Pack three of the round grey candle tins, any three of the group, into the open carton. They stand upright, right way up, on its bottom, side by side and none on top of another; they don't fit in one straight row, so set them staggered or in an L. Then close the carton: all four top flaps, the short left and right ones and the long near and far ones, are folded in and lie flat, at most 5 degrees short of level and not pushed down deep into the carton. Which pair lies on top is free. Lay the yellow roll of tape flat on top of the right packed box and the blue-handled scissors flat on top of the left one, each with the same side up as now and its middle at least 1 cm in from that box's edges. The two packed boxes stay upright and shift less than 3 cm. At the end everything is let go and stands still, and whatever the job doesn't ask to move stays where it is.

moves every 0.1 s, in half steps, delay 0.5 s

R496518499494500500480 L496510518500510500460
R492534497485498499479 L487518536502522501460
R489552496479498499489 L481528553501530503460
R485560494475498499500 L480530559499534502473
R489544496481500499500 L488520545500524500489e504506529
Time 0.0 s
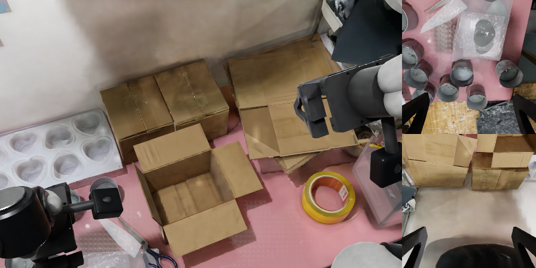C558 R545626339476582552408498461089e615623276 L446684306502600499533499406089e411596240

R487546495482498498500 L489520543502524501500e504508529
R485558494477498498500 L485526552502532501500
R488550493479498499500 L483520545501524503500
R488546493481498499500 L486522544499524502500
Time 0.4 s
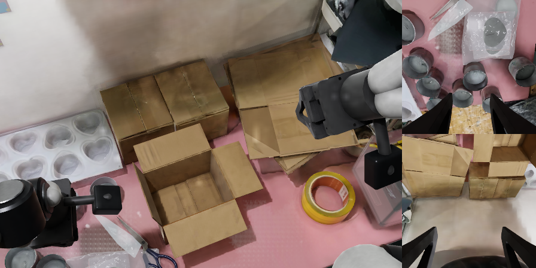C558 R543634339476588542408493461067e615623278 L444689315501600500514499401031e411598244

R485554494477500500500e499502525 L485530552500532500500
R491548497479500499500e498504523 L486522544502524501500
R488536498485498499500 L487524540499524502500
R486538503485498501500 L486530550499534502500
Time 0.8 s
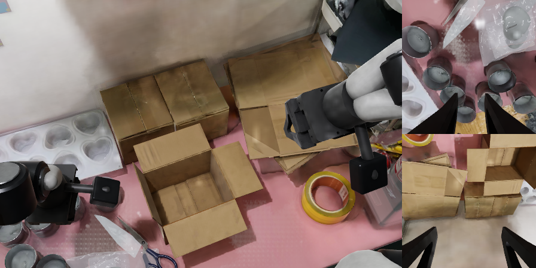C558 R541644338477593528409489461067e615623280 L441694325501600500498500400028e412602250

R490544498482500498500 L486522544502524501500
R491540495484500498500 L493524531500520500500
R492536499485500499500 L491526531499520502500
R492536499485500499500 L488526534499518502500
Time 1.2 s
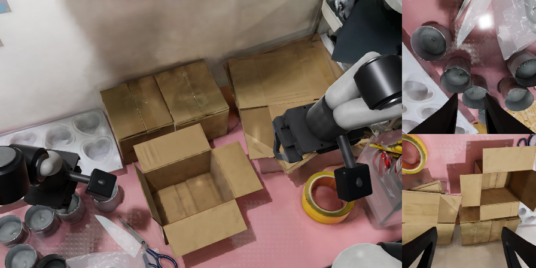C558 R538653337476596516409484462067e615622284 L439699333502600500478500403028e414607256

R492528497487498500500 L495520524500516500500
R494520498490500498500 L494518515500508500500
R496518499492500499500 L495518509500504500500
R496514499 L496516505
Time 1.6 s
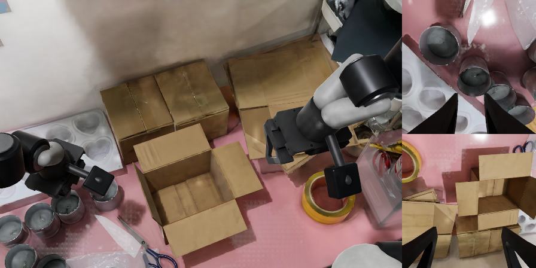C558 R536663336477597502409479464067e614620289 L436705343501600501460501408028e416613263

R498512499496500500500 L496512505502504501500
R498510499 L497508508
R498510499496500499500 L493506508
R498510499494500498500 L495506507502502501500
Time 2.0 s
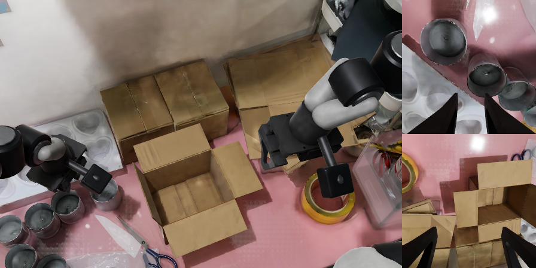C558 R535667336477597496409477465067e613618292 L435709345501600499455500411028e418617267

R498510499 L495508507
R498508499 L496506505502504501500
R498504499 L497502503
Re504492508 L497498503
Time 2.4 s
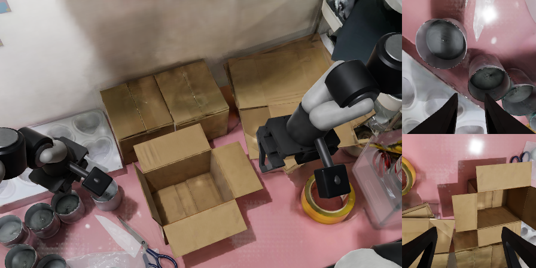C558 R535669336478597494409477465067e612618293 L435712346501600500454500411028e419619268

Re504492508 L494498504
R497490503 L494498504
R494484511 L495496502
L495496502
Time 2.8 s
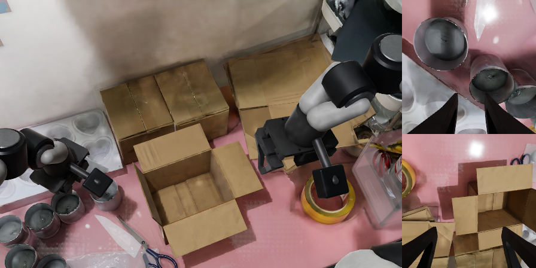C558 R535670336478597493409477465067e612617294 L435713346501600500452501412028e420619268

L495496502
L495496502
L495496502
L497496503
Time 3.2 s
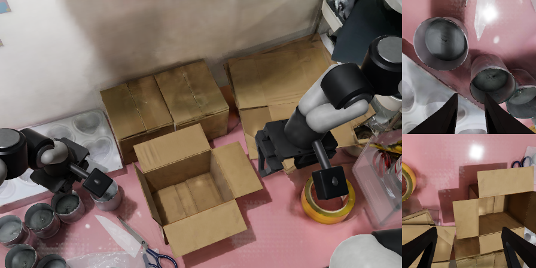C558 R535670336479597492409477466067e612617294 L435713346501600500452501412028e420620268

L497496503
L497498501
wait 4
L495510502
L492520504
L490534503
L498544499498498499500
L503544499
L504540500
L504522501500502500473
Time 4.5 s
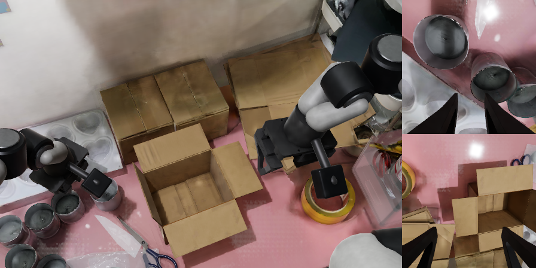C558 R535670336478597492409477466067e612616294 L433715347500600501452501412028e421621269

L504508500500500500473
L502500501500500500487
hold
hold
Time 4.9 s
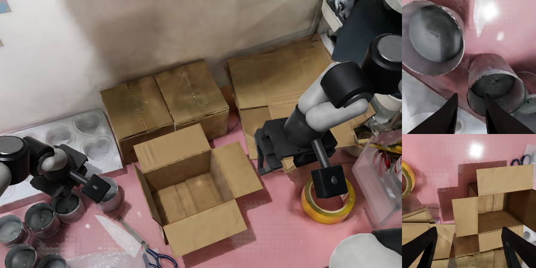C558 R535670336478597492409477466067e612616294 L433722347500600500453500412028e422624271

hold
L501470498
L501438498
L504404501500502500497
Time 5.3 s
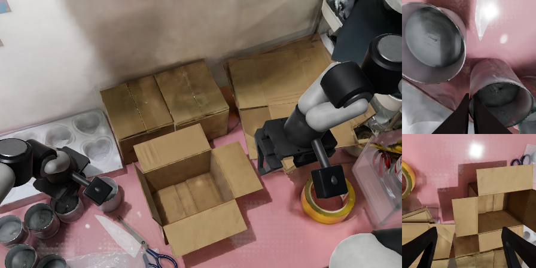C558 R535670336478597492409477466067e612616294 L433723347500600500453500412004e422625271

L500386506501504503497
L525388503500512504497
L549402499499520504497
L571412498497526501497
L581414500500530500497
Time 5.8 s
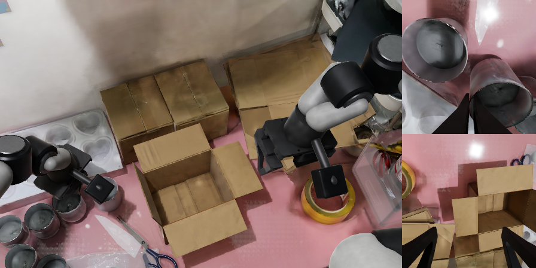C558 R535670336478597492409477466067e612616294 L435711347502600501451502413004e420619269

L585418499500534500497
L590424499499534502497
L586450498497530501497
L580474496498530499497
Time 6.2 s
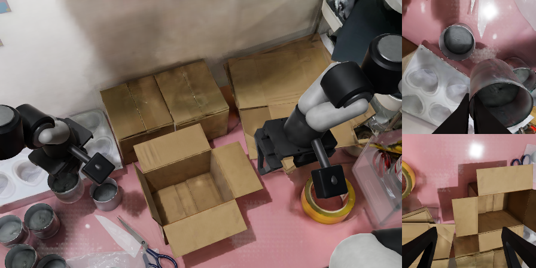C558 R535670336478597492409477466067e612616294 L443693348500600500442501419004e418610268

L576488492498528499497
L576496492499526502497
L579500493499526502497
L579502495499528502497e531496537
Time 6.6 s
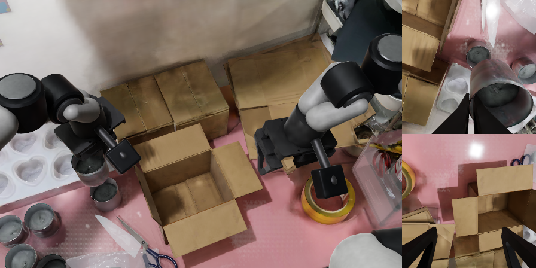C558 R535670336478597492409477466067e612616294 L460678349500600501426501433004e420605271

L549502495499518502497e523488525
L539512504500512500497
L533524510500508500497
L538532506500510500497
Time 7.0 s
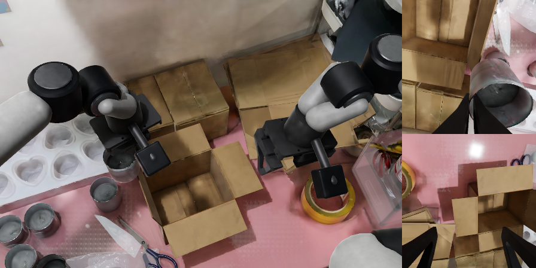C558 R535670336478597492409477466067e612616294 L475678348502600500415501447004e424605276

L544528497498510499497
L524528498
L510526502
L504526500
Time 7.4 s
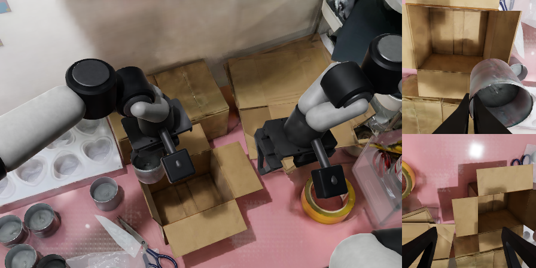C558 R535670336478597492409477466067e612616294 L486680348500600500409500458004e429606282

L507522498e509502505
L506516500e507498505
L504512500
L503508503
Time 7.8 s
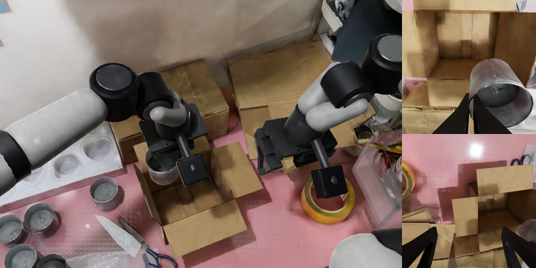C558 R535670336478597492409477466067e612616294 L490684348500600500408500461004e432609285

L503510503
L504512501
L504510500
L503508499
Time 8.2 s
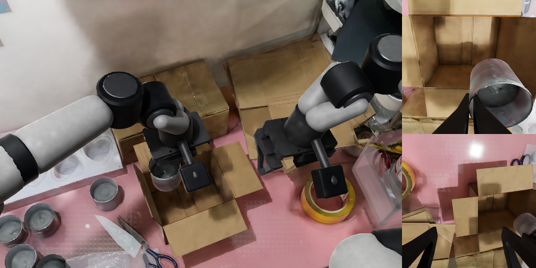C558 R535670336478597492409477466067e612616294 L491688348501600499408500461004e433610286

L500506500
L500504500
hold
hold
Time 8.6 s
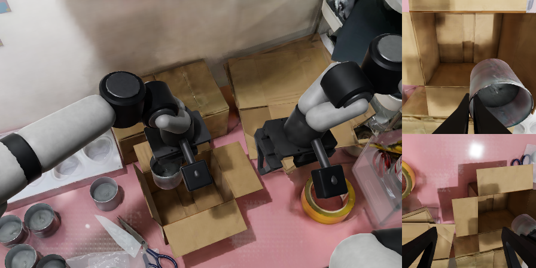C558 R535670336478597492409477466067e612616294 L492689349501600500408500461004e434611286

hold
hold
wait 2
L496514499501502498497
L494530500
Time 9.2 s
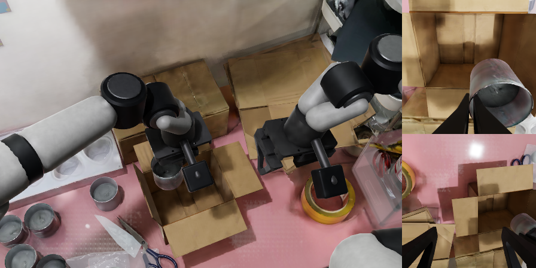C558 R535670336478597492409477466067e612616294 L492690349500600499408500461004e434612286

L490554498
L494568498498504499497
L499572497
L499572497
L501550498
L501550498
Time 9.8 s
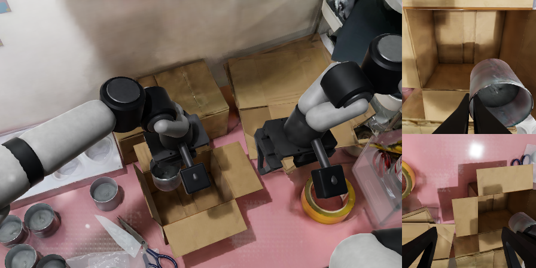C558 R535670336478597492409477466067e612616294 L490695350501600501408501461004e435614286

L503562499
L502558501
L504548495
L505526498
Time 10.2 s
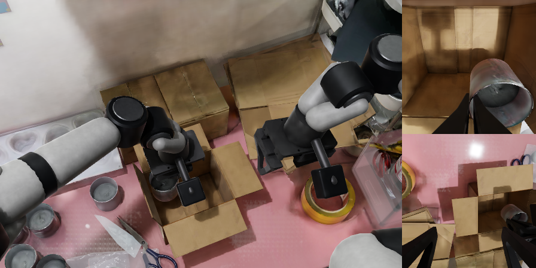C558 R535670336478597492409477466067e612616294 L489710350501600500408501462004e438622287

L504514501
L504506501500500500514
L502502501500500500513
L501502498500500500511
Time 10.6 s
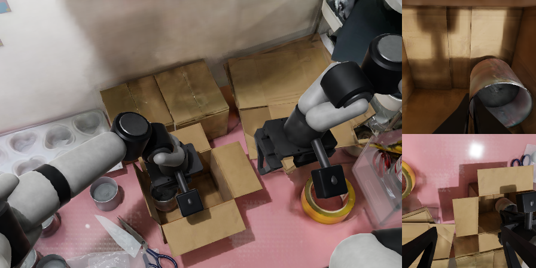C558 R535670336478597492409477466067e612616294 L489721349501600499408501462004e441627288

hold
hold
hold
hold
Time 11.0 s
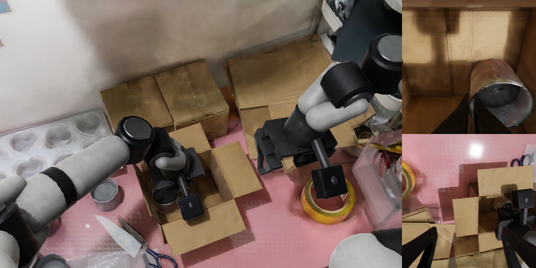C558 R535670336478597492409477466067e612616294 L489722349501600500407501463015e442628288

L500472500
L500444500
L493412502
L482396504
L465394496501500503513
L453396489501500503513
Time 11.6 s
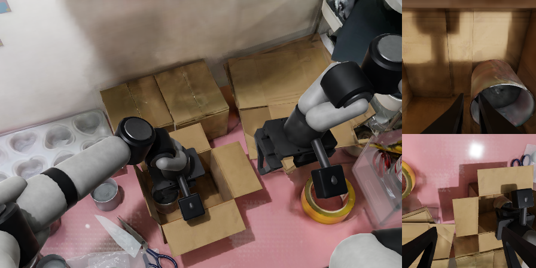C558 R535670336478597492409477466067e612616294 L490722349502600500407501462016e441626288

L431412490500498504507
L418428491
L415460492
L417482495
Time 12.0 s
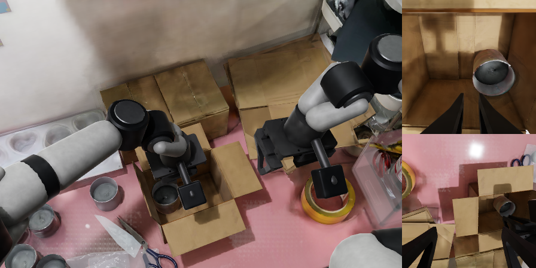C558 R535670336478597492409477466067e612616294 L488701348503600500407502464024e434616285

L426492498
L428502499
L423510501
L430514500
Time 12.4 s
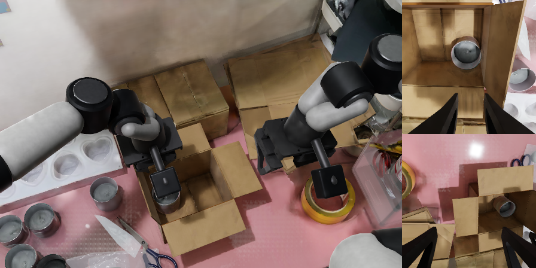C558 R535670336478597492409477466067e612616294 L475690346500600500407500463027e427608280

L439532497
L448546498
L453550495
L463552495
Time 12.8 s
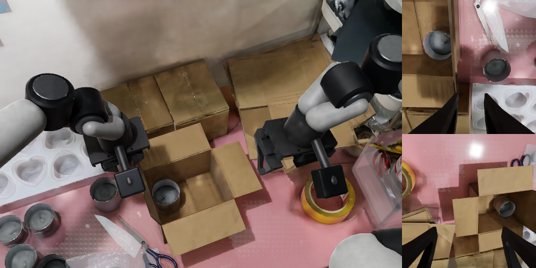C558 R535670336478597492409477466067e612616294 L462689346501600500407501464027e424606276

L473550499
L481546499
L489538500
L496522500
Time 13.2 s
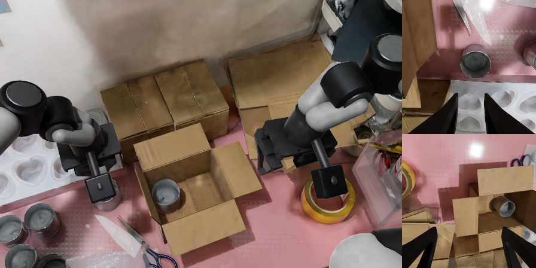C558 R535670336478597492409477466067e612616294 L450698346500600500407500463027e423609275

L497518501
L499516502
L497518501
L498516499
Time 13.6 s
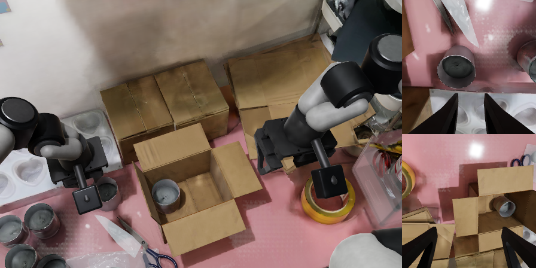C558 R535670336478597492409477466067e612616294 L444708345500600500407500462027e424614275

L499510502
L501508503
L499508502
L500510500
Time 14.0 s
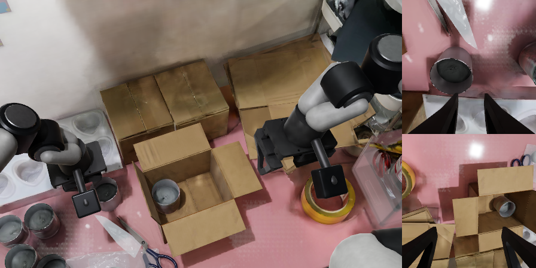C558 R535670336478597492409477466067e612616294 L443711345500600500407500462027e424617276

L500510500
L502504501
hold
L501496503
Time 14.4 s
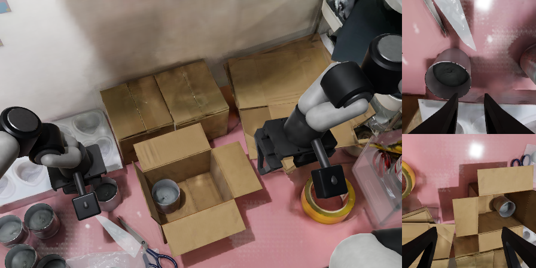C558 R535670336478597492409477466067e612616294 L443714346500600500407500462027e425618276

L501496503
L501496503
L501496503
hold
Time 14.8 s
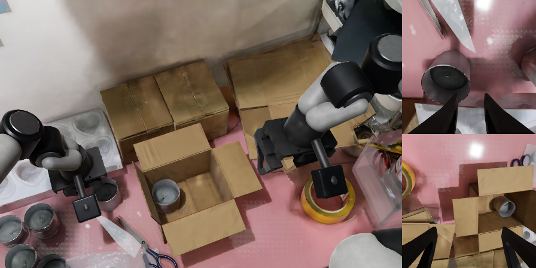C558 R535670336478597492409477466067e612616294 L443715345500600500407500462027e425619277

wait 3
L501510503
L502522505
L503534503
L507544498
L507542498
L507536498
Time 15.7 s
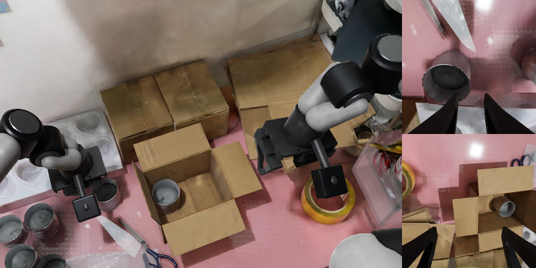C558 R535670336478597492409477466067e612616294 L442715346500600501407500462027e426620277

L505520498501500498473
L503506499501500498473
L498500499500500500487
hold
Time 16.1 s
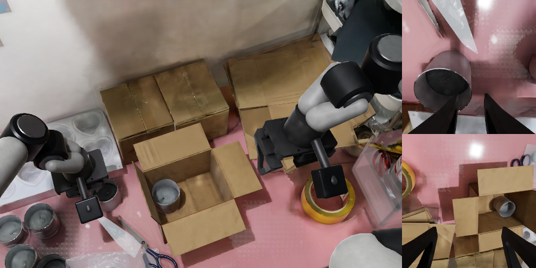C558 R535670336478597492409477466067e612616294 L442722347500600501407500462027e428623279

hold
hold
L498472499
L498444499
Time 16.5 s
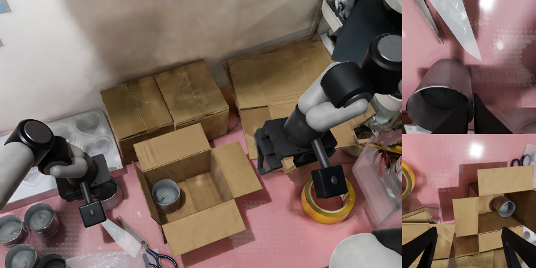C558 R535670336478597492409477466067e612616294 L443724347501600501407501462005e429625279

L493412502
L490392505
L493386502
L494388500
L498390499
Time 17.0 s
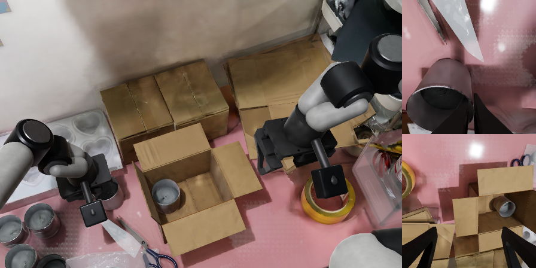C558 R535670336478597492409477466067e612616294 L445720346503600500407503462005e428622278

L501392498
L526414493
L547436489
L563470485
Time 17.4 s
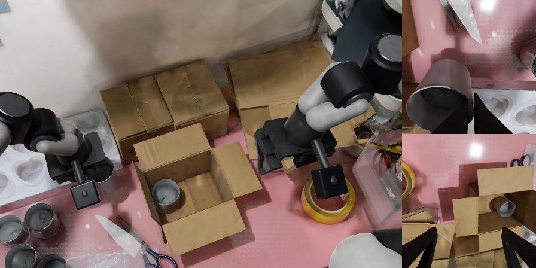C558 R535670336478597492409477466067e612616294 L445698347503600501408503462005e423610275

L568490484
L568500482
L571502488
L575502493
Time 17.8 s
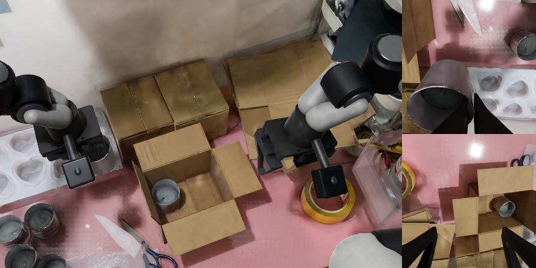C558 R535670336478597492409477466067e612616294 L449680346502600501407502462005e422600273

L575504493
L575510500
L571516509
L571520511
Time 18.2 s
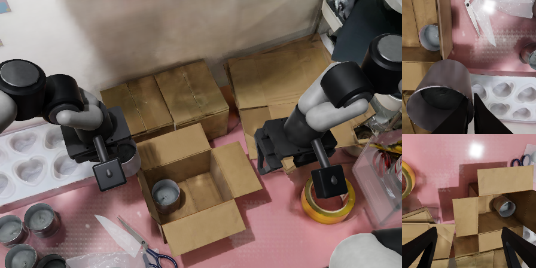C558 R535670336478597492409477466067e612616294 L465679344502600501408502462005e423598274

L565530509
L549534512
L537530509
L532524505
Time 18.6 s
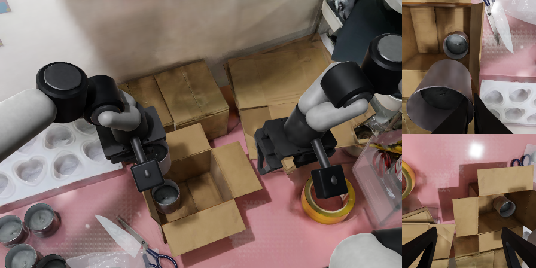C558 R535670336478597492409477466067e612616294 L478680346502600502407502462005e426600278

L522518504
L511520500
L504522500
L505522498
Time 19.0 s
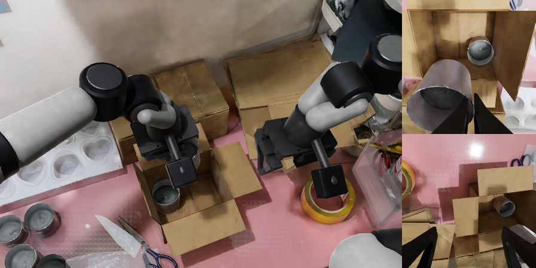C558 R535670336478597492409477466067e612616294 L489684348503600501407503463005e431605284

L507518498
L507516498
L505516498
L503516497
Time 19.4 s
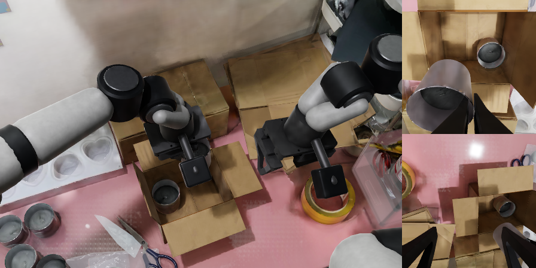C558 R535670336478597492409477466067e612616294 L492687350502600501407503463005e434607287

L503516497
L503512497
L504508495
L501506496
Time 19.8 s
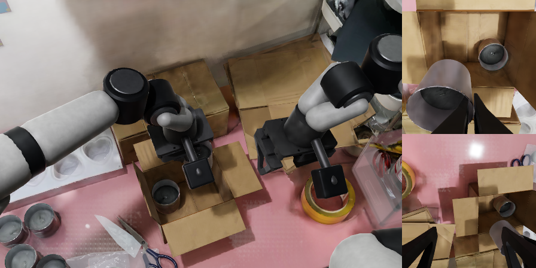C558 R535670336478597492409477466067e612616294 L493690350502600501407502463005e435609288

L501504496
L501504496
L501504496
L501506496
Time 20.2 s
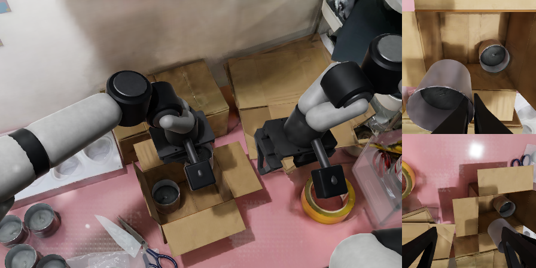C558 R535670336478597492409477466067e612616294 L494691350501600500407501463005e436610288

L501506496
L501504498
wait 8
L499518502
L500538504500502500496
L506560502
L508570501
L510556502
L510556502
L512564502
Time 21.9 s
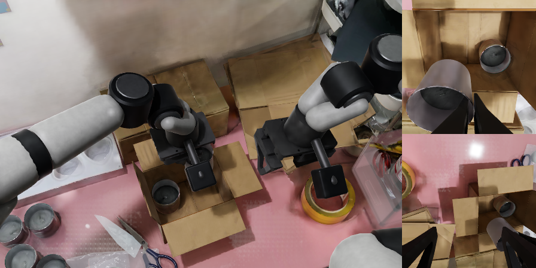C558 R535670336478597492409477466067e612616294 L493695351500600501407501462005e437613289

L510558502
L510556497
L508554501
L508538501
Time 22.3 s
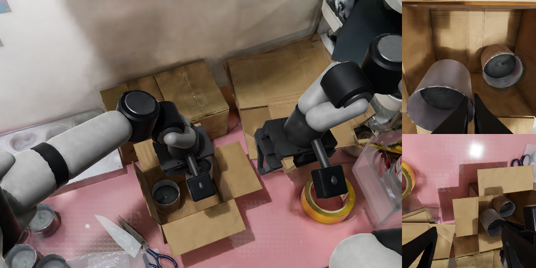C558 R535670336478597492409477466067e612616294 L494708352500600501407501462005e441620290

L511522498
L508506501499502497514
L508500503501502498512
L506498502501500498510
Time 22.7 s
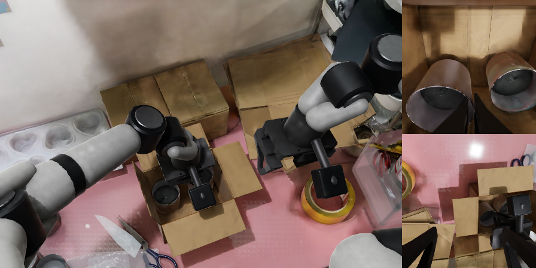C558 R535670336478597492409477466067e612616294 L494720353500600501407500463005e446626291

hold
hold
hold
L502466501
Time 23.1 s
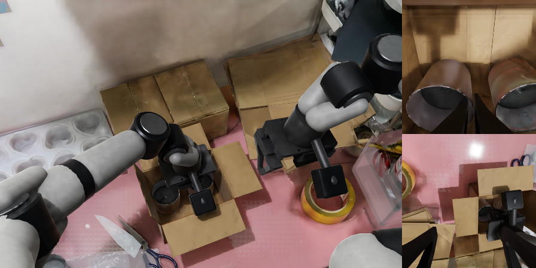C558 R535670336478597492409477466067e612616294 L495723352500600500407500464015e448628292

L499436502
L489404502502500501513
L471392502501500503513
L446396491500500504507
L427402484
L412418472
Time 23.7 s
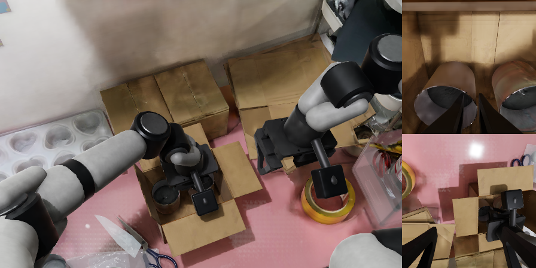C558 R535670336478597492409477466067e612616294 L497718352503600499407502464016e446625291

L404430465
L414460456
L425482453
L436496449
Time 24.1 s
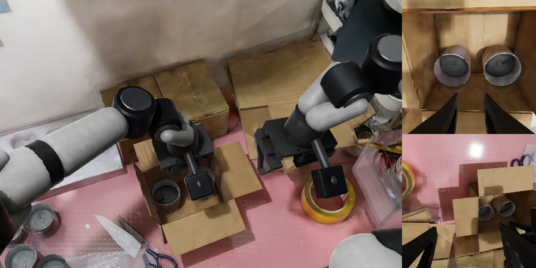C558 R535670336478597492409477466067e612616294 L491698350503600500407503464027e436613287

L459500466
L458502470
L452506461
L443510447
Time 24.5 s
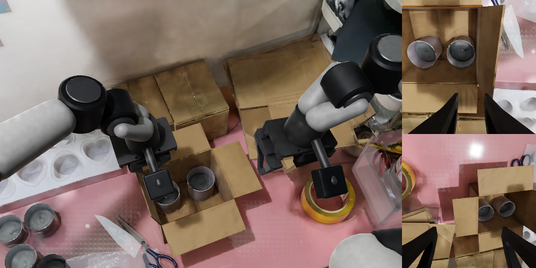C558 R535670336478597492409477466068e612616294 L473688341502600500407502463027e425603277

L452510463
L459514466
L461522462
L450530450
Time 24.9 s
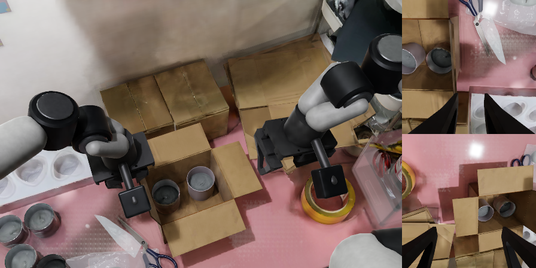C558 R535670336478597492409477466068e612616294 L467689335502600500407502464027e421600270

L459524461
L467526462
L463530461
L455538449
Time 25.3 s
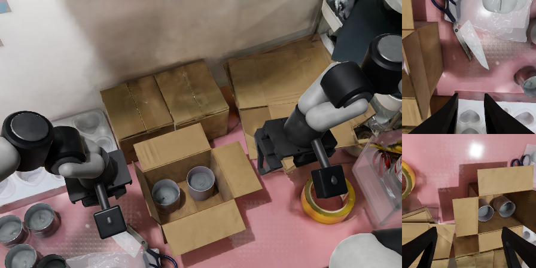C558 R535670336478597492409477466068e612616294 L458692328502600501407502464027e418598263

L460530458
L467530467
L467532469
L469536463
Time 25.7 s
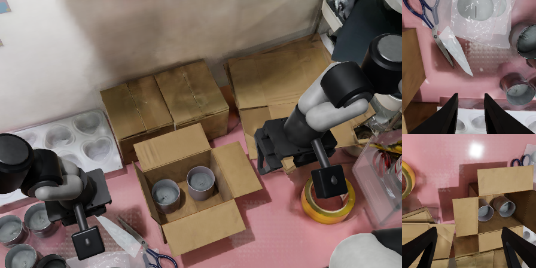C558 R535670336478597492409477466068e612616294 L448698321501600502407502464027e415598257

L466532464
L479520477
L488518485
L490520488
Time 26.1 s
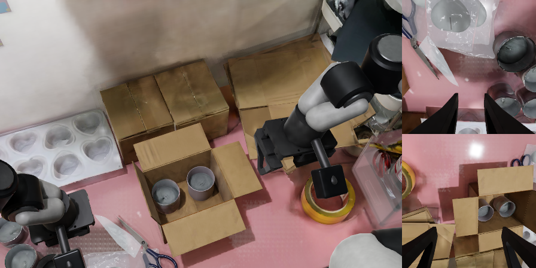C558 R535670336478597492409477466068e612616294 L444703316502600502406502465027e414599254

L490522488
L493518489
L493514491
L495514492
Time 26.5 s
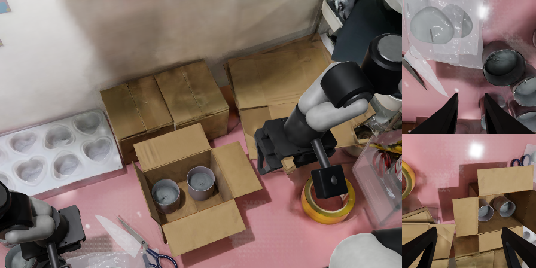C558 R535670336478597492409477466068e612616294 L439708312502600501407502464027e413600252

L495514492
L495514492
L494512493
L495508496
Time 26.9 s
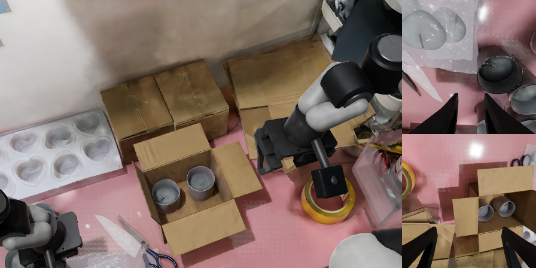C558 R535670336478597492409477466068e612616294 L437711310501600501407502464027e413602252

L499504497
hold
hold
L499512497
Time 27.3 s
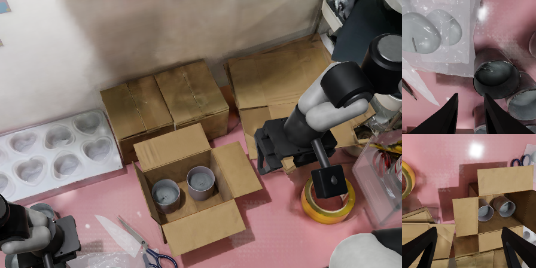C558 R535670336478597492409477466068e612616294 L436713309501600500407501464027e413602252

L497522497
L498536495
L500540496
L503538499
L502532501
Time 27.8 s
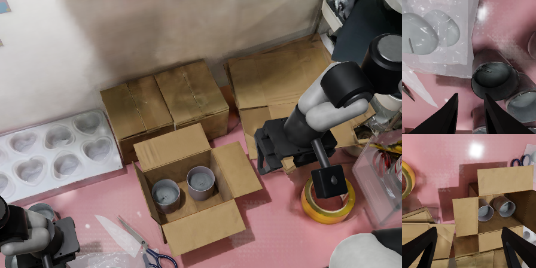C558 R535670336478597492409477466068e612616294 L436714309501600501407501464027e413604252

L501518503500500500473
L500504504500500500473
L497498508502500501487
L498498506
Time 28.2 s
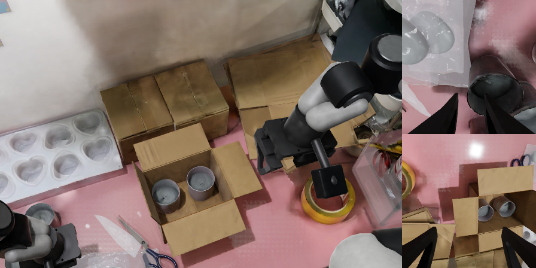C558 R535670336478597492409477466068e612616294 L436722307501600500407501464027e414608253

L498496506
L498496506
L496466505
L498436506
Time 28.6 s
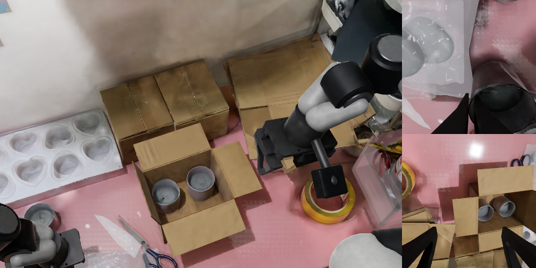C558 R535670336478597492409477466068e612616294 L436724307501600499407501464005e414609254

L501404509
L500390511
L527398519
L549412529
L572424537
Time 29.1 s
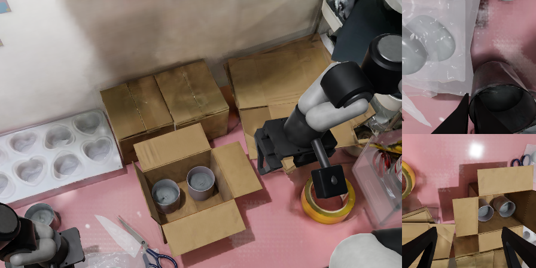C558 R535670336478597492409477466068e612616294 L437719308503600500407503464005e414606253

L587428547
L590428550
L589426554
L576442547
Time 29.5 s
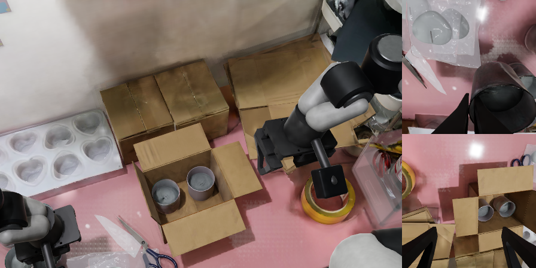C558 R535670336478597492409477466068e612616294 L443698312501600499407501463005e414596252

L568458540
L562468534
L540476523
L541484528
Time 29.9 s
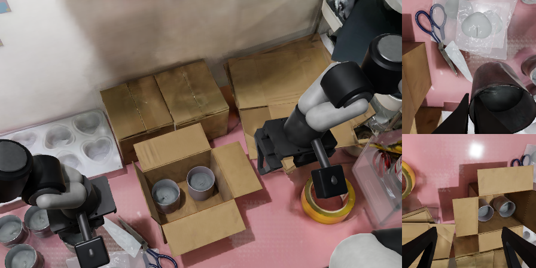C558 R535670336478597492409477466068e612616294 L461685321501600499407501463005e416593258

L550490533
L566490541
L548492526
L543502522
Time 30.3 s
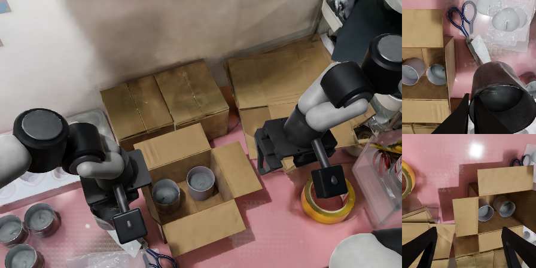C558 R535670336478597492409477466068e612616294 L472681326502600500406502465005e419593265

L551506529
L567508537
L552502521
L542514518
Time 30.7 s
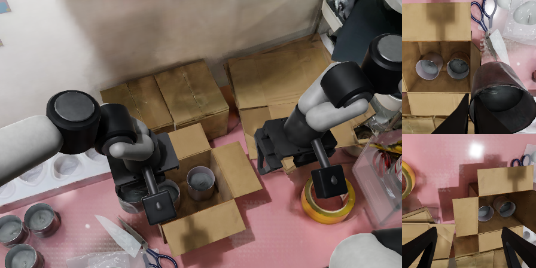C558 R535670336478597492409477466068e612616294 L483679332502600501406502466005e423596273

L535524519
L540526519
L540518513
L523512508
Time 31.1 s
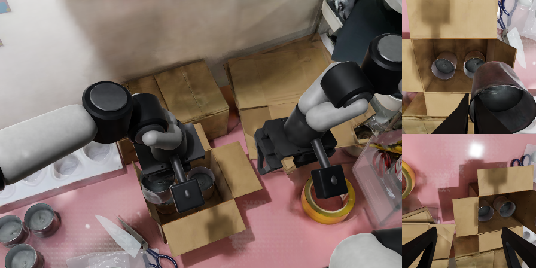C558 R535670336478597492409477466068e612616294 L493681337502600501406502466005e428600280

L509516505
L505518504
L507518505
L508514501
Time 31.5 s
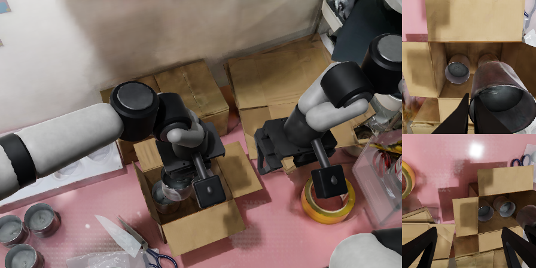C558 R535670336478597492409477466068e612616294 L500685341502600500406502465005e433605285

L504512501
L502512501
L502512501
L504512500
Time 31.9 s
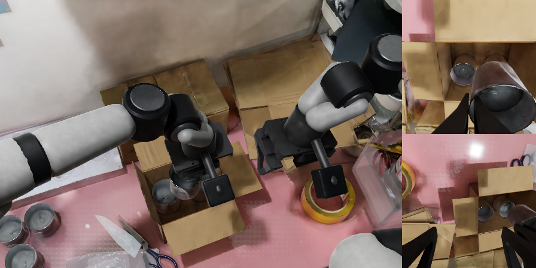C558 R535670336478597492409477466068e612616294 L502688342502600500407502464005e435608287

L504510501
L502506501
hold
hold
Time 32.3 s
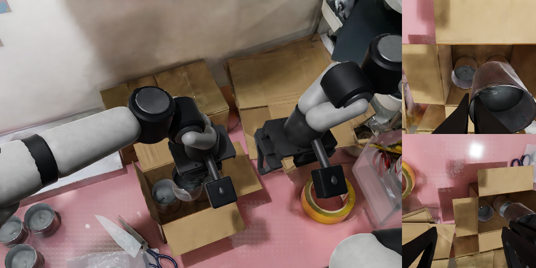C558 R535670336478597492409477466068e612616294 L502690342501600500407501464005e436609288

hold
L502514501
L502528501
L504550495
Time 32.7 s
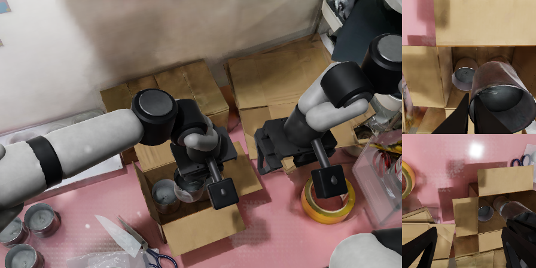C558 R535670336478597492409477466068e612616294 L503692342501600500407501464005e437611288

L505564493
L505572493
L507572494
L507550494
L506548496
L504558500
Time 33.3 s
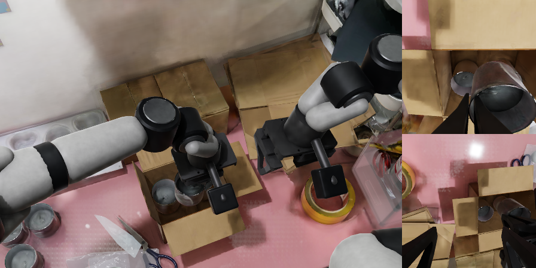C558 R535670336478597492409477466068e612616294 L503702342501600500407501464005e439616289

L501556498
L503546491
L506528496
L504516500
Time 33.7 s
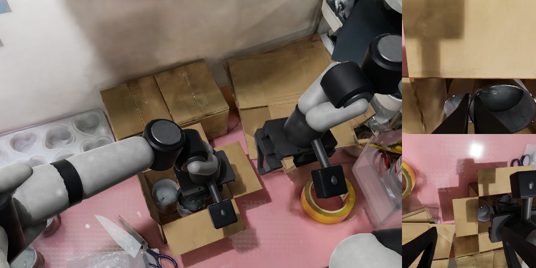C558 R535670336478597492409477466068e612616294 L504712342501600500407501464005e442622289

L504506500500500500514
L503502499500500500512
L501500496498500499510
L501500496
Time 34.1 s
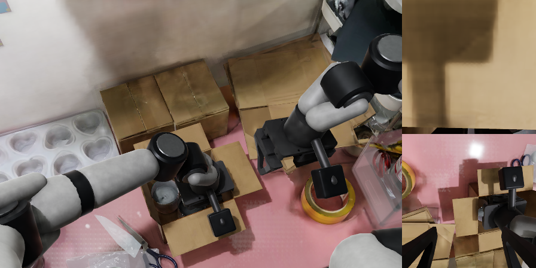C558 R535670336478597492409477466068e612616294 L503723342501600500407501463005e445627290

hold
hold
R500504504498508506500 L500474500
R500510511497514509500 L500448500
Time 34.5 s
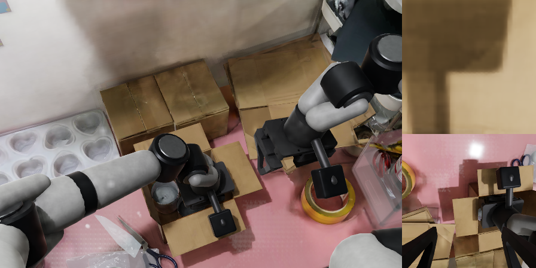C558 R535670336478597492409477466068e612617294 L504723342501600500407501463015e445627290

R501516515496520511500 L496426500
R502516518496524511500 L486420508503498499500
R501514513496522511500 L480432508
R501516515495522513500 L466438505505498493540
R502518518495524513500 L456438503507498486540
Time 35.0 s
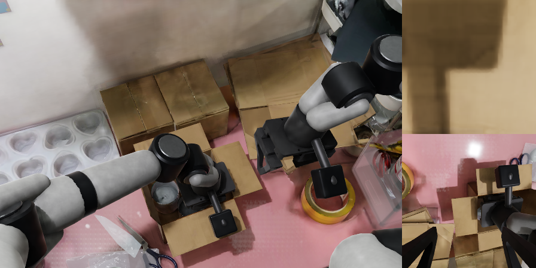C558 R534671337474596492408473471068e613618293 L505717341502600499407502464015e443624289

R505516515496522511500e503538475 L456448505507496486539
R501516513496522511500e501540475 L449454505506496483520
R496508518500522513500 L449450500507498475509
R497498525502520511500 L452454502508496477500
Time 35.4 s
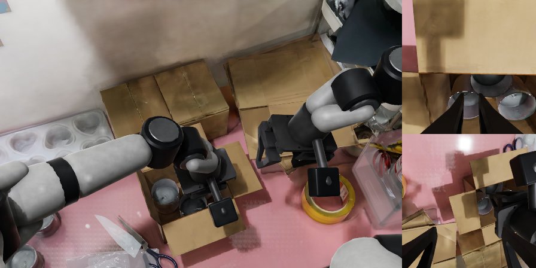C558 R534673340465593495408464485068e614624288 L502704341507600501407507464039e437617286

R500512517498522512500 L438458505508494477500
R499516519496526516500 L442456500508498471500
R500516511496520511500 L459464502508498479500
R500518511494520511500e493538474 L450480503508494479500
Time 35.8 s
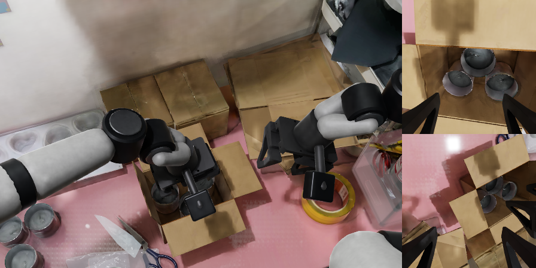C558 R535677341458591497409458500068e615629284 L495696341520598505409520463067e429612280

R500518517494526515500e490546469 L456482503511498470500
R501518522496532518500 L448488509512496466500
R499514525498532518500 L436502506510494467500
R497522520496530518500 L440506506508494467500
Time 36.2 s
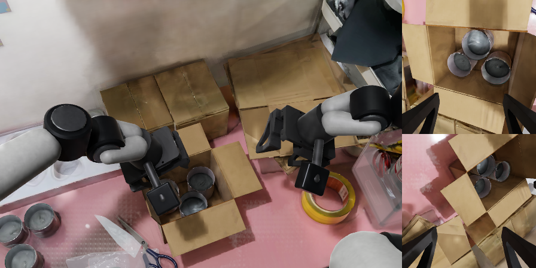C558 R534679345450587503414450513068e614634279 L483689343534593513415536461067e421608271

R498528516494530517500 L449506505510496467500
R497534509495522513500e482538472 L468516505506496477500
R494538504497512509500e482536480 L486528503503498486500
R492532504498510506500 L499526504502500488500
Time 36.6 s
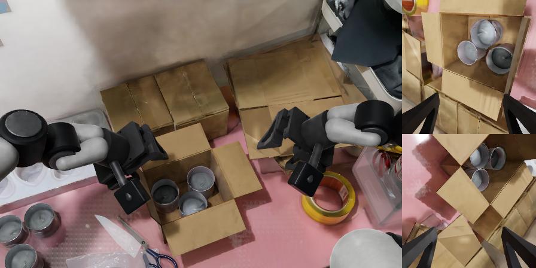C558 R534682350442581512425441531068e613641274 L476685344555581521427559466067e417609266

R498512510501506503500 L504510506503500492500
R500510506 L505510504
R497516501 L505510504
R498520499e489518494 L509510505
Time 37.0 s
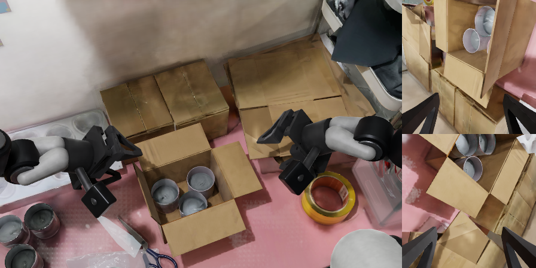C558 R533690351437576517436437545068e611646269 L468688345567570526438571467067e416615263

R499516502e488520493 L506510507
R499510502 L504508508
R500512500 L502506507
R498512499 L502506507
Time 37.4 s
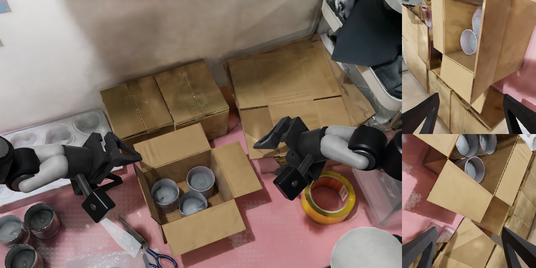C558 R533693352436575519438436546068e609649268 L470692346569567526441574467067e417619264

R498512499 L502506507501498498500
R501508503e489514494 L502504507
R502504501e490512492 L500500506
L498498506
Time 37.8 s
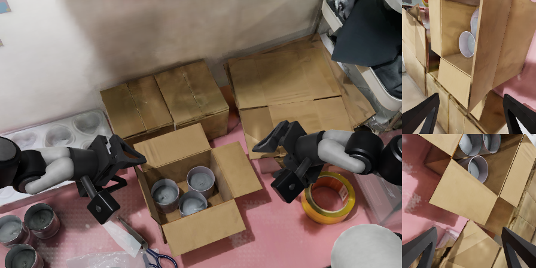C558 R532696352437575519438436546068e607651267 L471694346569567526441574467067e418621265

L496496505
L497496503
L497496503
L499496504
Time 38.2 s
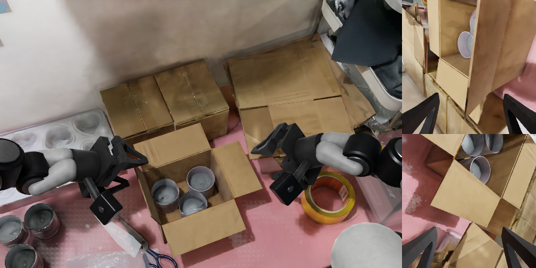C558 R532697352436575519439436546068e607652267 L471695346570567526441574467067e418622265

L499496504
L497496503
L497496503
L499496504
L499496504
L497496503
L497496503
L497496503
L497496503
L499496504
L499496504
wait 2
R492526499500502500500 L508496503
R484550498 L514492507
R470556493 L520492509
R465550496 L529492508
R463512497 L537490509500504500500
R469484497 L539494510
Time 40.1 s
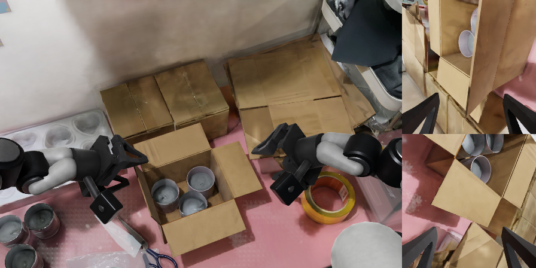C558 R532699352437575519438436546068e606653267 L471695347569567527442574467067e419622266

R472450500e491510488 L541500511
R475436499e493508489 L539506510
R468432499 L538512507
R460442494 L536518507
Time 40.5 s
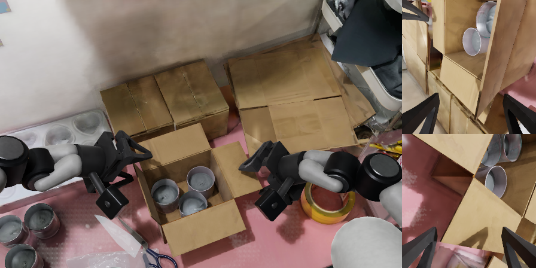C558 R525709348437576518438437547068e604656268 L476693350570566527442575467067e420622267

R449458488 L533524504
R438468484 L527532501
R440492478 L517534500
R452506485e475522497 L513528499
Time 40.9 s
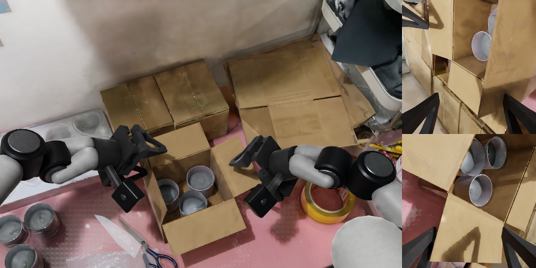C558 R520700348437576519438437546068e602657267 L482693353570566528442575468068e421624269

R465508491e477522494 L509520499
R474510495 L506516500
R484514498 L504514500
R486514497 L503512499
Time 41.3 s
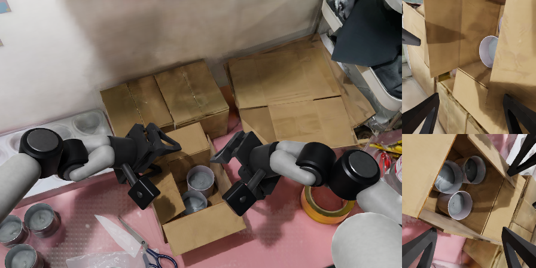C558 R508695344437576519438437546068e600659268 L488697354571566527442575468068e424627272

R491514501 L503510499
R491510501 L503508499
R495508502 L502508501
R497506503e489510490 L502506501
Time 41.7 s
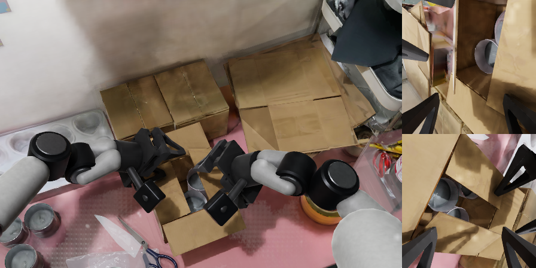C558 R503698342437575519438437546068e597662268 L489700354570566526442575468068e425629273

R497508503e487512489 L502506501
R496510500 L502506501
R495512496 L502506501
R497506497 L502504501
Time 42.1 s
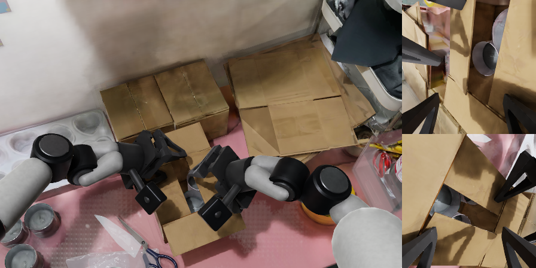C558 R502700341437575519438437546068e596663268 L489701354570566526441574468068e426630273

hold
hold
hold
hold
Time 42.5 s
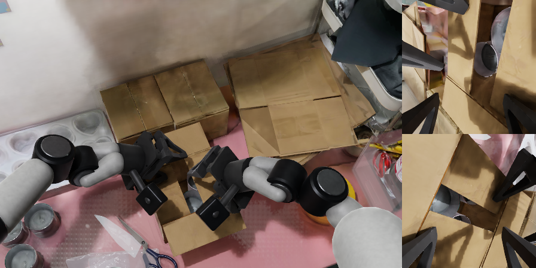C558 R501702342437575520438437547068e594664267 L489702354570567526441574468068e426630273

R503482499501496503500 L493490502
R505468498503490503500 L487476501
R515468499505478504500 L469468503
R519480494505468504500 L450468507
R528492500506464502500 L438476513
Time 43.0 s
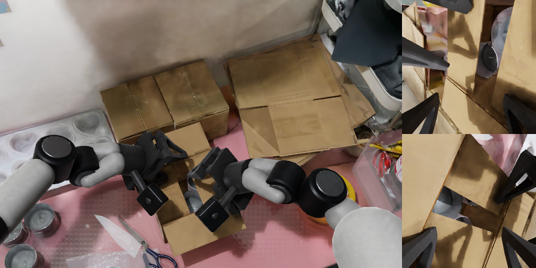C558 R501703342437575520438437547068e595664267 L490702354570566526441574468068e426630273

R529496498508462503500 L434484516502498501500
R530496500508462503500e511474547 L435494525
R529494502508462503500e504478546 L446498531
R527492501507464505500 L462510539
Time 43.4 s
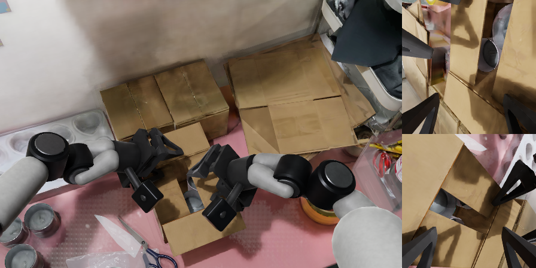C558 R502697340432572512435433536068e597661271 L485698355570566526442575468068e425628273

R524490498506462507500 L492514540
R525494496507462505500 L518524532
R527494501508464503500 L532532524
R533502491508470503500 L544532514
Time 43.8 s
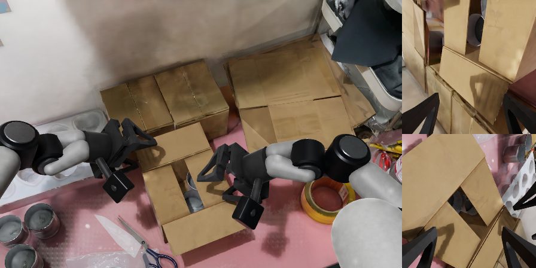C558 R508697339429570495430430514068e600656280 L470698359569567528442574466068e427627276

R535510479505476504500 L547526511
R530530464501488503500 L540504508
R526550458 L531488503
R516542463 L514490497
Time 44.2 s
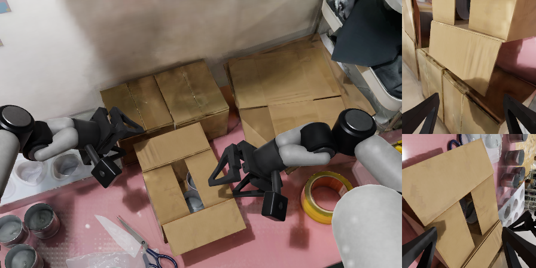C558 R514696337430568477433427489068e599653288 L470703368568567529441574468068e435630284

R488540468e492518476 L504480489
R469548474e483522483 L506468485
R474530484 L502474488
R472502494 L499472485
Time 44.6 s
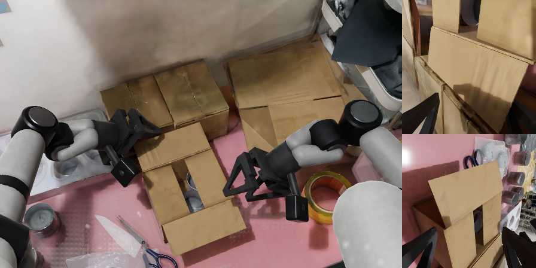C558 R520701333432568473434427482068e597655288 L478705369570565528443576468068e438632286

R469488497 L506468472
R471464502e529460532 L509466463
R486442516e540438547 L505470463
R496430533 L506484460
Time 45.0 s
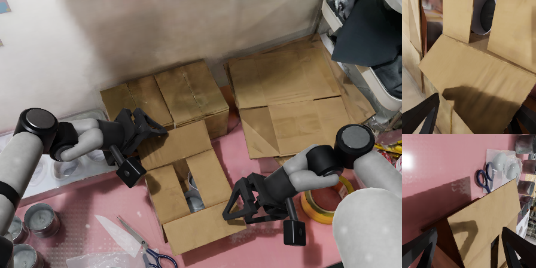C558 R517710326432567471435426482068e596659283 L479700367571565528443576467068e433630282

R493434538 L508494456
R484448543 L510510455
R481456551 L513520454
R484486562 L510526461
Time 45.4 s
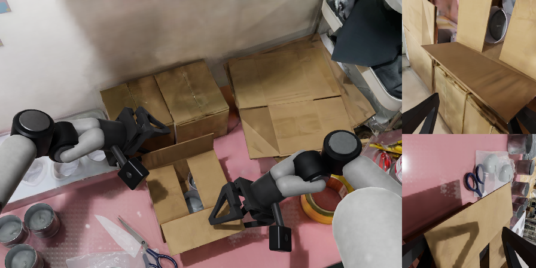C558 R511702327431566471436425484068e598654287 L482693361570565529443576468068e427627276

R479500558 L509530465
R482506538 L505524476
R487512525 L507518481
R492518521 L506514485
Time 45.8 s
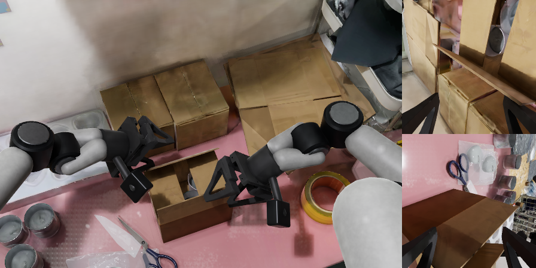C558 R509693333432567471435426483068e599648295 L484693355570566529442575468068e423625271

R492518516 L506514485
R493514514e486498516 L505512487
R493510512e490492516 L505510487
R498508512 L504510489
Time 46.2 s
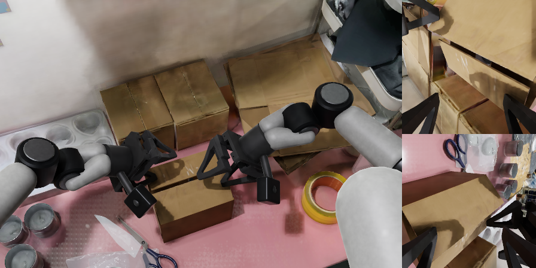C558 R506694342431567472435426483068e593648301 L485698351569566529442575468068e422627269

R498508510 L504510489
R498510506 L504510489
R498510506 L506510489
R498510506e497492509 L504510489
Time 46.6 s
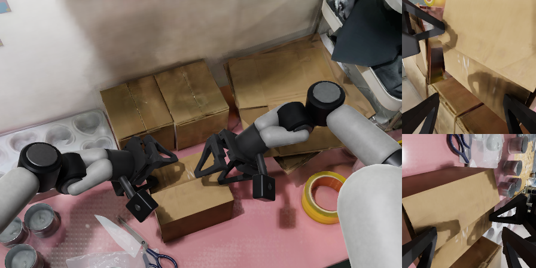C558 R505698344431567471435426483068e590649303 L485700350569566529442575468068e422628268

R500506504e502486511 L503508491
R502502505 L503506491
R507502509 L505504493
R505500508 L505504493
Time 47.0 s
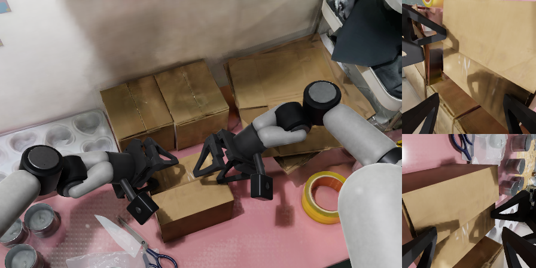C558 R504700345431567472435426483068e589649304 L485701349569566529442575468068e422628268

R506502507 L503502492
R506502507 L503502492
R504500506 L503504492
R504500506 L503504492
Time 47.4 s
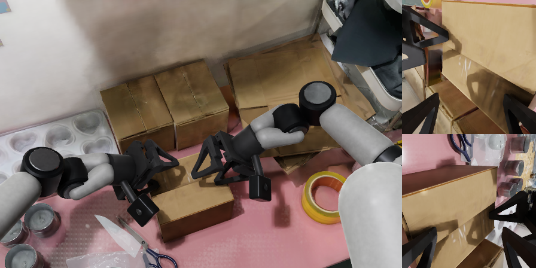C558 R503700345431566471436425483068e588649305 L485701349569566529442575468068e422629268

R504500506 L503502492
R504502506 L503502492
R504502506 L505504493
R502500505 L505502493
R502500505 L503502492
R502500505 L503504492
R503500503 L503504492
R503500503 L503502492
L503502492
L503504492
L505502493
L505502493
L503504492
L503504492
L503502492
L503502492
L503502492
L505502493
R506480500 L503488492
R511460500499504497500 L500474494
R535464498499512487477 L494470487495498507480
R555480495499520480477 L484470486494496515480
R574504489496526475488 L481486472495494519490
R581522483493530474500 L477500464494492523500
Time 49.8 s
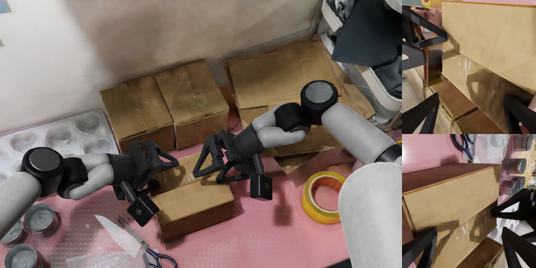C558 R505698346431566472435426485068e592644305 L486701348570566528443575468068e421627267

R556520487494518483500 L483504470494496515500
R553514490495518483500 L483506470494494515500
R557508491494526483500 L481506465492492521500
R551510489495516483500e522438493 L488506470492496516500
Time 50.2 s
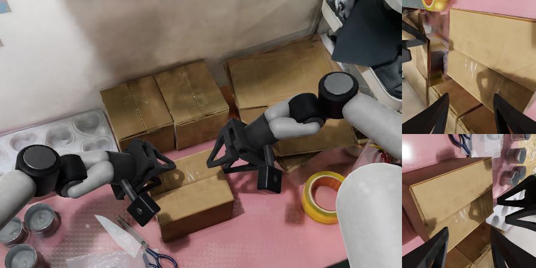C558 R514693346435574483425434496043e602633303 L484696344563573529437569463047e418622264

R555514490496516482500 L482506474494494517500
R559514485492526480500 L481506465494490521500
R551514483493516485500 L488504468494494515500
R553510490495518483500 L483506470494494517500
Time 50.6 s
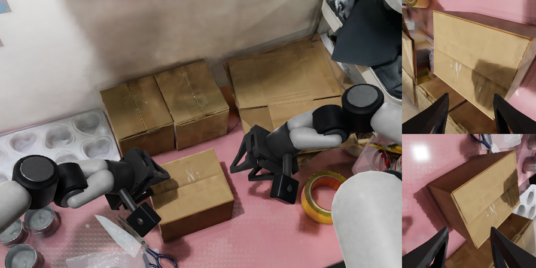C558 R524696345441580489419442510044e609621300 L482698339554580528432560458047e416618260

R559510490494526481500 L479508465492492523500
R549510488494516483500 L488504468493496514500
R545502499499518487500 L487506472494494515500
R555504495496526482500 L478508466494492523500
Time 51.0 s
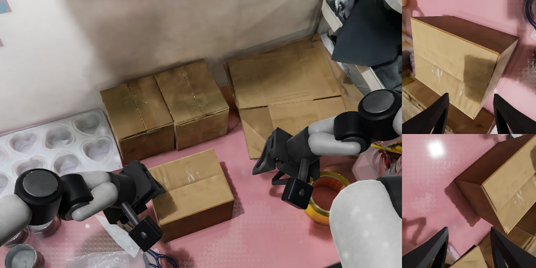C558 R535698344450587494415453522044e610604301 L480699333544586527428551453047e414614257

R548506490495518485500 L488506468494496517500
R546504498497518486500 L485506471494494515500
R558508494494526481500 L478508466492492521500
R546506491495518485500 L488508470493496514500
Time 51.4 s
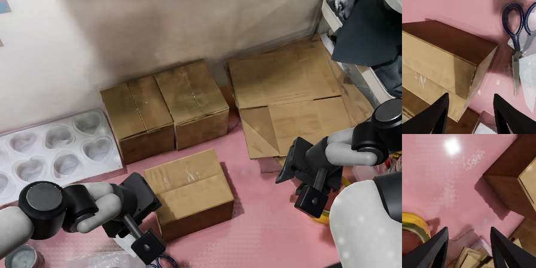C558 R546700342460592499416464540044e608592301 L476701327529592525425539446047e414611254

R539510493497518486500 L492516480496496511500
R552520491494528481500 L489528479497494514500
R563532485492532476500 L499552474494498511500
R555536488492530476500 L506564483495500507500
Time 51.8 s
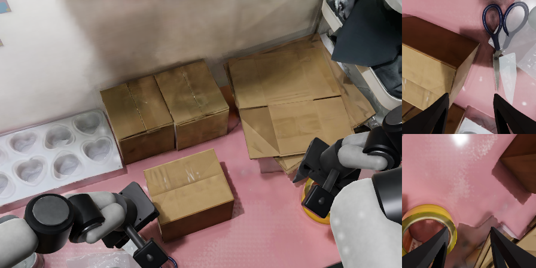C558 R556702341470596502419474553044e607586301 L473703321518596522424528441047e413610252

R528524489494518487500 L507544492
R518526485495514492500 L505538491
R519532488495516492500 L503540497
R520534486495516492500e515534493 L503542499
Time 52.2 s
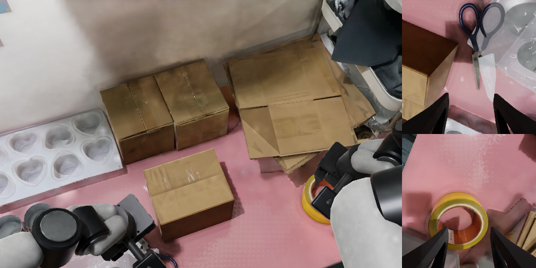C558 R567705341484599504427485567044e606584301 L471708318510597521424521439047e414611252

R514526490496512494500e514530490 L507530498
R507522494497506497500 L506520502
R500514511 L504516501
R502516505501502498500 L504516500
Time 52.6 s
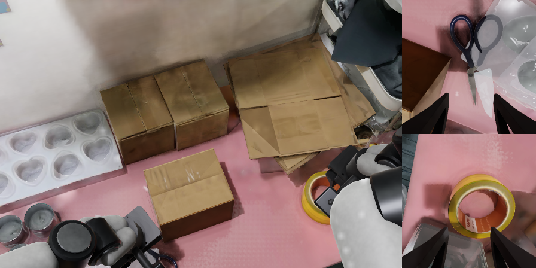C558 R574711339496600502436495577044e607587300 L472718317508598520423518438047e415617255

R501516503 L502512501
R499516497498502499500 L502510501
R501514498 L502508501
R500512500 L504508501
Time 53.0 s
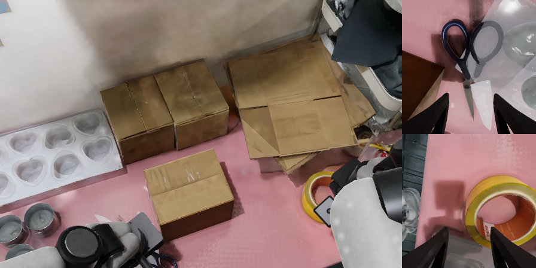C558 R576715338498600501440498580044e608591300 L472722316508598519423518438047e416621256

R499512502500502500500 L501508503
R500510500 L501506503
R498508499 L499504502
R499504502
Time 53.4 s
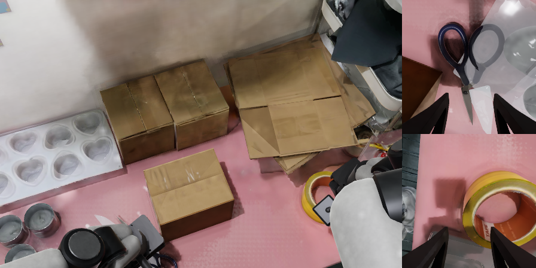C558 R577717338499600501441499581044e609593300 L473725316508598519423518438047e417622256

hold
hold
R496502500 L500498504
R496502500
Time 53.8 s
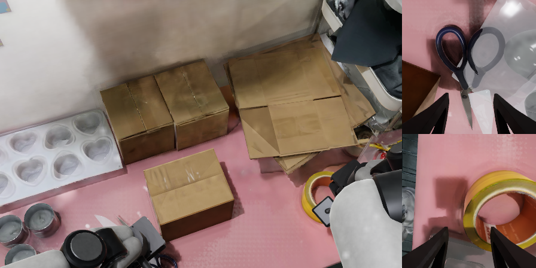C558 R577718338499600501442499581044e609594300 L473726316508598519423518438047e417623256

hold
hold
hold
hold
hold
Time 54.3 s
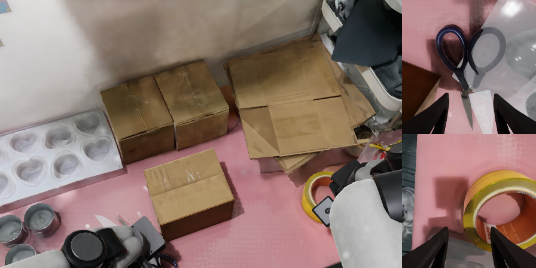C558 R577719338499600501442499581044e609595300 L473726316508598519423518438047e417623257

hold
R503510503499500497500 L498502506501504498500
R507518505 L498506512501508496500
R504526501 L498516510501506496500
R501528496 L503524503
R499530497 L505528498495500507500
R501530498 L507528494489500513500
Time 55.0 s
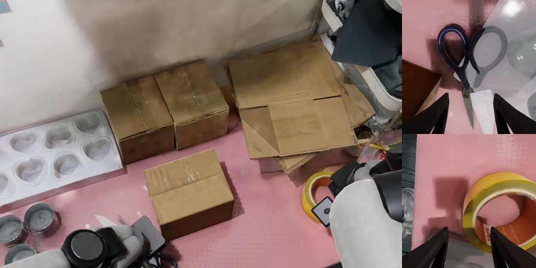C558 R577720339500600500441500581044e610597300 L473726317509598520423519439047e417624257

R501524498 L506520496492500510500
R499520497 L504512495
R500510500500500500460 L500508494497500501460
R502502501500500500460 L496506494497500501460
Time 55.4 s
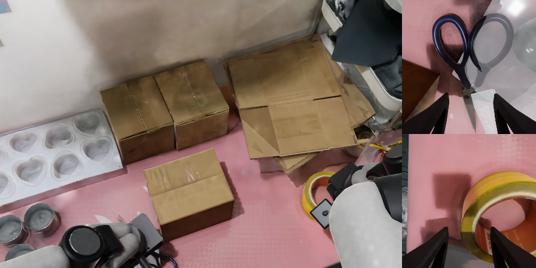C558 R578725339500600500441500581044e611602299 L473730319508598518421517441047e419626259

R502500501500500500471 L498502495497500501468
R500500500500500500482 L500502496499500502477
R503500499500500500482 L500502496499500502477
R503500499500500500482 L500502494498500499477
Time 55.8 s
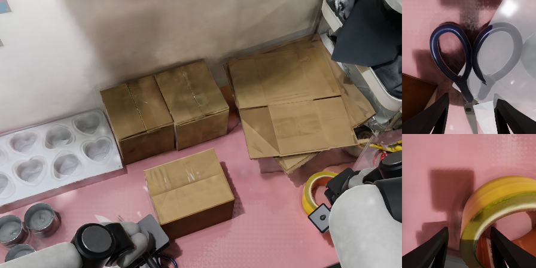C558 R578728339500600500441500581030e611606299 L473732319505598517421514440033e420628261

R502474501 L500476496
R503448499 L500450494
R506412483 L496414494
R513388477 L488394491
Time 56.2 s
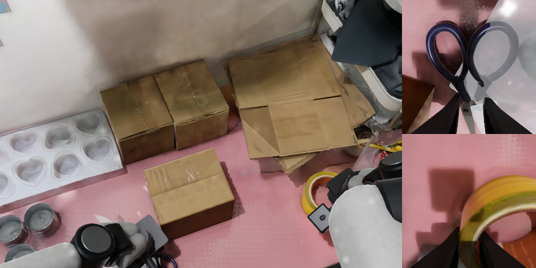C558 R578728339500600500441500581019e611604299 L473732319505599516421514440025e420627260

R524380470 L483390487
R525382467 L483394487
R514426484 L487438489
R506470500 L493480491
R499496504 L497504490
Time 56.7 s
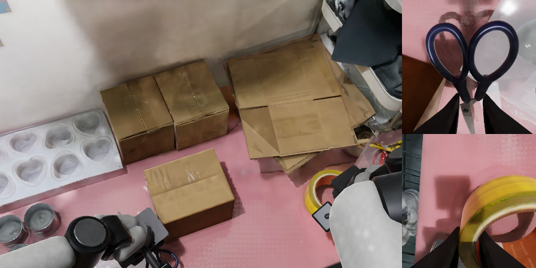C558 R579712333500600499442501581019e607587298 L473715319506598517421515440025e416617257

L502504490
L500504489
L500504489
R496498499 L500504489
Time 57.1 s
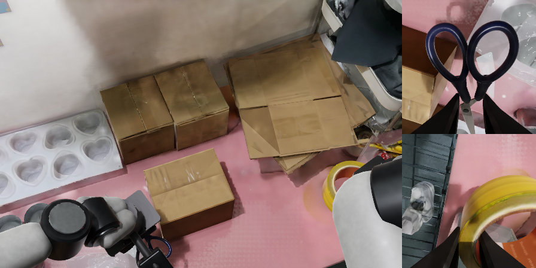C558 R582700331501600500441500581019e602572296 L472703319505598518421515440025e414608254

L500504489
L502504490
L502504490
L502504490
L500504489
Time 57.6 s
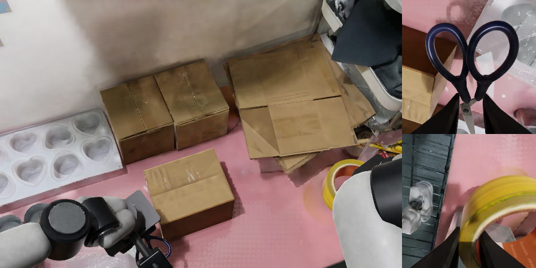C558 R582700331501600501441500581019e602571296 L472703319505598518421515440025e414608254

L500504489
L500504489
L502504490
L502504490
L501504492
L501504492
L501504492
L501502492
L501502492
L502502494
L501502496
L501502496
L500502496
L496480516499496502490
L495460537499492502490
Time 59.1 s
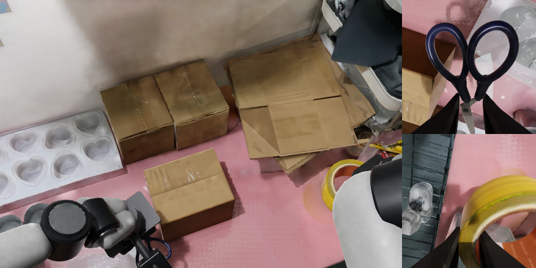C558 R581700331501600500442500581019e602571296 L472704318505599516421514440025e414608255

L491450560502486501490
L491452576504484501490
Re510506489 L491466565502482501490
Re512508485 L491482565500480500490
L490490573500476500490
R500496511 L491494578502474501490
R504498506 L501498545500486500490
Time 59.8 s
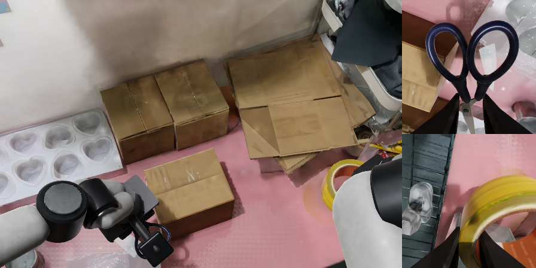C558 R581700331501600500442500581019e602572295 L470697326503599516426513434025e415608257

R504498506 L502502541500486500490
R504498506 L496502558500480500490
R503498503e511508487 L491498578500474500490
R503500503e513510483 L501496549501484498490
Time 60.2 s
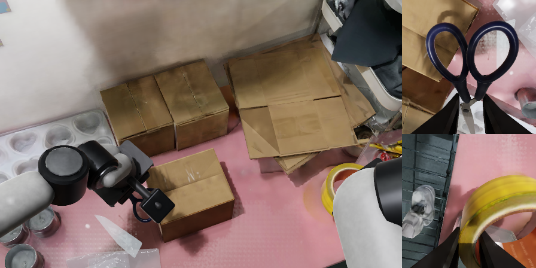C558 R581700329500600499443501582019e603572294 L467694342500599517439513422025e417611264

R500500504 L502500546501484498490
R498498510 L496502558500478500490
R502498507 L493500576500474500490
R502498505 L503496550501486498490
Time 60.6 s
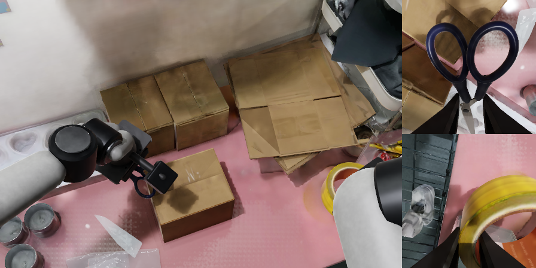C558 R581700330500600500442500582019e603573294 L465694352497599516449512415025e421614270

R494484511 L504498548501486498490
R485470518501498498490e505492481 L493504559500478500490
R476460525500496500490e506492479 L491500576502472501490
R479474518 L505494549503486499490
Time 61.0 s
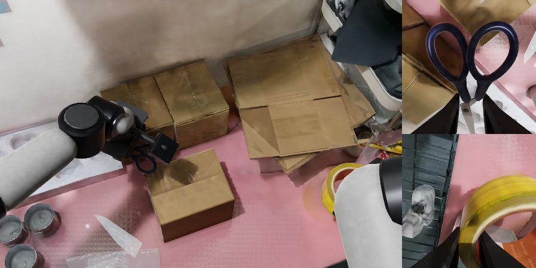C558 R581700329500600499442500582019e605573291 L464695364495599515463512408025e427618278

R471474526502496501490 L508504543501490498490
R459468536500494500490 L497516550500486500490
R450462543504494501490 L493516553500484500490
R446478542502494501490 L512516536
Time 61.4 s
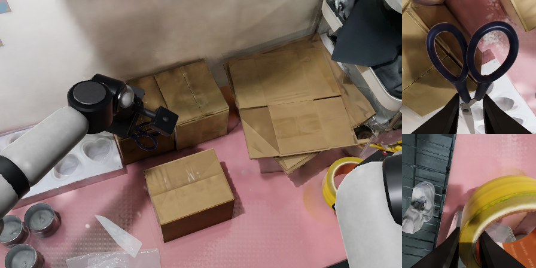C558 R579696332501600499441501581019e605573290 L461695374493599514476512404025e433621284

R444492541500494500490 L514518526
R437496549501494503490 L504524523
R441500544499494502490 L499520515
R443500550500494500490 L505512508
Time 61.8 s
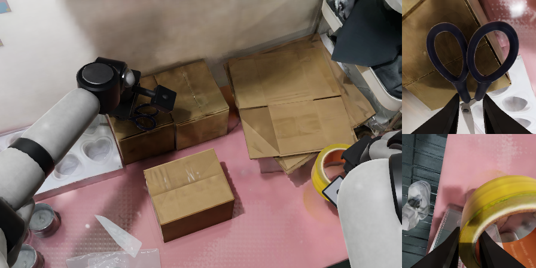C558 R573690338501600500438501579019e606574290 L460698383491599513486512402025e441623291

R440502548500494500490 L506510507
R462504529 L504504506
R462504529499496502490 L500502504502498501527
R457502542501496498490 L500498504502498501527
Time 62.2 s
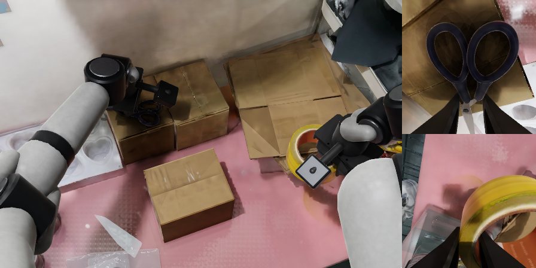C558 R562688347500600500434500575019e608582294 L460703386492599512486511402025e448624295

R439498556504494501490 L501498503502500501523
R457500529e483534524 L497500501500500500506
R459500530499496502490e478528526 L497500501
R455492547503494499490
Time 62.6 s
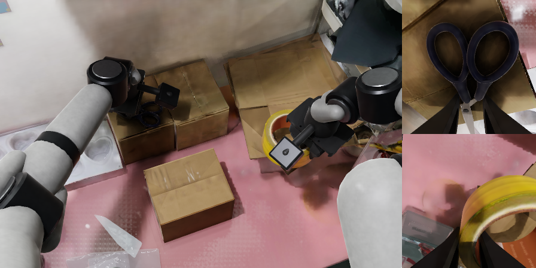C558 R553689353501600498432502573019e608594300 L461704387492599513486511402026e449625295

R429486566508492503490
R450490533503494503490
R455496528499494502490 L494488498
R456496544500494500490 L489474494
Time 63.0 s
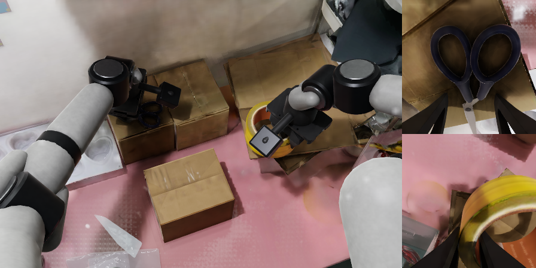C558 R546691359502600496430504571019e606605305 L462703387492599513486512402049e450625296

R437494556504494501490 L486466491
R452490533501494503490 L487476495
R452490531501494503490 L480476486501498503540
R454492545502494501490 L474472471500500500540
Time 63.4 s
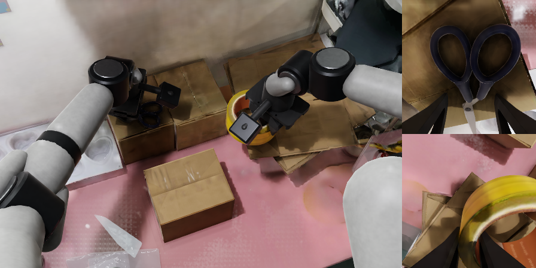C558 R535691369502600498427503568019e599615311 L462703387493599513486512402049e448624295

R439492556504494501490 L460468464499500502527
R452490533501494503490e455496528 L463478478499496504508
R452494531e452492527 L464486470
R453500542503496499490 L465486457
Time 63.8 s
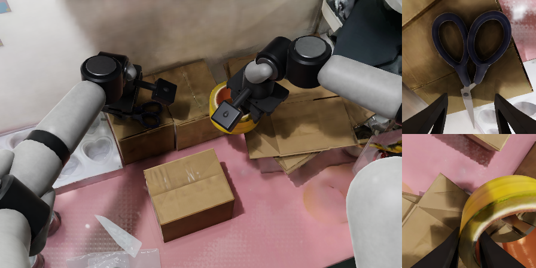C558 R527690375501600498424502565019e592621316 L460699386493599514486513402063e444623293

R442504549502494501490 L452484450
R439506537501494503490 L433484450
R446508536 L441484446
R462510529e447488517 L453486453
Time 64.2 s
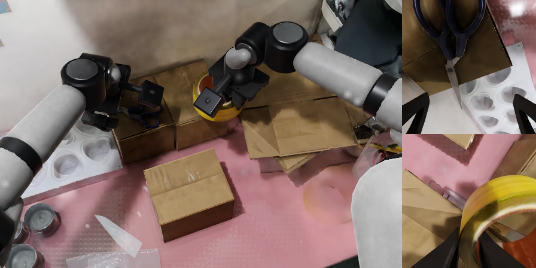C558 R519691383501600498422502563019e582624321 L454694380492599513487512402089e435620287

R477512515e468484512 L455486460
R486506508 L455486460
R493510502 L473490475
R496512500 L488494491
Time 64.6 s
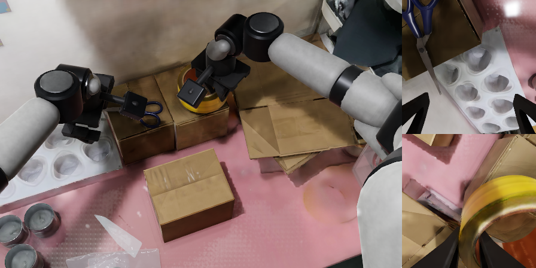C558 R509695392502600499421502561019e570625326 L444691368492599512486511402089e426617278

R498508499500498500518 L504498500
R496504499500498500518e497492503 L510498502
R496500499500500500516 L508498501
L508496503
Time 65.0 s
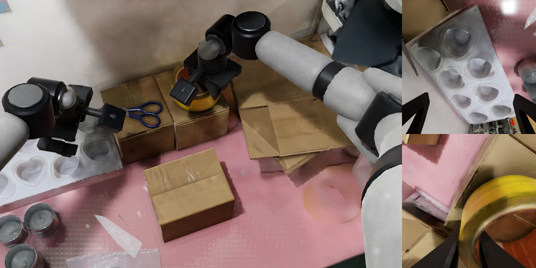C558 R507697393501600499421501561019e566625327 L435690362491599512488511401089e421614272

L508496503
L508496503
L508496503
R504482495 L508496503
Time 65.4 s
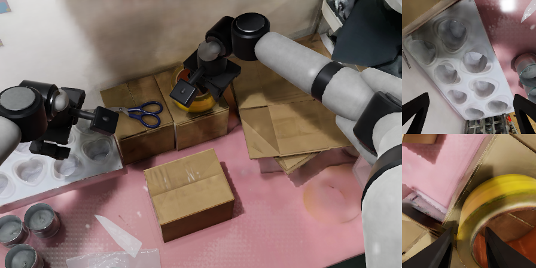C558 R507698394501600500420501561035e566624327 L435690362491599512488511401089e420613271

R509464493 L508498503
R528452482502492501540 L506498502
R550454474503488499540 L506498500
R564474466500486496540 L506498500
R559488468500486496522e553460483 L504498501
R545494472501488498511e542464485
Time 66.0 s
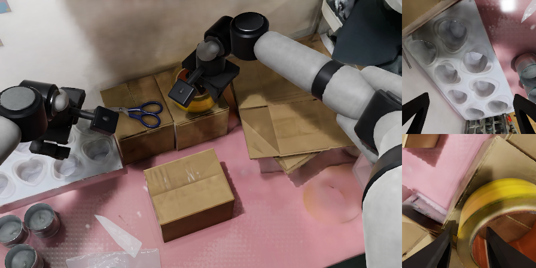C558 R506693392499600499420500559042e570622327 L435689362491599512488511401089e420613271

R534492478500490500500
R521492489500494500500
R518494492502494501500
R515496488500492500500
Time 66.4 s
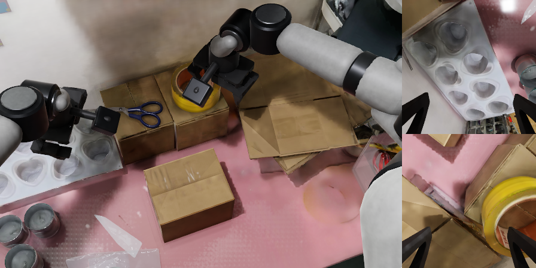C558 R516689385501600499415501552088e579616324 L436689362491599512488511401089e420613271

R517498487500494500500
R516498491501496498500
R512498490
R510498489500494500500
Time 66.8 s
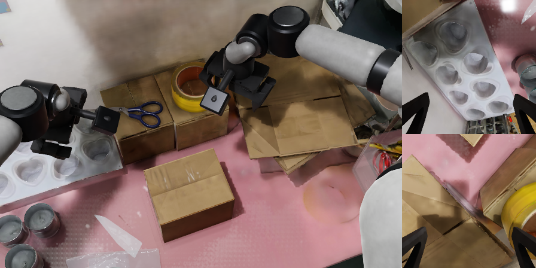C558 R519687383500600500413500549089e583612323 L436689362491599512488511401089e420613271

R512498491
R513498494500496500500
R509498493
R504500495
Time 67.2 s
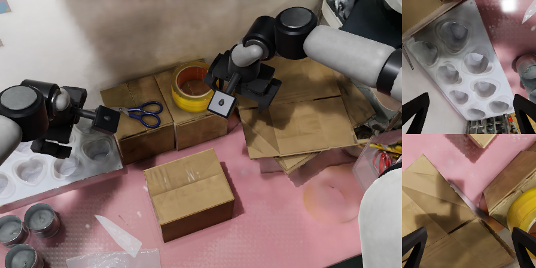C558 R522687381501600500411501546089e586611321 L436689362491599512488511401089e420613271

hold
hold
hold
hold
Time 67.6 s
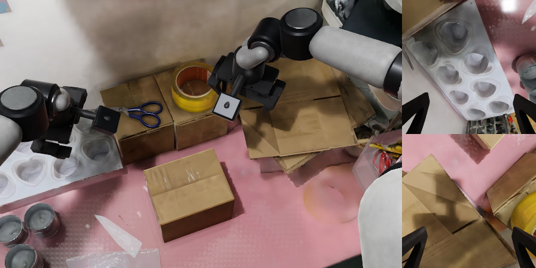C558 R524686380501600500410501544089e587610321 L436689362491599512488511401089e420613271

hold
hold
hold
hold
hold
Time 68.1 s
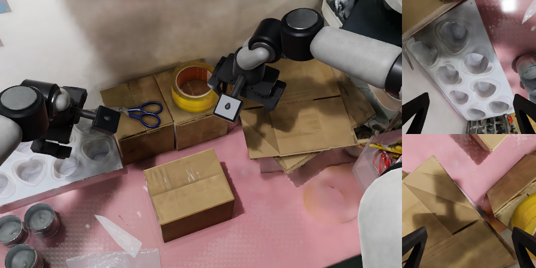C558 R524686379501600500410501543089e587610320 L436689362491599512488511401089e420613271

hold
hold
hold
hold
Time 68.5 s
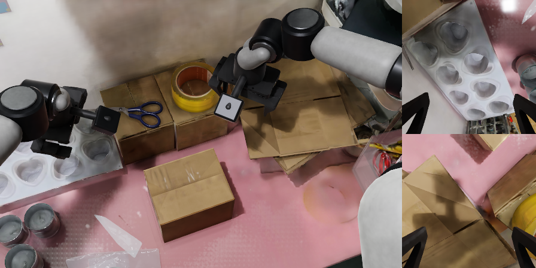C558 R524686380501600500410501543089e587610320 L436689362491599512488511401089e420613271

done
